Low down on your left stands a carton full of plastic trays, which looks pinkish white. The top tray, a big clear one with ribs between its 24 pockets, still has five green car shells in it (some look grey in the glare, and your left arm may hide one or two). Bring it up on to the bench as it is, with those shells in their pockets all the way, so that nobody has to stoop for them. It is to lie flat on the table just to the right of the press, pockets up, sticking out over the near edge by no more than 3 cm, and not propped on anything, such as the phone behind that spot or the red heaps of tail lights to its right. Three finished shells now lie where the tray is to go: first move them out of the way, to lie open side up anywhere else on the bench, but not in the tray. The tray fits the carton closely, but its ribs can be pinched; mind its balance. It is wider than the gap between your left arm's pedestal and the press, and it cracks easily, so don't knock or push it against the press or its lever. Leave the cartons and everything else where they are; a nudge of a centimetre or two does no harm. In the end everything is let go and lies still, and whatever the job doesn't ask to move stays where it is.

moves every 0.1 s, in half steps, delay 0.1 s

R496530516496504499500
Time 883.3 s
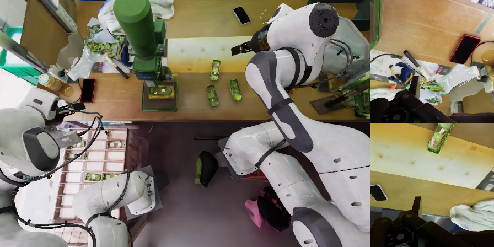C576 R556650364482586547405498468088e589611216 L387656305487588545405502469088e443611166

R490560531490508499500
R482596552484516498500
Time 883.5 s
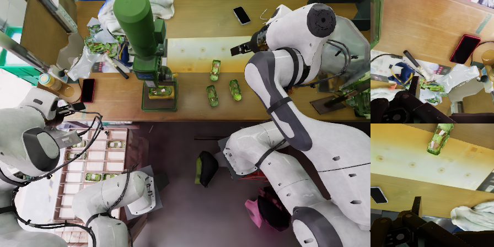C576 R555653365483587546405497470088e588608218 L387656305487588545405502469088e443611166

R481606560480520497500
R481612564476524497500
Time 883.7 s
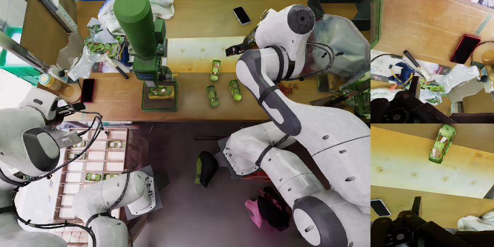C576 R554664370487590541403496476088e585600227 L387656305487588545405502469088e443611166

R478612566474526496500
R478610566472526496500
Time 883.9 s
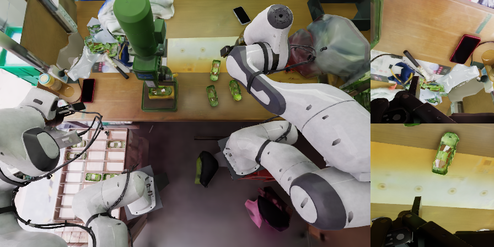C576 R552677376491594533401496485088e580591241 L387656305487588545405502469088e443611166

R479612564470526498500
R481610564472526498500
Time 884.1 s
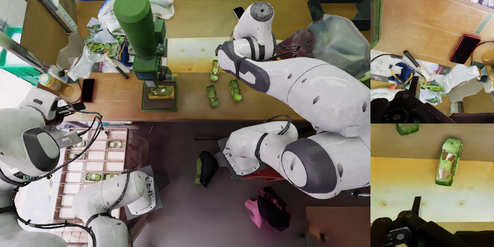C576 R550686381494596526400496493088e576586254 L387656305487588545405502469088e443611166

R477612565474526498500
R477606561478522497500
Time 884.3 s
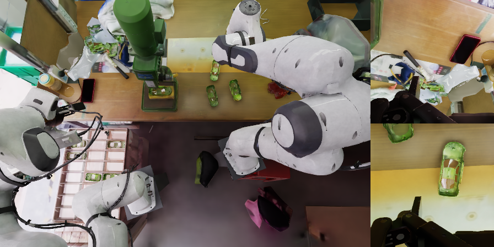C576 R548701388497599513400496506088e571583276 L387656305487588545405502469088e443611166

R482598558480518497500
R488570545486512498500
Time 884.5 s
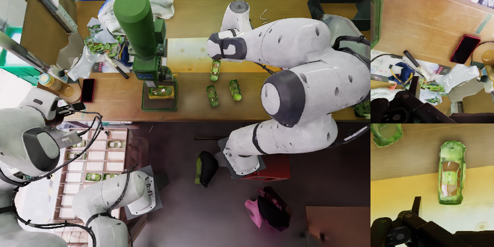C576 R545712394499600505401498513088e568585292 L387656305487588545405502469088e443611166

R491554533490508499500
R496522516
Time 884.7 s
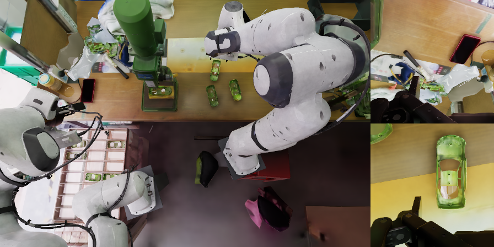C576 R544720399499600500402499517088e566588303 L387656305487588545405502469088e443611166

R497506506
R500496500
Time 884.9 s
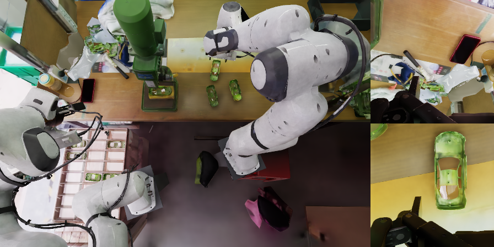C576 R544722400499600499402500518088e566589306 L387656305487588545405502469088e443611166

hold
hold
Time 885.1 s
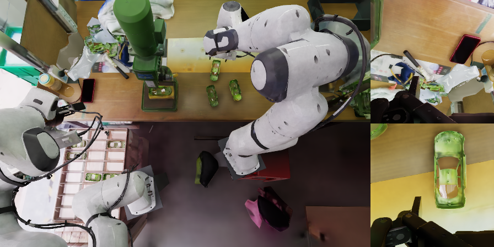C576 R544722400499600499402500518088e566589305 L387656305487588545405502469088e443611166

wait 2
R498530488
R495560475
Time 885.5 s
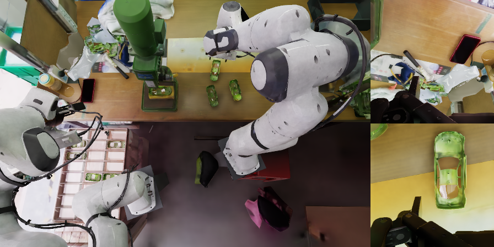C576 R544722399500600499402500519088e565589306 L387656305487588545405502469088e443611166

R495594479
R497604492
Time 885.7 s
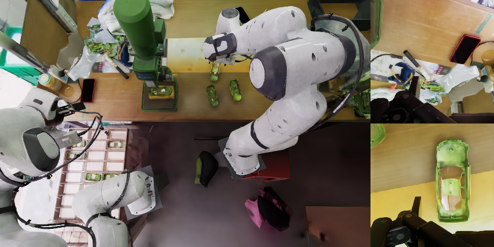C576 R543729396500600499402500518088e565590309 L387656305487588545405502469088e443611166

R500586502
R499566504
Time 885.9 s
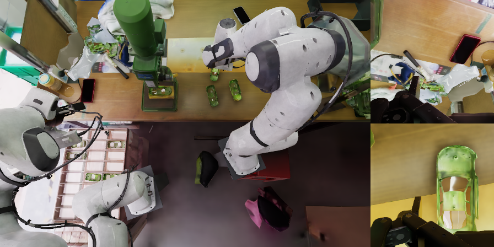C576 R543740395500600499402500518088e564593315 L387656305487588545405502469088e443611166

R499526506502500500460
R499506504502500498460
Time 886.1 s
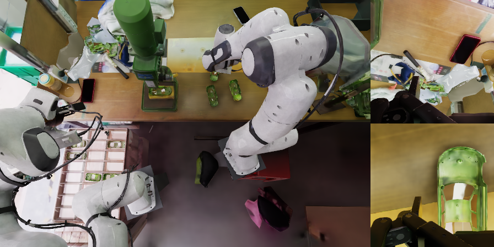C576 R543745395500600499402500518086e563596319 L387656305487588545405502469088e443611166

R500498502500500498460
R500500498500502500460
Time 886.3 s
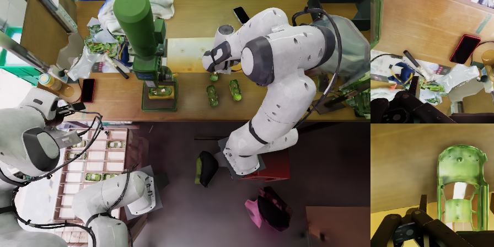C576 R543746396500600500402500518074e563596319 L387656305487588545405502469088e443611166

R502500500500502500460
R502500502500500500460
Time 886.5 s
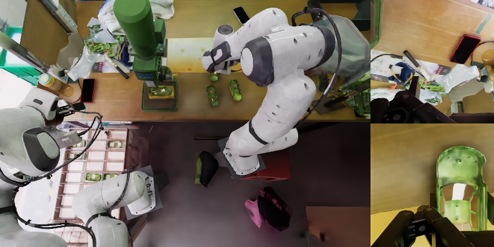C576 R543746396500600500402500519055e563596319 L387656305487588545405502469088e443611166

R498500500500498500460
R498500500500500500460
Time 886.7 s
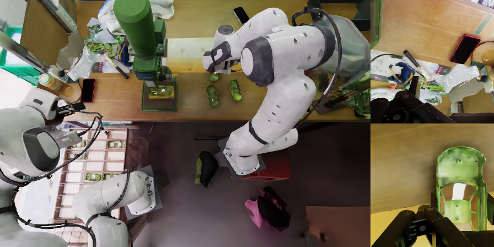C576 R543746396500600500402500519054e563596319 L387656305487588545405502469088e443611166

R500500500500500500460
hold
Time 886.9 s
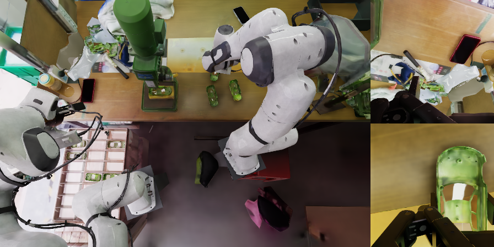C576 R543746396500600500402500519054e563596319 L387656305487588545405502469088e443611166

R502464502
R506430503
R540404518
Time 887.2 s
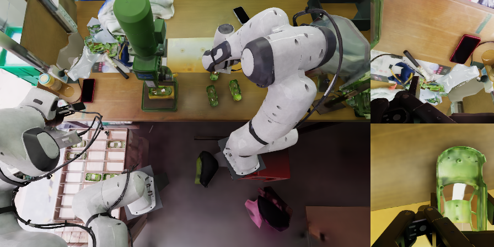C576 R543742396500600500402500519054e563594317 L387656305487588545405502469088e443611166

R571410528498496500490
R608456550498492502490
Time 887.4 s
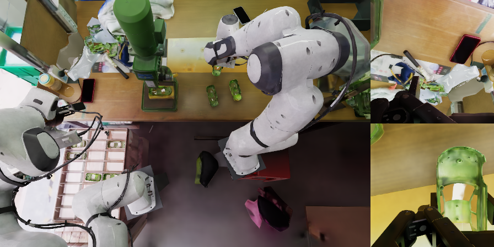C576 R548731398500600500402500518054e565591311 L387656305487588545405502469088e443611166

R617486557498492502490
R620506562500492500490
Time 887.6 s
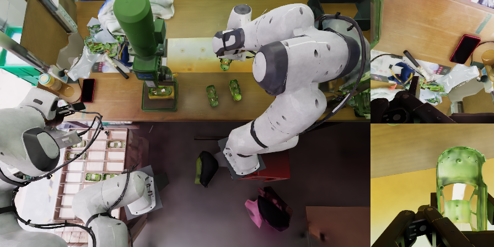C576 R560727404500600500401500515054e569591310 L387656305487588545405502469088e443611166

R618504563500490500490
R614498563500488500490
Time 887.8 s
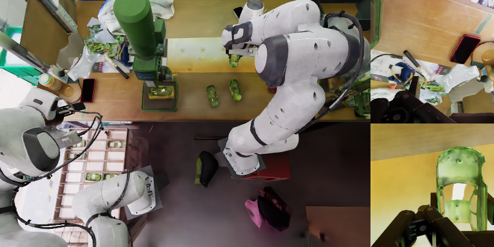C576 R573728410500600500401500512054e572593315 L387656305487588545405502469088e443611166

R620500562498490502490
R622502564498490502490
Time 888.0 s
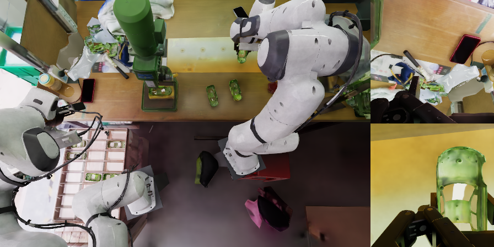C576 R586727416500600500400500508054e575595319 L387656305487588545405502469088e443611166

R618500563500490502490
R614512563500492500490
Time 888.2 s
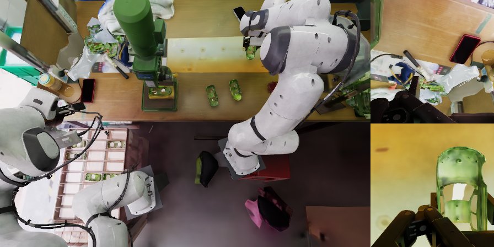C576 R596728421500600500400500506054e578598323 L387656305487588545405502469088e443611166

R613526559500494500490
R578562546
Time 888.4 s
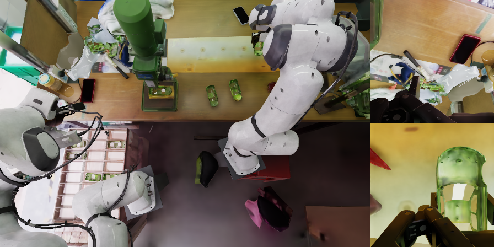C576 R611729429500600500400500502054e583604329 L387656305487588545405502469088e443611166

R546586529
R510578512
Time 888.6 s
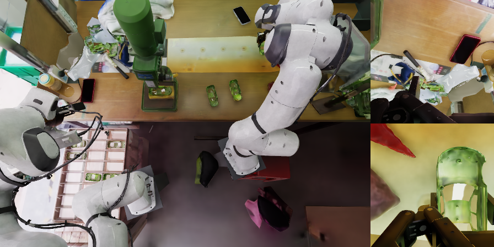C576 R619736432500600500400500502054e586611335 L387656305487588545405502469088e443611166

R501554508
R499516504500500502524
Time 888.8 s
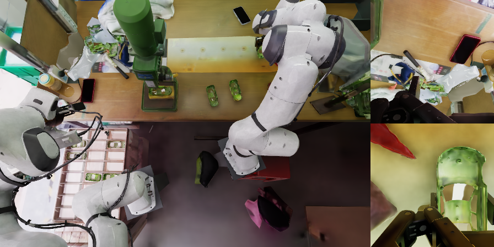C576 R620744433500600500400500501054e588615338 L387656305487588545405502469088e443611166

R500502502500500502524
R500498502500500502524
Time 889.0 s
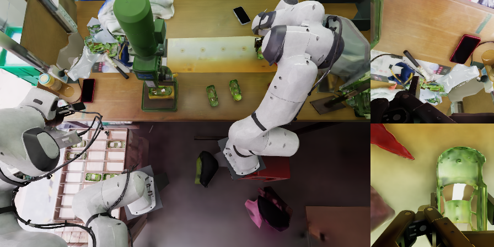C576 R620746433500600500400500502057e588616339 L387656305487588545405502469088e443611166

R498502500500500500517
R498502500500500500508
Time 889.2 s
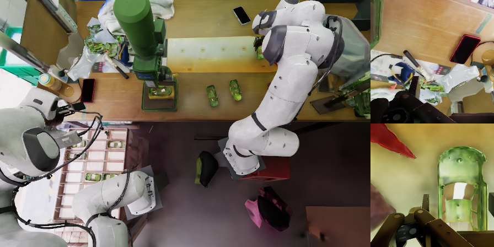C576 R620745434500600500400500502074e588616339 L387656305487588545405502469088e443611166

hold
hold
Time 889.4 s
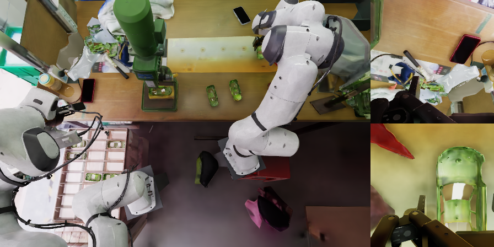C576 R620746434500600499400500502078e588616339 L387656305487588545405502469088e443611166

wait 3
R500466500500500500510
R500430500500500500510
R481396475498496500507
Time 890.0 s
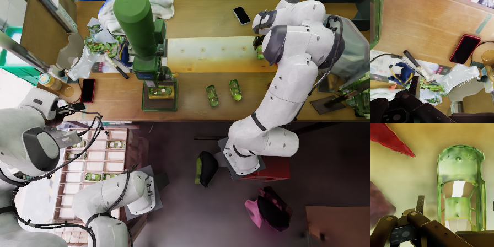C576 R620742434500600500400500502084e588614338 L387656305487588545405502469088e443611166

R465394449494494499500
R438438412490490499500
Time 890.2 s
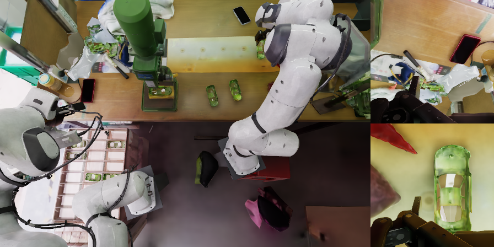C576 R619733433500600500400500501087e587610334 L387656305487588545405502469088e443611166

R424474394488488498500
R417498385488484498500
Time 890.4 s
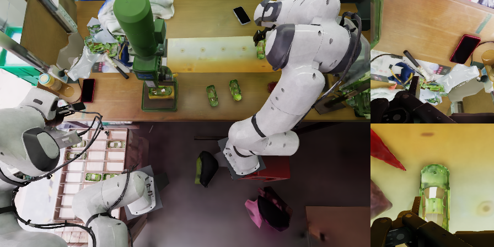C576 R611725422500600495400500496087e582601325 L387656305487588545405502469088e443611166

R419492389488482496500
R421484388488482496500
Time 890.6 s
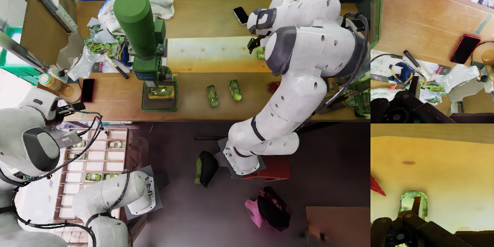C576 R602725411502600490401501489087e579595318 L387656305487588545405502469088e443611166

R421486388486484498500
R419490387486484498500
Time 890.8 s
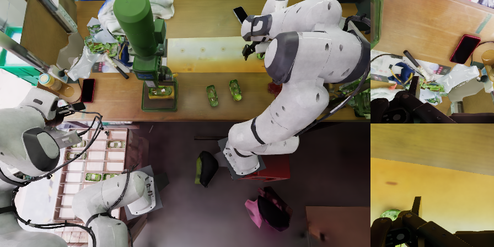C576 R594723399503599486402501482087e576591311 L387656305487588545405502469088e443611166

R421490390486484498500
R424490394488486498500
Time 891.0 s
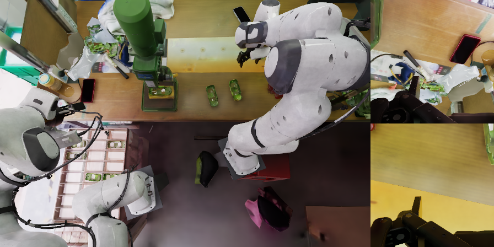C576 R585722388505598481403500476087e574588304 L387656305487588545405502469088e443611166

R431488401490488499500
R450490426494492499500
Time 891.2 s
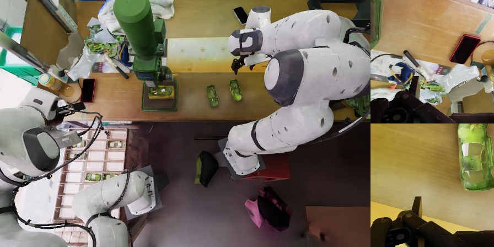C576 R579722379506597478404500472087e572586298 L387656305487588545405502469088e443611166

R460494444496494499500
R482498473
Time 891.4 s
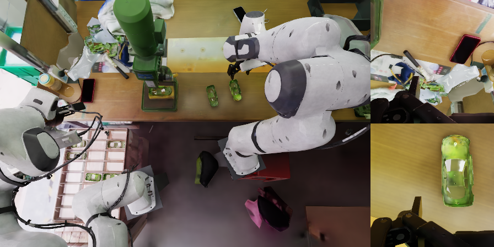C576 R572721370508597476405500468087e571584291 L387656305487588545405502469088e443611166

R493498491
hold
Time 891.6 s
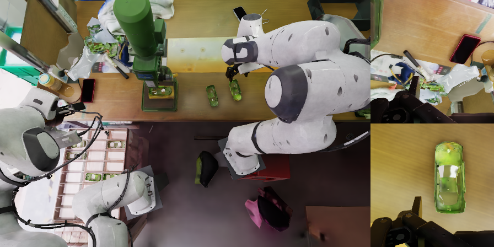C576 R571721368508597475405500467087e571584289 L387656305487588545405502469088e443611166

hold
hold
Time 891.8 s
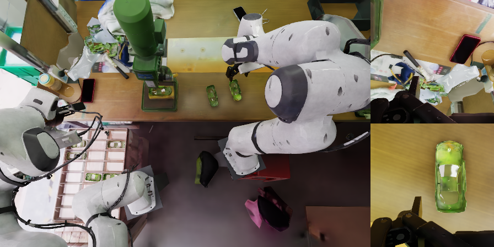C576 R571720368508597475405500468087e571584289 L387656305487588545405502469088e443611166

hold
hold
hold
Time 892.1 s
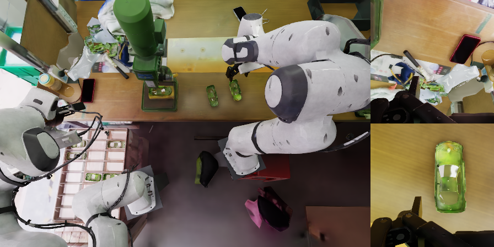C576 R571720368508597475405500468087e571584289 L387656305487588545405502469088e443611166

R503534490500502500500
R507566481
R510600473502504498500
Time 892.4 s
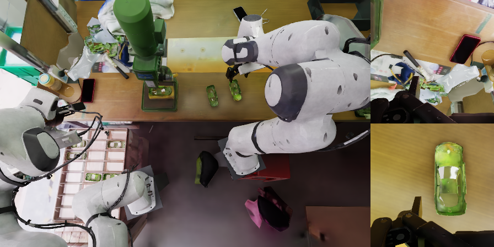C576 R571724366508596474405499468087e571584291 L387656305487588545405502469088e443611166

R512604475502504498500
R509584481
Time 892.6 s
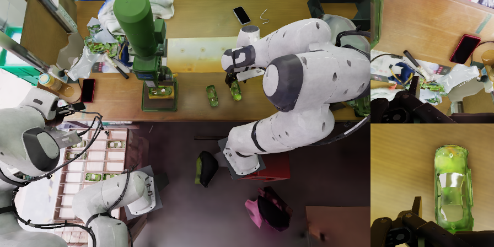C576 R572735363508596475405499470087e571586298 L387656305487588545405502469088e443611166

R508566487
R505528495502500498460
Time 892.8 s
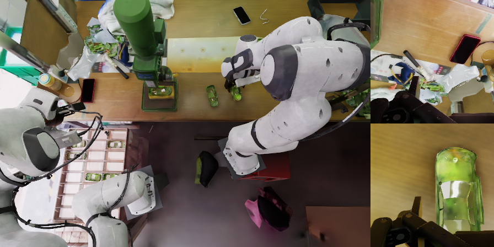C576 R573743361507596474405499470087e571588304 L387656305487588545405502469088e443611166

R502508498500500500460
R500496502500500500460
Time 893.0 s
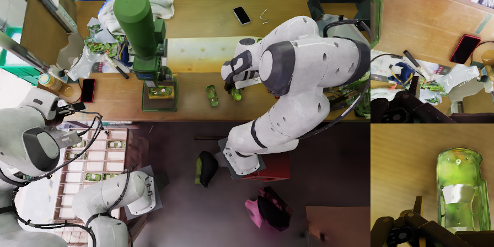C576 R573746361508596475405500470080e571589306 L387656305487588545405502469088e443611166

R500498500500500500460
R500500498500500500460
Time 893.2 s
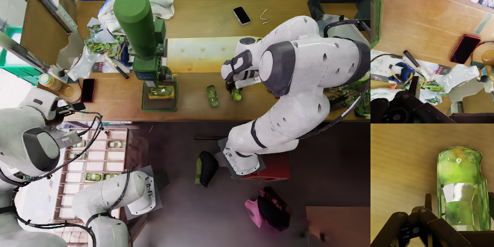C576 R573746361508596475405500470060e571589306 L387656305487588545405502469088e443611166

R500500498500500500460
R500500498500500500460
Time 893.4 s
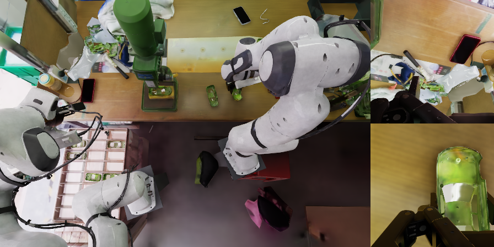C576 R573746361507596475405500470054e571589306 L387656305487588545405502469088e443611166

R500500498500500500460
R502464500500500500460
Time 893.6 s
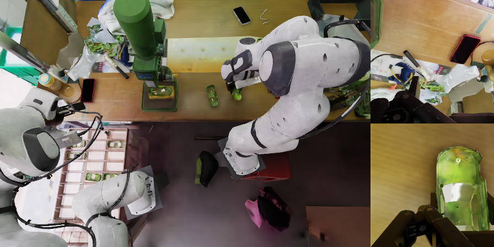C576 R573746361507596475405500470054e571589306 L387656305487588545405502469088e443611166

R504428503
R535402525500508500490
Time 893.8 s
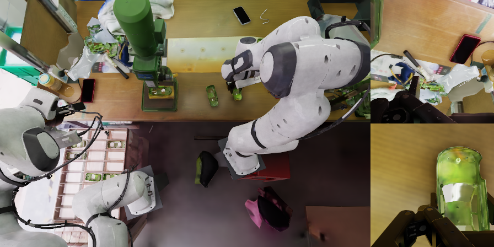C576 R574742361508596475405500470054e571587303 L387656305487588545405502469088e443611166

R562408543500514500490
R599454571498520502490
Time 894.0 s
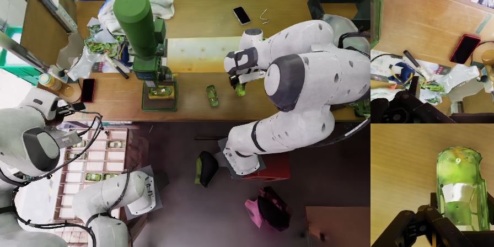C576 R578731364507597475403500474054e572585295 L387656305487588545405502469088e443611166

R606486580498522502490
R609508584498522500490
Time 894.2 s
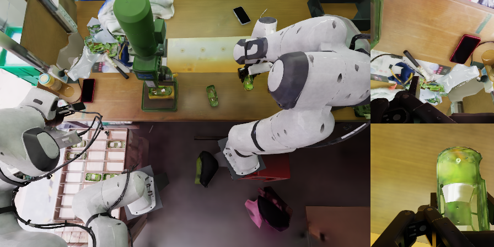C576 R588727371505597475402500482054e574586297 L387656305487588545405502469088e443611166

R607504584498522500490
R605506584498520502490
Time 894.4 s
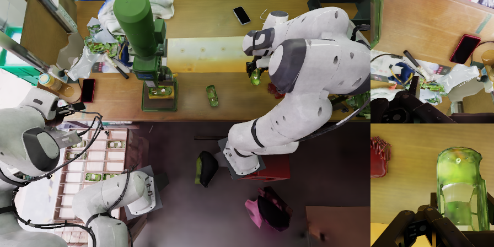C576 R600728379503597474400500490054e577589306 L387656305487588545405502469088e443611166

R603520581500518502490
R574562559500510500490
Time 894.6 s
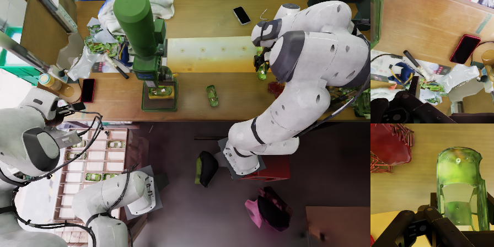C576 R611729388501597474400500498054e581593314 L387656305487588545405502469088e443611166

R541586536498504500490
R508578515
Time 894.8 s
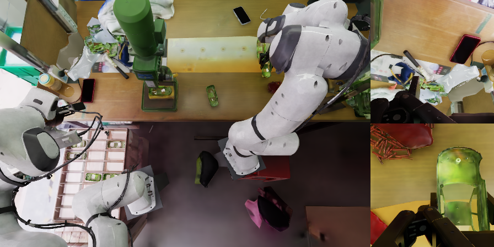C576 R619736393500596474400500501054e584599322 L387656305487588545405502469088e443611166

R505554511
R499516504502500500524
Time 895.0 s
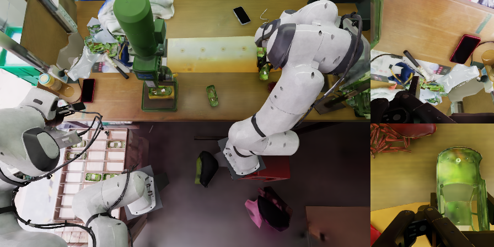C576 R619744394500596473400500501054e585603327 L387656305487588545405502469088e443611166

R500502502502500500524
R500498502500500502524
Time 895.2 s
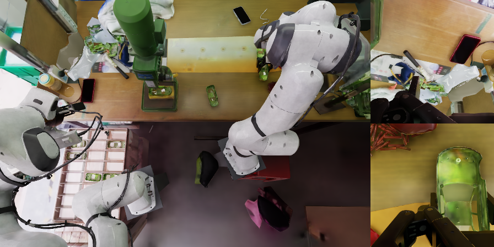C576 R619746394500596474400500501058e585604328 L387656305487588545405502469088e443611166

R500498502500500502516
R500500502500500500507
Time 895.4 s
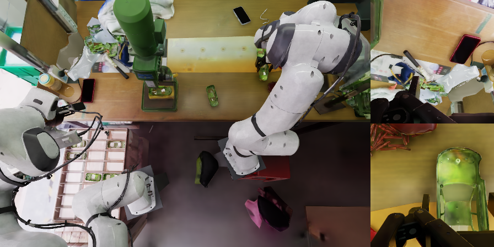C576 R619745394500596474400500501074e585603328 L387656305487588545405502469088e443611166

hold
hold
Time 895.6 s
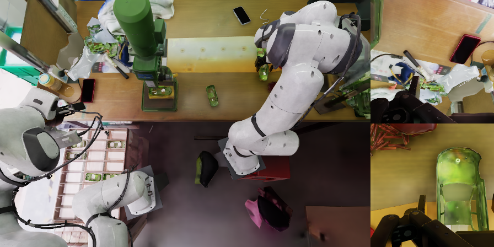C576 R619745394499597474400500501077e585603328 L387656305487588545405502469088e443611166

hold
hold
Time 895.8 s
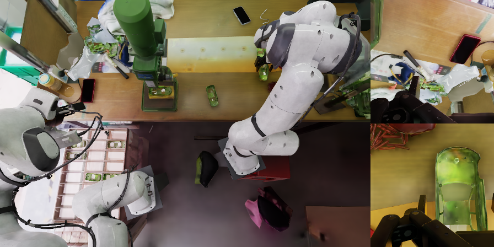C576 R619745394500597474400500501077e585603328 L387656305487588545405502469088e443611166

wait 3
R500466500500500500510
R500434500500500500510
R475398488500500502508
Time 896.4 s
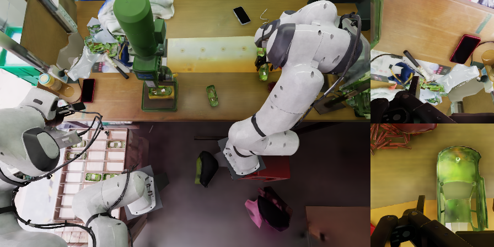C576 R620742395500597474400500501084e584602326 L387656305487588545405502469088e443611166

R453394475500498502500
R411436457498494500500
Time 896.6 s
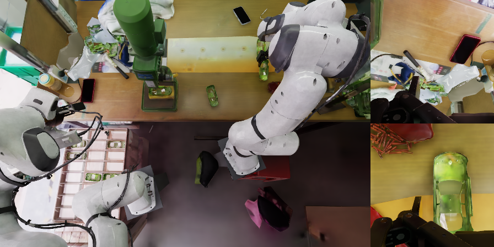C576 R617731394499597474400499501087e583597320 L387656305487588545405502469088e443611166

R388472448498492498500
R375498444500490498500
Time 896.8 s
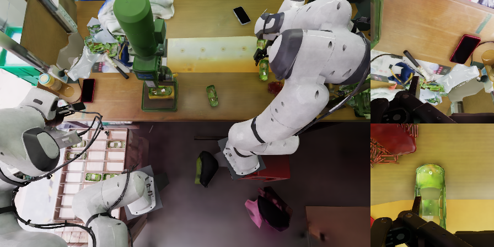C576 R607725389500596473400500498087e579592313 L387656305487588545405502469088e443611166

R380494447502488500500
R385488443502488500500
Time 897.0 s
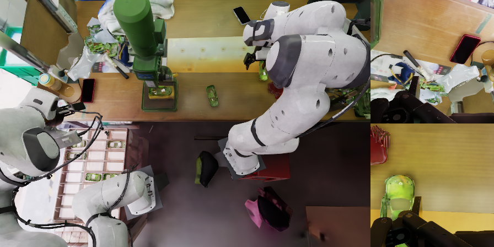C576 R594725384502596473400500494087e576589307 L387656305487588545405502469088e443611166

R383490445500488500500
R381492445500488500500
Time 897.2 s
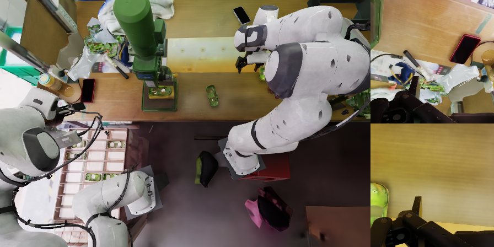C576 R582724378503596474401500489087e573587301 L387656305487588545405502469088e443611166

R380492447500488502500
R380490447502490502500
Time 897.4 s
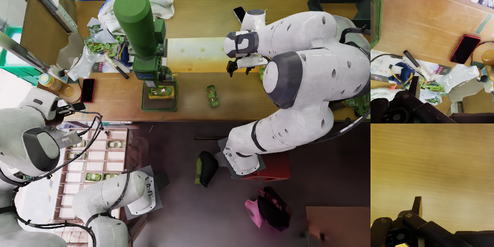C576 R569723373504596474401500484087e571585296 L387656305487588545405502469088e443611166

R380492447502490500500
R390492450500492500500
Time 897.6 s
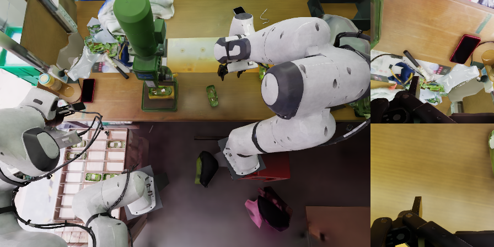C576 R557722368505596474402500480087e569584292 L387656305487588545405502469088e443611166

R398494453500494500500
R424494465500496502500
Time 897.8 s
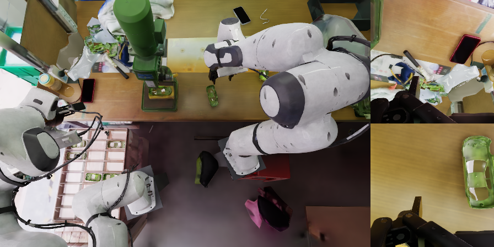C576 R545721363506597475403500477087e567584289 L387656305487588545405502469088e443611166

R442494469500496500500
R474496484
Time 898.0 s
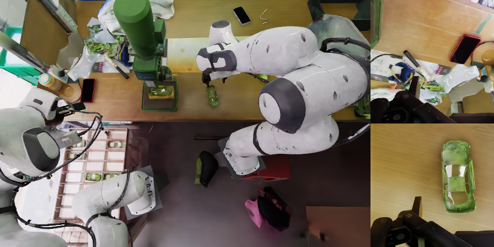C576 R538721359506597475403500475087e566584287 L387656305487588545405502469088e443611166

R493498493
hold
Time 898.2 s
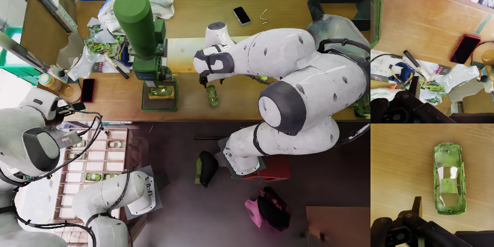C576 R535721358507597475403500475087e565584287 L387656305487588545405502469088e443611166

hold
hold
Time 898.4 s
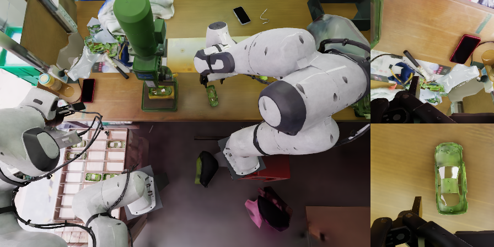C576 R536721358507597475403500475087e566584287 L387656305487588545405502469088e443611166

hold
hold
hold
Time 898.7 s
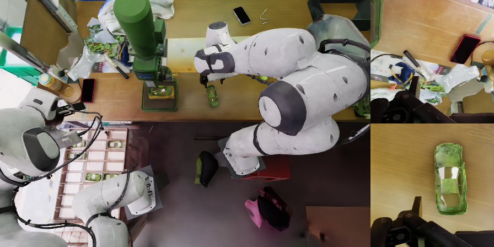C576 R536720358507597475403500475087e566584286 L387656305487588545405502469088e443611166

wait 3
R501532492
R504566484
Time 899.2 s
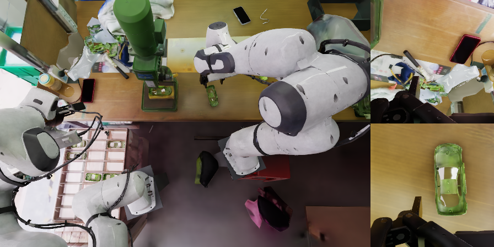C576 R536721358507596475403500475087e565584287 L387656305487588545405502469088e443611166

R507602479
R507608481502498500500
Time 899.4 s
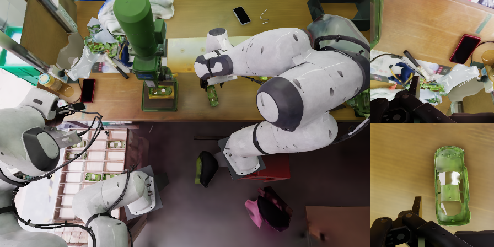C576 R536729355506596474403500475087e564585291 L387656305487588545405502469088e443611166

R506586485
R504566488
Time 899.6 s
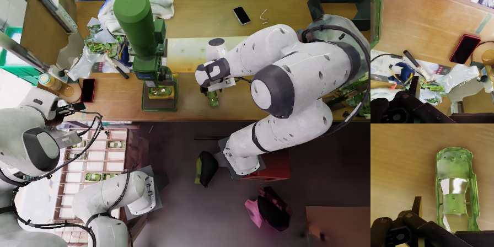C576 R537740353506596474403500474087e563586298 L387656305487588545405502469088e443611166

R501528496500500500460
R500510500500500500460
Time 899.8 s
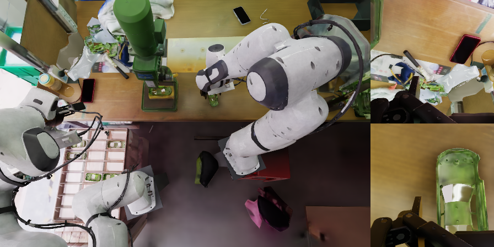C576 R537745352506597475403499474086e562588302 L387656305487588545405502469088e443611166

R501498504500500500460
R502498502500500500460
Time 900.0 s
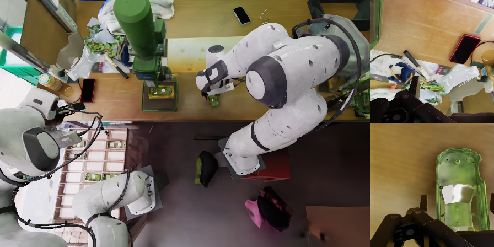C576 R537745352506597475403499474069e561588303 L387656305487588545405502469088e443611166

R502500502500500500460
R500500500500500500460
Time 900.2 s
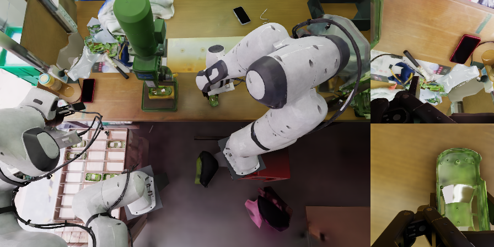C576 R537745352506597475403499474055e561588303 L387656305487588545405502469088e443611166

R500500500500500500460
R500500500500500500460
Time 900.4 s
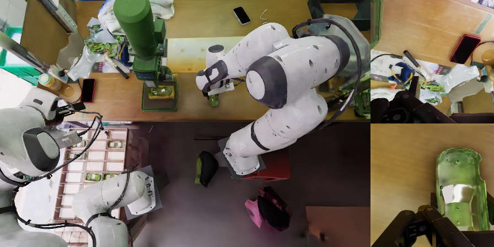C576 R537745352506597475403499474054e561588303 L387656305487588545405502469088e443611166

R502466500500500500460
R504432499
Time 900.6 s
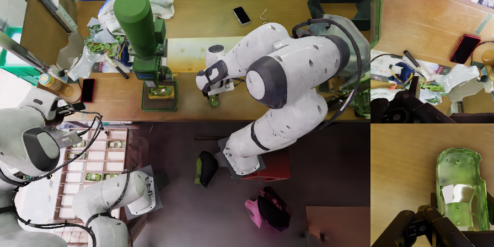C576 R537745352506597475403499474054e562588302 L387656305487588545405502469088e443611166

R540404490500504498490
R574410480500506498490
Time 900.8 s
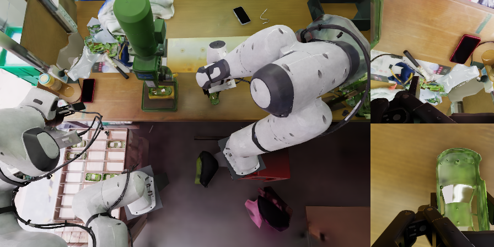C576 R538736352506597475403500475054e564585294 L387656305487588545405502469088e443611166

R615452474500510500490
R629484472500512500490
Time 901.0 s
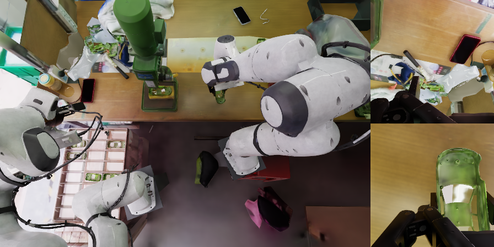C576 R544729350506597475403500477054e567583285 L387656305487588545405502469088e443611166

R636504469500512500490
R633502475502514500490
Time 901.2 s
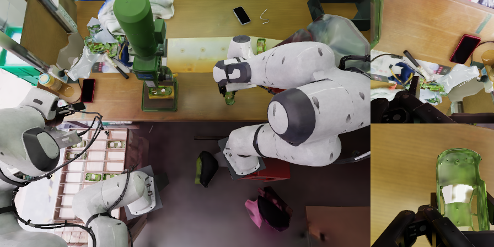C576 R561727346504596474402500483054e571583277 L387656305487588545405502469088e443611166

R631496474500514500490
R633500473500514498490
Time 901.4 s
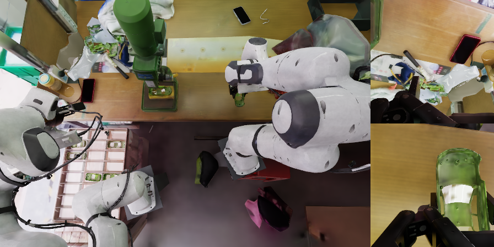C576 R575727344502597474401499488054e573583274 L387656305487588545405502469088e443611166

R634500471500514498490
R633500473500512498490
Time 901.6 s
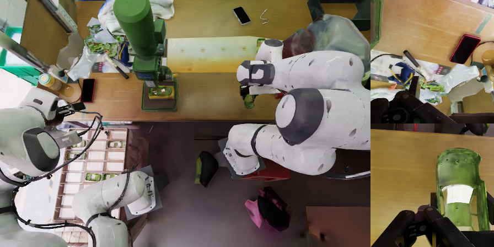C576 R589727341501596474400500494054e574583272 L387656305487588545405502469088e443611166

R629514472500510500490
R629528476500508500490
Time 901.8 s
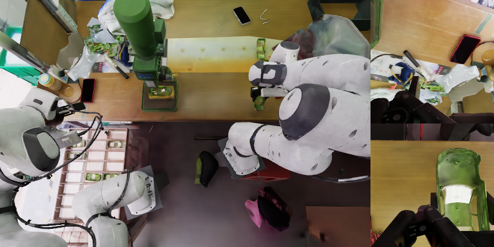C576 R602727338500596474400500499054e576583272 L387656305487588545405502469088e443611166

R589564484
R553584494
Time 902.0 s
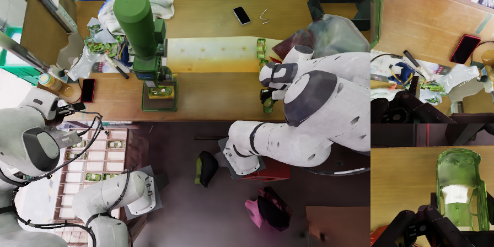C576 R614731335499596474400499502054e579583278 L387656305487588545405502469088e443611166

R512580502
R508558503
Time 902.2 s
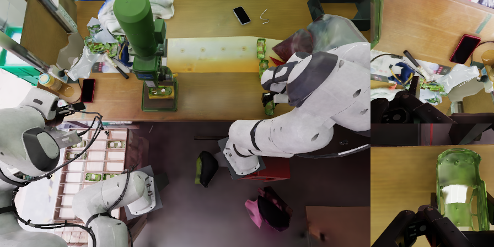C576 R618738334499596473400499501054e581584286 L387656305487588545405502469088e443611166

R501520504502500500524
R500506502500500500524
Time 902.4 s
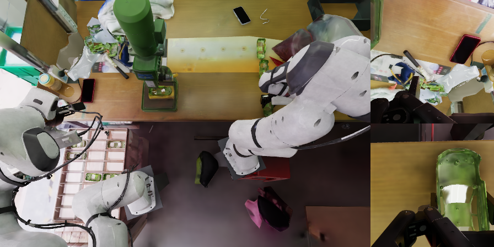C576 R618744334499596473400499501054e584586294 L387656305487588545405502469088e443611166

R500498502500500500524
R500500500500500500517
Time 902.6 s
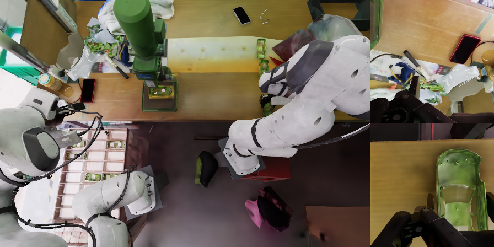C576 R618745334499596474400499501065e584586295 L387656305487588545405502469088e443611166

R500500500500500498507
hold
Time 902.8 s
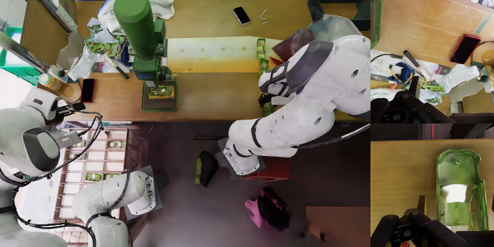C576 R618745335499596474400499501078e584586295 L387656305487588545405502469088e443611166

hold
hold
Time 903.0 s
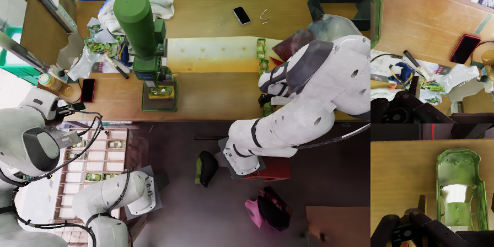C576 R618745335500596474400500501077e584586295 L387656305487588545405502469088e443611166

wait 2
R500462500500500500510 L484526482
R500426500500500500510 L467550465500502500500
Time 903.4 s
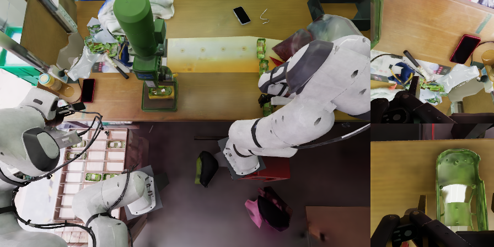C576 R618744335500597474400500501078e583585293 L386656304487588545405502469088e443611165

R505380491502506500508 L447580444502506500500
R508368483504510499500 L442588437504506501500
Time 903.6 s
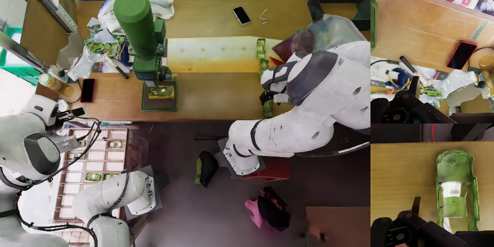C576 R619735335500597474400500502087e581584282 L382663300488589544405502470088e445613164

R531376456513522496500 L437596432502506500500
R546390434519534493500 L435596432502508502500
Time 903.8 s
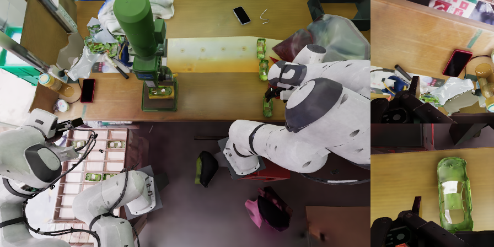C576 R620721333499597478400501508087e575584265 L376672293489588545404502472088e448616162

R566414408526540490500 L433596434502508502500
R568424405526542490500 L435598434502508500500
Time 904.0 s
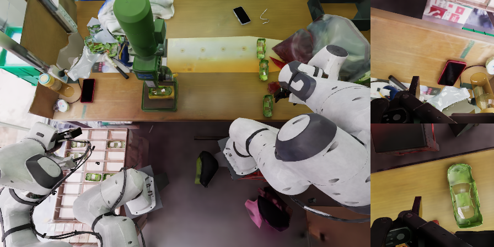C576 R626710325500599486403503522087e567588248 L370682285489588546403502474088e450618162

R570432403526542490500 L436598436502510500500e441532459
R572432403526542490500 L434598436504510501500e445510478
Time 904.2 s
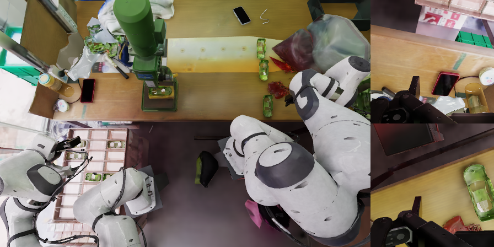C576 R634702316502600496408504538087e556595236 L363692278490588546403501477088e448619161

R568434409523538491500 L431600432504508501500
R561438414519532493500 L431600430500508502500
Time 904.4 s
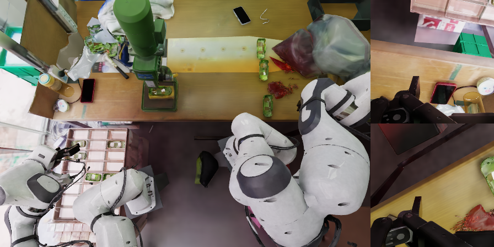C576 R642695306506600505415503553087e546601230 L357703272492588548402502481088e442620158

R550452436513522496500 L435600434500510502500
R537464451508514497500 L432598438502510500500
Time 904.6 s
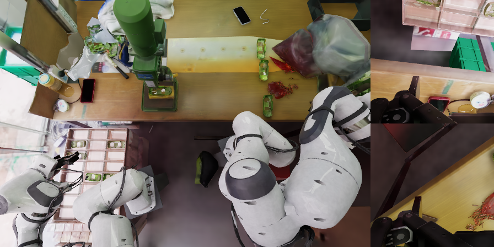C576 R646690299509599510421501561087e540605228 L352710265493588547402501482088e440616161

R517484478e501508490 L430598435502510500500
R505494493e506506489 L431600434502510500500e408534479
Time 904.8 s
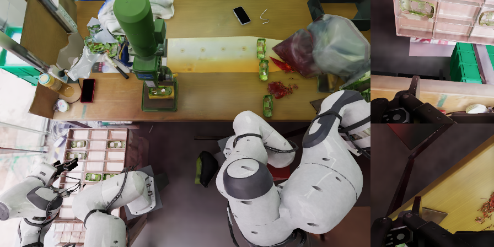C576 R651686293511598513424500565087e538607228 L344723257495587548401501487088e429614161

R497500504 L431600434502508502500e415552472
L433602434502508500500
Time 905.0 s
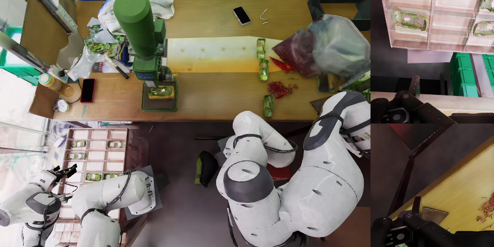C576 R651686293511598514424500565087e539607227 L337733250496587549400501490088e420618159

L435600434502508500500
L433600432500510500500
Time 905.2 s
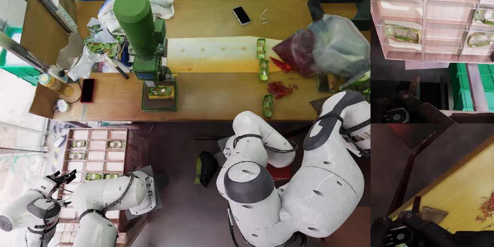C576 R651686293511598514424500565087e539607227 L330743243497587549400501493088e412624156

L431600432500508502500
L433600432500508500500
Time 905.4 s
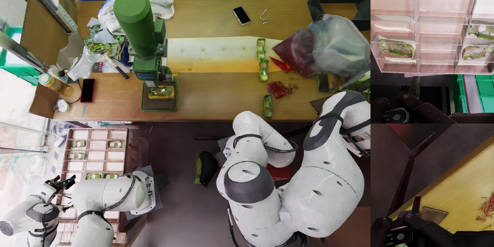C576 R651686293511598514424500565087e539607227 L325751237498587550400501495088e408630154

L438594437500506500500
L440586441502506500500
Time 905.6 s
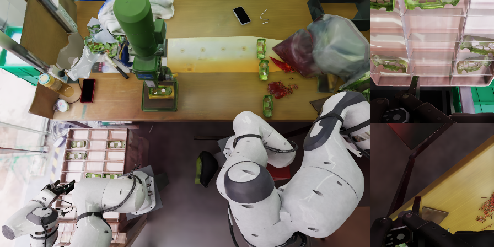C576 R651686293511598514424500565087e539607227 L319761230499587550400500498088e403639152

L452566455
Re505504491 L465550465
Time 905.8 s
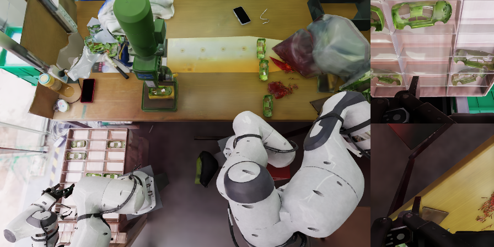C576 R651686293511598514424500565087e539607227 L312772223500586550400500500088e398648151

Re505504491 L482522483
L493506495
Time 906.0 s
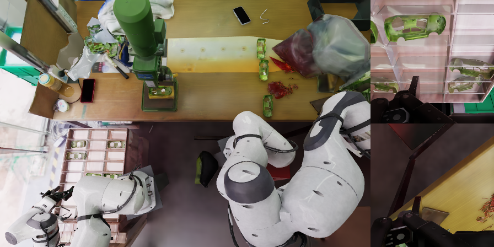C576 R651686293511598513424500565087e539607227 L309776220500586550400500500088e397653150

hold
hold
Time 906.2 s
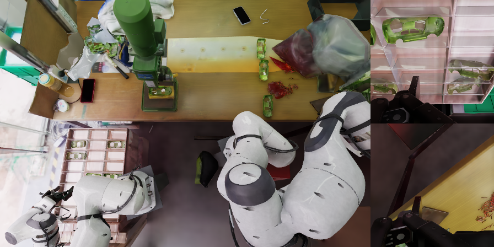C576 R651686293511598513424500565087e539608226 L308777220501586550400500501088e396653151

hold
L497526522502502500460
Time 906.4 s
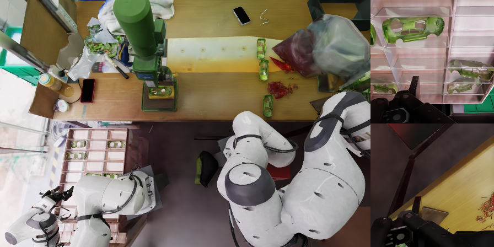C576 R651685293511598513424500565087e539608226 L308777220501586550400500501088e396653151

L496552544504502501460
L488588571510500499460
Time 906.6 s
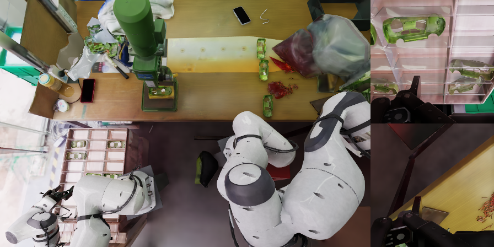C576 R651685293511598513424500565087e539608226 L309779222501586551400501502080e395655151

L483604578514498500460
L483610578512500502470
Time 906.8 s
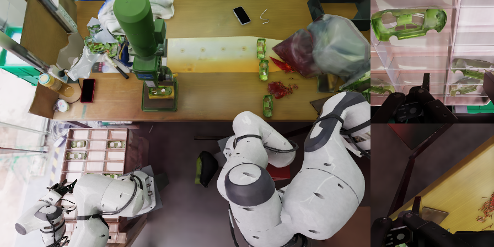C576 R651686293511598513424500565087e539608226 L308788230502584555400501501059e390664153

L487610579508500501480
L490598571502500500490e438566554
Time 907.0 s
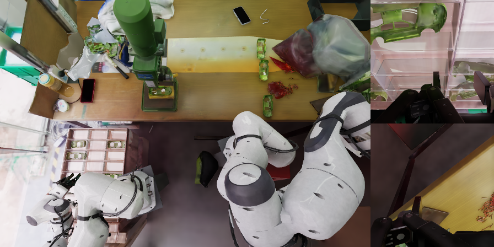C576 R651686293511598513424500565087e539608226 L307800239502581559400501502039e385675156

L489588563e435548559
L492566543
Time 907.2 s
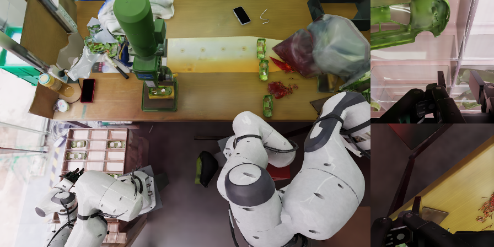C576 R651686293511598513424500565087e539608226 L307809246502580559400501502034e380682162

L495550534
L498526512500498500466
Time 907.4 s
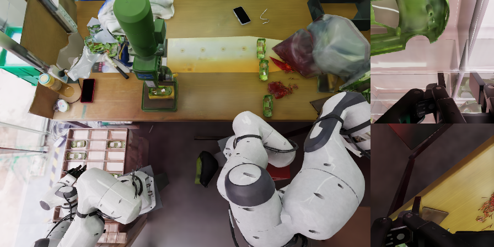C576 R651686293511598513424500565087e539608226 L306815251502581559400501502034e375685166

L500510500500500502466e484490512
L498498498500500502469e482480510
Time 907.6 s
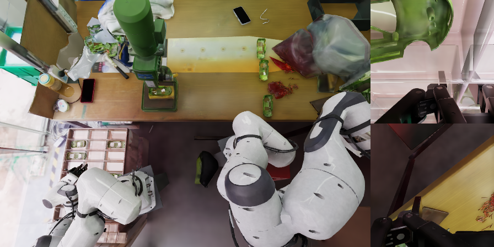C576 R651686293511598513424500565087e539608226 L306818252501581559400501501026e374687168

L500498500498500500479
L501502504500500500490
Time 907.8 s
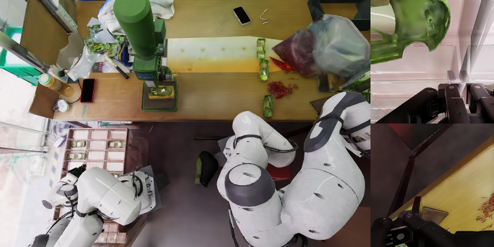C576 R651686293511598513424500565087e539608226 L306817252501581559400500502008e372685169

L502502500500500500495
L502502500500500500495
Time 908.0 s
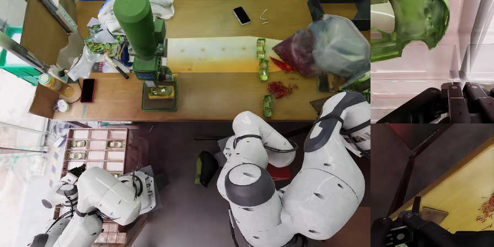C576 R651686293511598513424500565087e539608226 L306817252501581559400500501005e372684169

L502502500500500500495
hold
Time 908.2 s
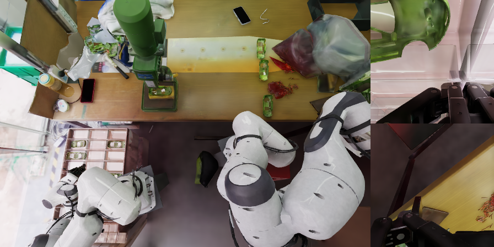C576 R651686293511598513424500565087e539608226 L306817252501581559400500501005e372685169

L502480500499500494495
L502456500497500490495
L498418498499500492495
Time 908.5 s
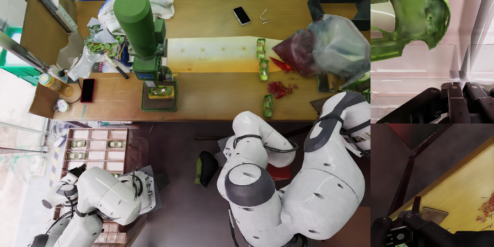C576 R651686293511598513424500565087e539608226 L306817252502581559400502501005e372684169

L496394497
L497374481e523398467
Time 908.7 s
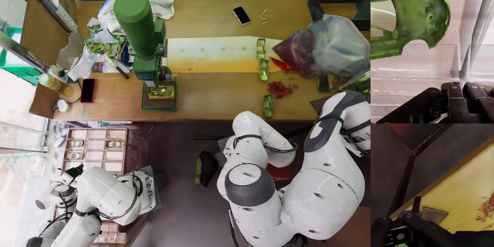C576 R651686293511598513424500565087e539608226 L306811252505582558400505502005e371678168

L497364465e538392463
L492352456
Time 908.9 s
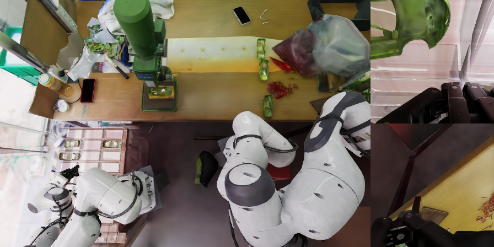C576 R651686293511598513424500565087e539608226 L305796249504581558400505501005e374666164

L490350458
L491352464502496500495
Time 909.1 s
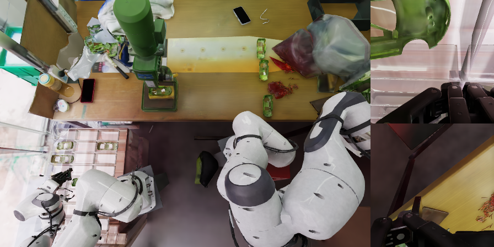C576 R651686293511598513424500565087e539608226 L304781244505582558400505501005e378655161

L490352468
L490350470502496498495
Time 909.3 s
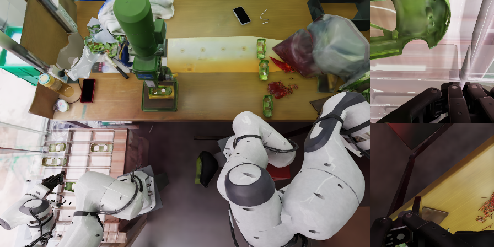C576 R651686293511598513424500565087e539608226 L302767240503581558400504500005e385646158

L490350470e569436486
L486350474502496500495e566442491
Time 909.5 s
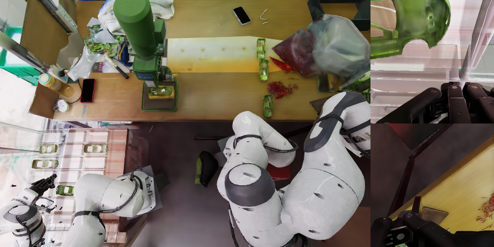C576 R651686293511598513424500565087e539608226 L301752236503581558400505499005e391638157

L487352478500494500495
L486352486500492500495
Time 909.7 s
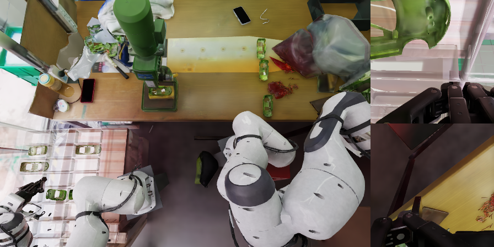C576 R651686293511598513424500565087e539608226 L299738233502581558400504497005e397633156

L485350492500492498495
L482348497502492498495
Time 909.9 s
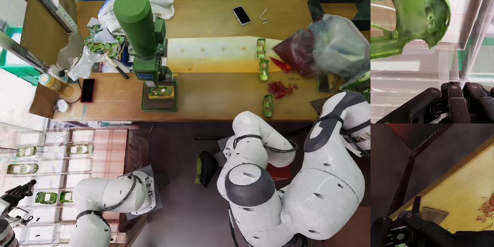C576 R651686293511598513424500565087e539608226 L298727232501581558400504495005e401627157

L482350499502492498495e537466509
L479350509500490500495e528466514
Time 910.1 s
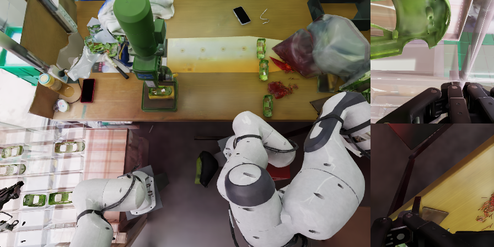C576 R651686293511598513424500565087e539608226 L295708231498581558400504491005e406622159

L479352519500488500495
L482354530500486498495
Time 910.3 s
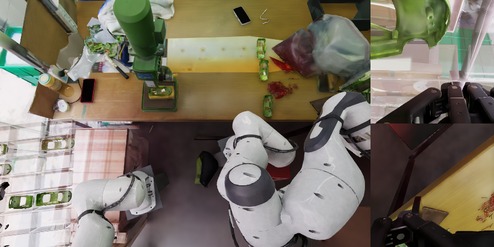C576 R651686293511598513424500565087e539608226 L294697231497581558401504489005e408619160

L483354534500486498495
L486354542502486500495
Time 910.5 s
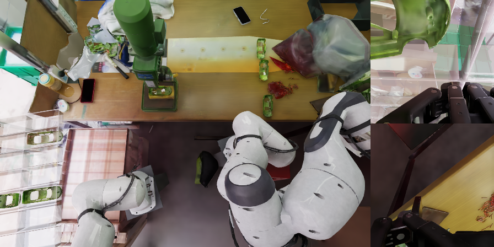C576 R651686293511598513424500565087e539608226 L291682234494581558401504484005e410615163

L491358547502486500495
L504362557502486498495
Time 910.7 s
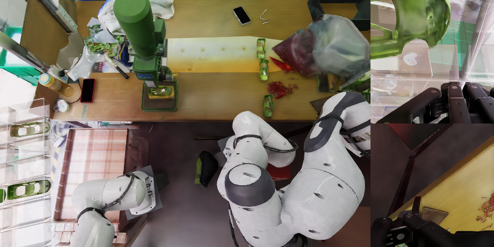C576 R651686293511598513424500565087e539608226 L289664240490581558403504477005e411610167

L509364562500486498495
L522366570502486500495
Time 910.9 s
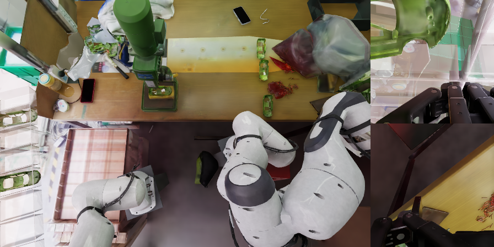C576 R651686293511598513424500565087e539608226 L289651246487581557404505472005e412606170

L532372571502486500495
L554384572504490501495
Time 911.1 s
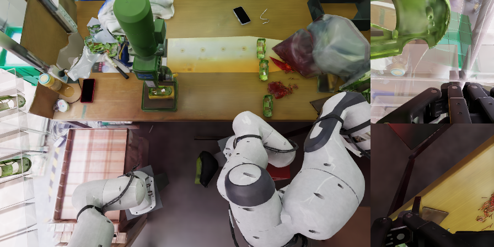C576 R651686293511598513424500565087e539608226 L290641251485581557405504469005e413603173

L566390572502492500495
L585400571504494501495
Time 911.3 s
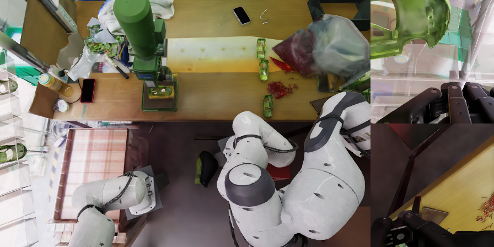C576 R651686293511598513424500565087e539608226 L297626261483580557407505465005e416600176

L593410570e541498498
L605424568506500501495
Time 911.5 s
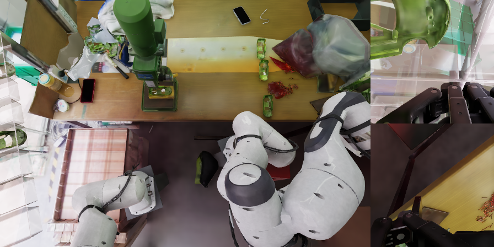C576 R651686293511598513424500565087e539608226 L306617268481580557407505463005e420599177

L612428566506500503495
L616436567506502503495
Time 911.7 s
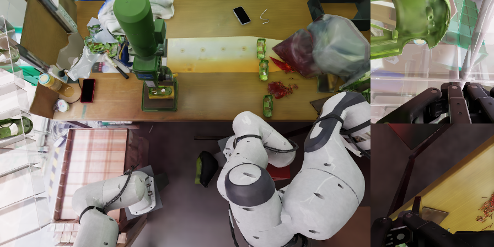C576 R651686293511598513424500565087e539608226 L317609275481579558407505464005e424599176

L617442569504504503495
L619448572504506501495
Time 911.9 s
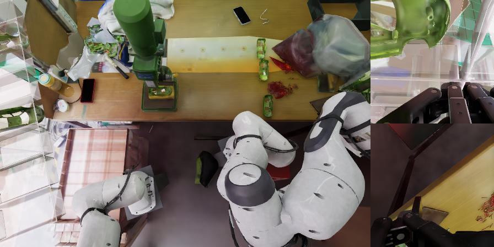C576 R651686293511598513424500565087e539608226 L329603282481578560406504465005e428600175

L619452572504504501495
L618456578504506501495
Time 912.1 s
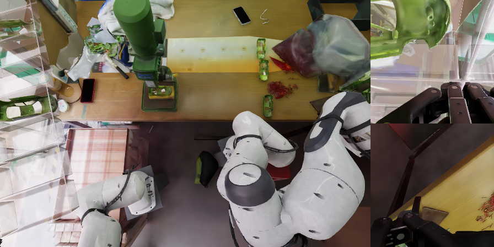C576 R651686293511598513424500565087e539608226 L338600288482578560406504467005e429600175

L613460583504508501495
L603462598504508501495
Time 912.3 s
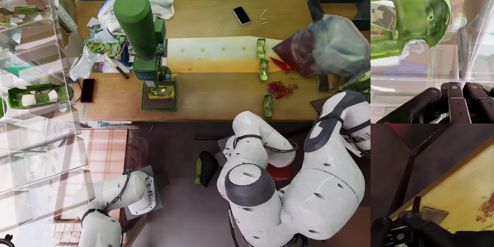C576 R651686293511598513424500565087e539608226 L353595298484577562405504470005e431600175

L594464606504508501495
L577468622502510500495
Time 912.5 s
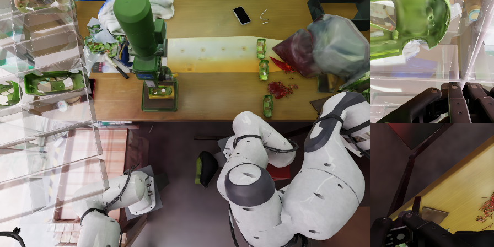C576 R651686293511598513424500565087e539608226 L364592308486577563404504474005e431598178

L566470629500510498495
L548476628500508498495
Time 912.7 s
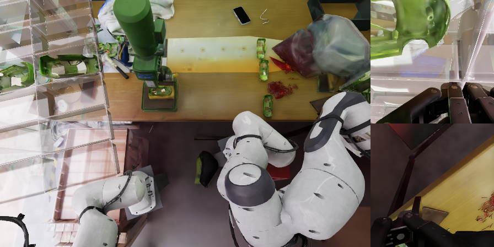C576 R651686293511598513424500565087e539608226 L370590317488577563403504477005e430595182

L541478625498508498495
L530482603498506500495
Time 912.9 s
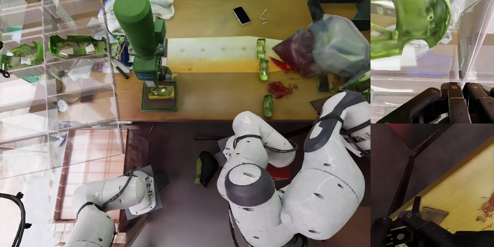C576 R651686293511598513424500565087e539608226 L376588334491577563402504481005e426589193

L526482589498506500495
L516484545
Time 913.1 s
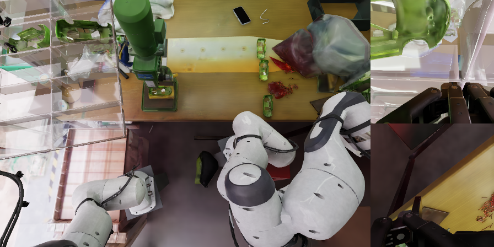C576 R651686293511598513424500565087e539608226 L379588344492578562402504483005e424586201

L508488511
L499490492
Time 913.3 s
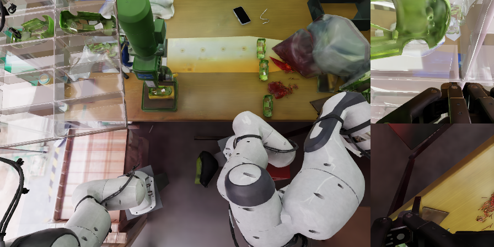C576 R651686293511598513424500565087e539608226 L380587349493579561401504484005e424585205

L503492496
L503496505
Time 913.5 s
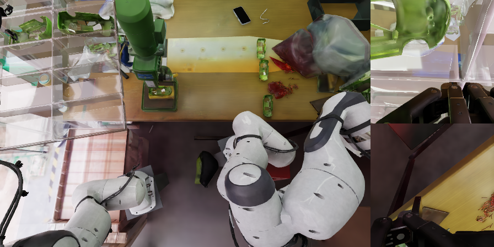C576 R651686293511598513424500565087e539608226 L380587347493579561401504484005e424585205

L503494505
L504494503
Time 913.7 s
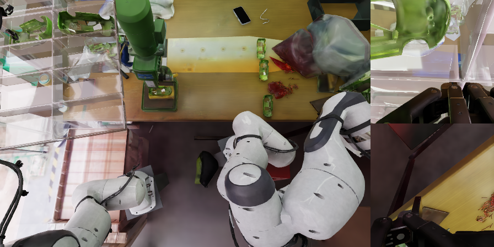C576 R651686293511598513424500565087e539608226 L380587348493578562401504484005e424585205

L502496500
hold
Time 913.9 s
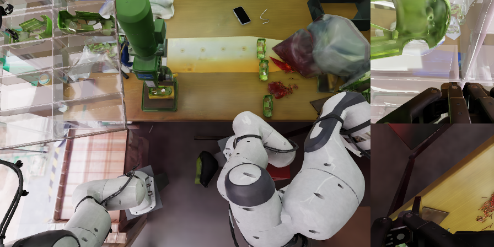C576 R651686293511598513424500565087e539608226 L381586348493578562401504484005e424585205

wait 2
L516498533
L529496563498504500495
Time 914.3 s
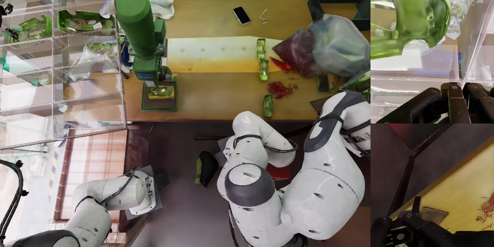C576 R651686293511598513424500565087e539608226 L381586348493578562401504484005e424585205

L556494589498506500495
L569492585498504498495
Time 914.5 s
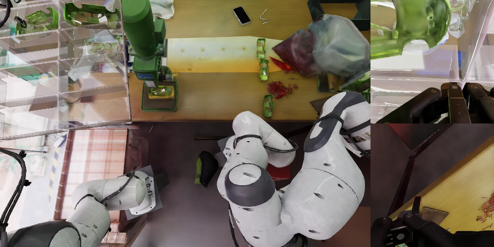C576 R651686293511598513424500565087e539608226 L384586354494578562401504485005e424584209

L598484563498502500495
L616484549500502500495
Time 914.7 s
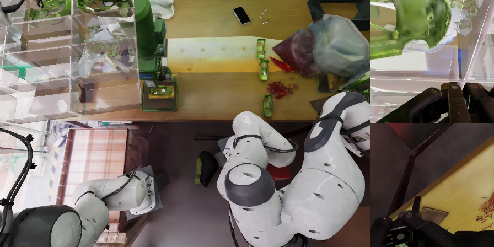C576 R651686293511598513424500565087e539608226 L394585365496579561401505487005e424583218

L631486533
L630488523
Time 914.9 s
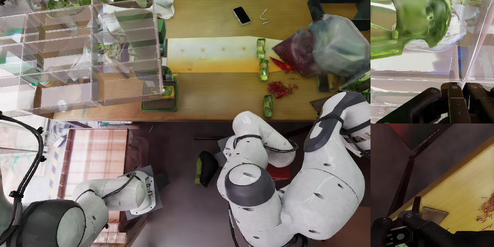C576 R651686293511598513424500565087e539608226 L407584369497579561401505488005e425583221

L632488513502500502495
L634488511
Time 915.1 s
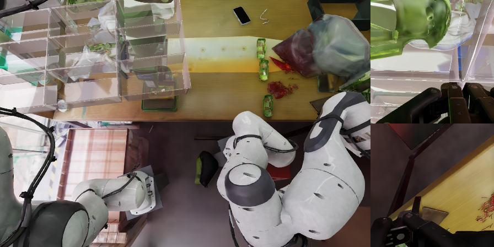C576 R651686293511598513424500565087e539608226 L418583371497579562401505488005e426583222

L632490509
L632490509502500502495
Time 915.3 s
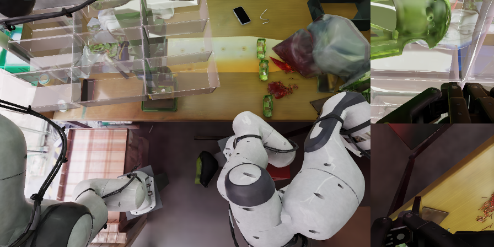C576 R651686293511598513424500565087e539608226 L437581372497578562401505489005e428583223

L634492509
L634494509502502500495
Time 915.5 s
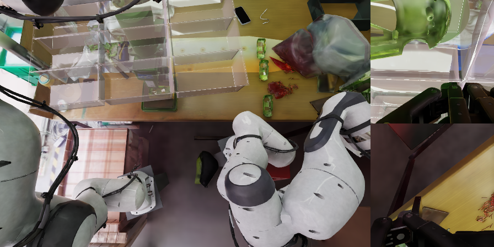C576 R651686293511598513424500565087e539608226 L451581373498578562401505490005e430583226

L633496515502502500495
L632498521504504503495
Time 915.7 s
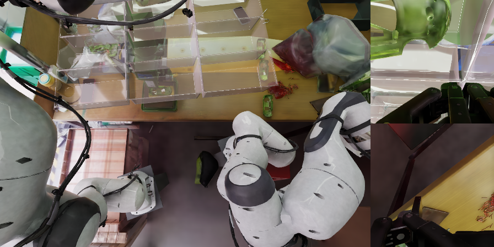C576 R651686293511598513424500565087e539608226 L466581373499578563401506491005e432583230

L631504529504504503495
L630508535502506502495
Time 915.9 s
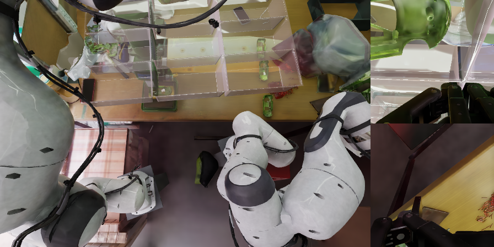C576 R651686293511598513424500565087e539608226 L477581375499577564400505493005e434583234

L622516552502508502495
L618522561502508500495
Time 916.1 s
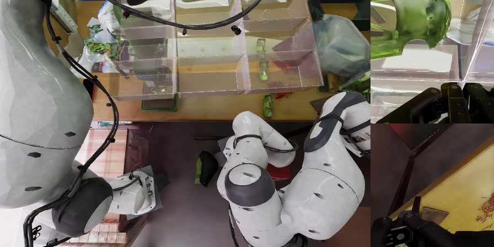C576 R651686293511598513424500565087e539608226 L494583379501577564400505496005e438586244

L609538570502510500495
L601550573502512502495
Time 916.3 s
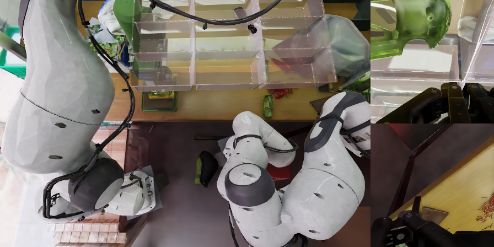C576 R651686293511598513424500565087e539608226 L504585384503577564400505499005e441588252

L584572575500512502495
L574586573500510500495
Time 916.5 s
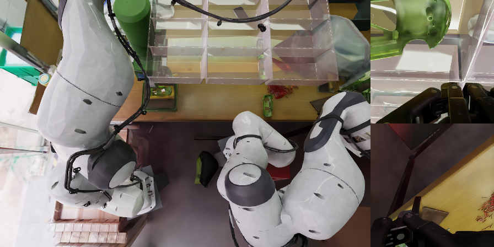C576 R651686293511598513424500565087e539608226 L517593393507577563400505504005e448596264

L556602563500508500495
L545608553502506502495
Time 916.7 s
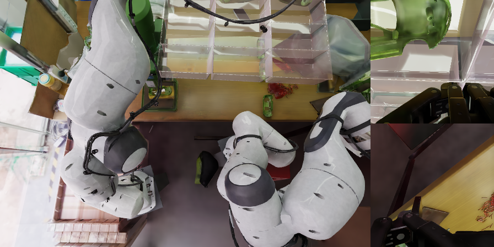C576 R651686293511598513424500565087e539608226 L524604401509578562400506508005e452601271

L533620537
L528630530500500502495
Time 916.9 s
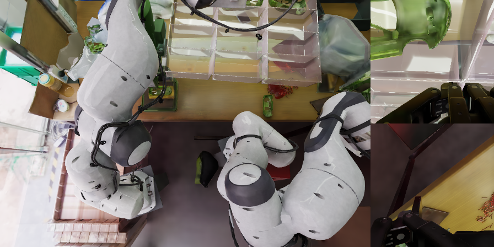C576 R651686293511598513424500565087e539608226 L529616405510578562401505510005e453604274

L522634517
L516632512500498502495
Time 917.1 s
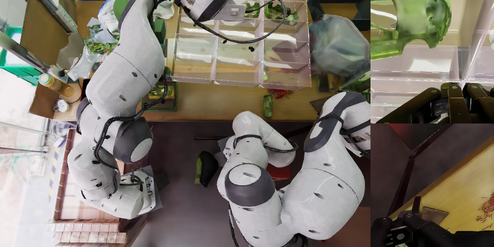C576 R651686293511598513424500565087e539608226 L531631408510579561401505509005e453605275

L513632506500498502495e494508513
L510634503500496502495e497514518
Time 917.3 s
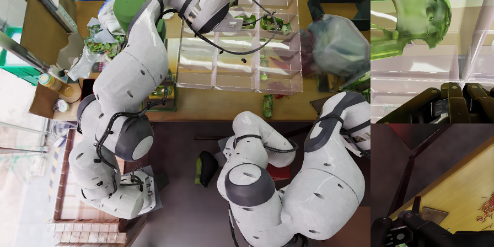C576 R651686293511598513424500565087e539608226 L533645409509579560400505508005e453606276

L508636503
L504636501500498500495
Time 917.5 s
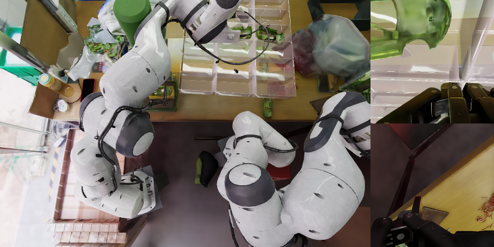C576 R651686293511598513424500565087e539608226 L534656409508580560400505507005e453608278

L505636497500496500495
L502632498
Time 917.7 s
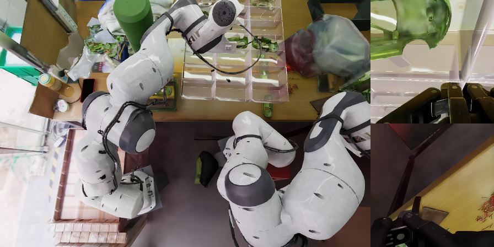C576 R651686293511598513424500565087e539608226 L534675409507581559400505505005e454611281

L503634496502498502495
L501636496500498502495
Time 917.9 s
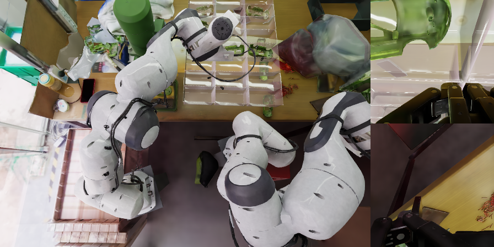C576 R651686293511598513424500565087e539608226 L534686409506581559400505504005e455613282

L498630498
L500626498502498500495
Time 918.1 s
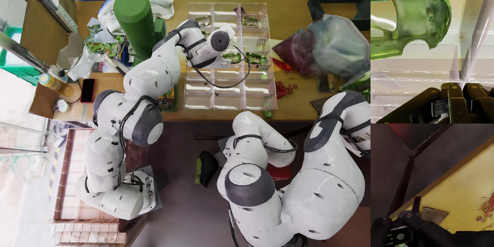C576 R651686293511598513424500565087e539608226 L534704408505581558400505503005e458619286

L498612498
L498602500
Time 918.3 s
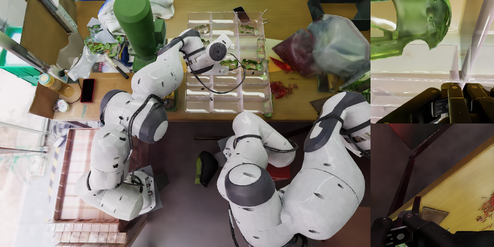C576 R651686293511598513424500565087e539608226 L534718408505582558400505501005e460624288

L500582502e529544508
L500574502e529542506
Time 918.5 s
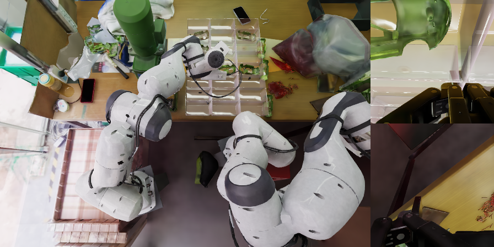C576 R651686293511598513424500565087e539608226 L534726407505582558400505501005e461628290

L502558502
L502548502
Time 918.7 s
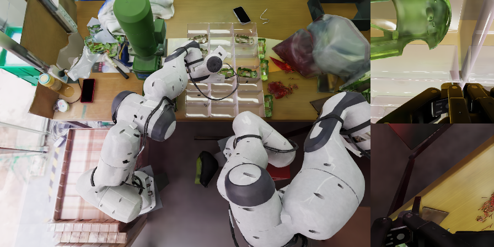C576 R651686293511598513424500565087e539608226 L533736407505581558400505501005e465633291

L497532504
L500522502
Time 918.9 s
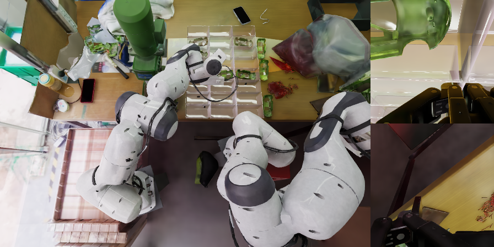C576 R651686293511598513424500565087e539608226 L533741408505581558400505501005e466636292

L502508500
hold
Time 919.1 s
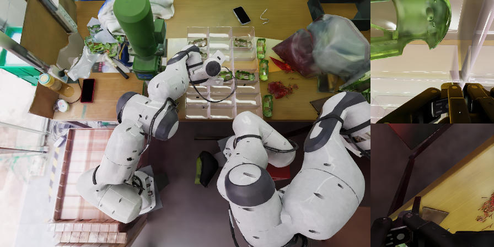C576 R651686293511598513424500565087e539608226 L533743408505581558400505501005e466637292

hold
hold
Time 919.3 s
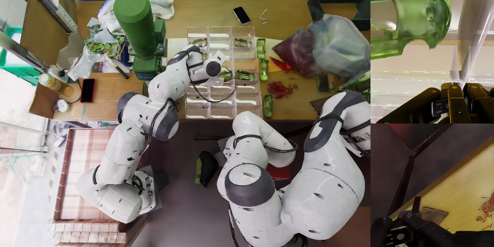C576 R651686293511598513424500565087e539608226 L533743408505581558400505501005e466638292

hold
hold
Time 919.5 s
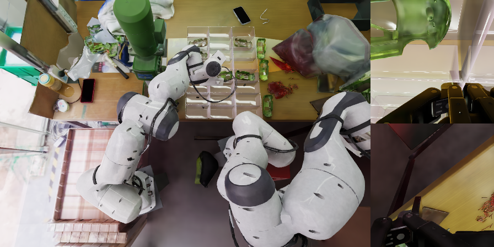C576 R651686293511598513424500565087e539608226 L533743408505581558400505502005e466638292

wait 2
L500502500
L500504500
L500504500500498500535
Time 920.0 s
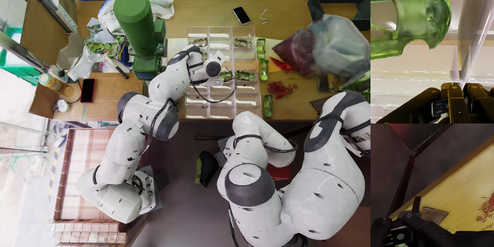C576 R651686293511598513424500565087e539608226 L533743408505581558400504502005e466638292

L500502500500498500535
L500500500500500500533
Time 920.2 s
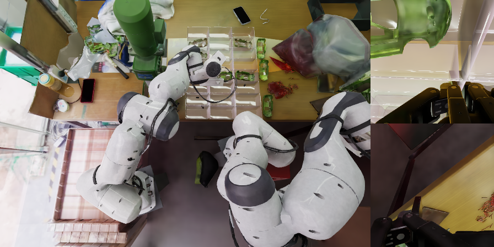C576 R651686293511598513424500565087e539608226 L533743408505581559400505501012e466638292

L498506498498500502523
L496508497498500502514
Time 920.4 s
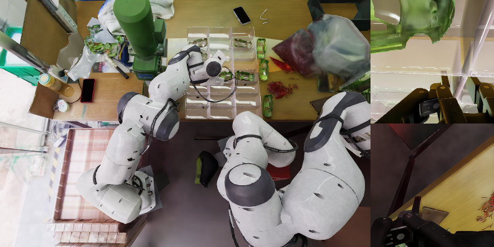C576 R651686293511598513424500565087e539608226 L534742408505581559400505501031e467638292

L500504500
L500480486500500500540
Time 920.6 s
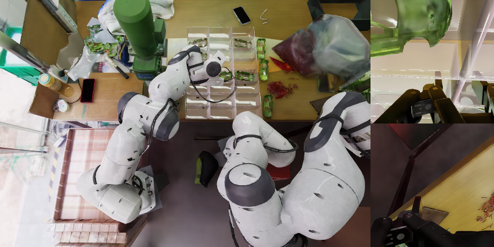C576 R651686293511598513424500565087e539608226 L533743408504581559400504501040e466638292

L498456469500500500540
L499418453500500500540
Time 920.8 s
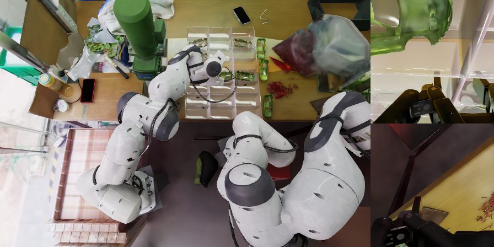C576 R651686293511598513424500565087e539608226 L534741407505581559400505501047e466635291

L499400449500500502535
L502414460498500502525
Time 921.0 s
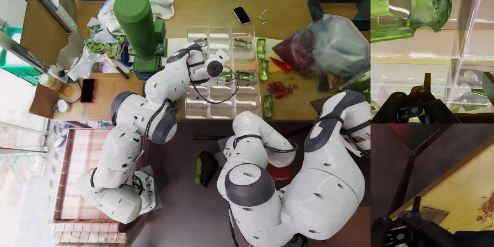C576 R651686293511598513424500565087e539608226 L534734403505581559400505502062e465629288

L506436471498500502516
L502474488498500500506
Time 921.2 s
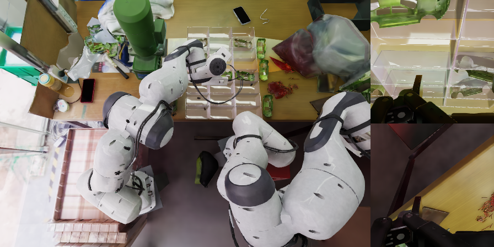C576 R651686293511598513424500565087e539608226 L535722398504581559400504502085e463620283

L499494496
L496506497
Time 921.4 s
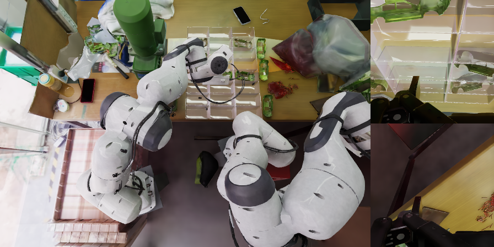C576 R651686293511598513424500565087e539608226 L535720398504581559400504501087e463618282

hold
hold
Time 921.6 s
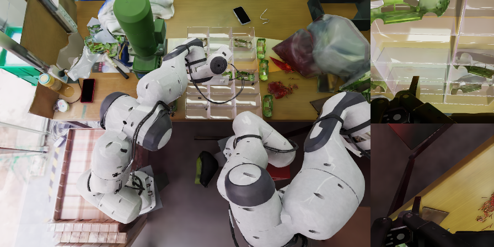C576 R651686293511598513424500565087e539608226 L535720398504581558400505501087e463618283

hold
hold
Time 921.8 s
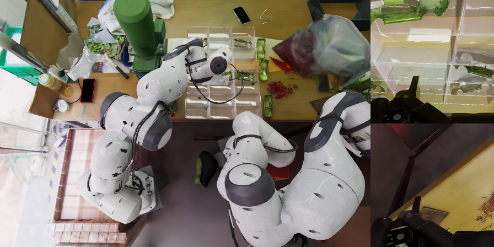C576 R651686293511598513424500565087e539608226 L535720398504581558400505501087e463618283

hold
hold
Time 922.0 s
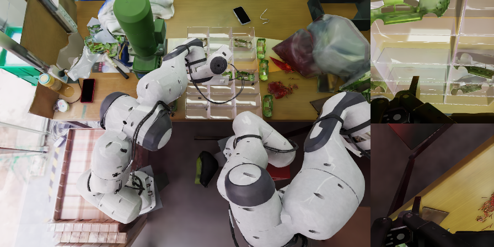C576 R651686293511598513424500565087e539608226 L535720397504581558400505501087e463618283

hold
hold
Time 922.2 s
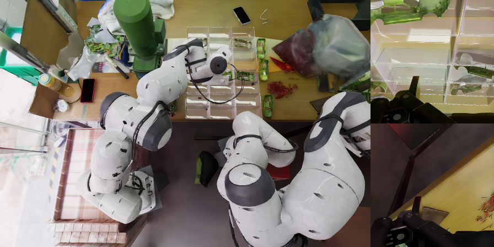C576 R651686293511598513424500565087e539608226 L535720397505581558400505501087e463618283

hold
hold
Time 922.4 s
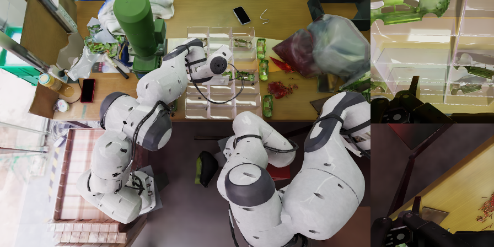C576 R651686293511598513424500565087e539608226 L535720397505581558400505501087e463618283

hold
hold
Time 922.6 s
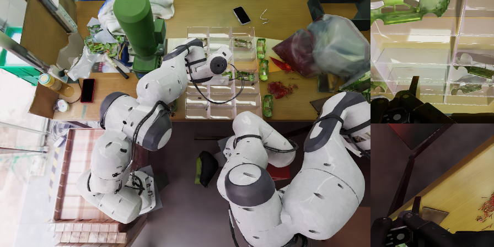C576 R651686293511598513424500565087e539608226 L535720397505581558400505501087e463618283

done
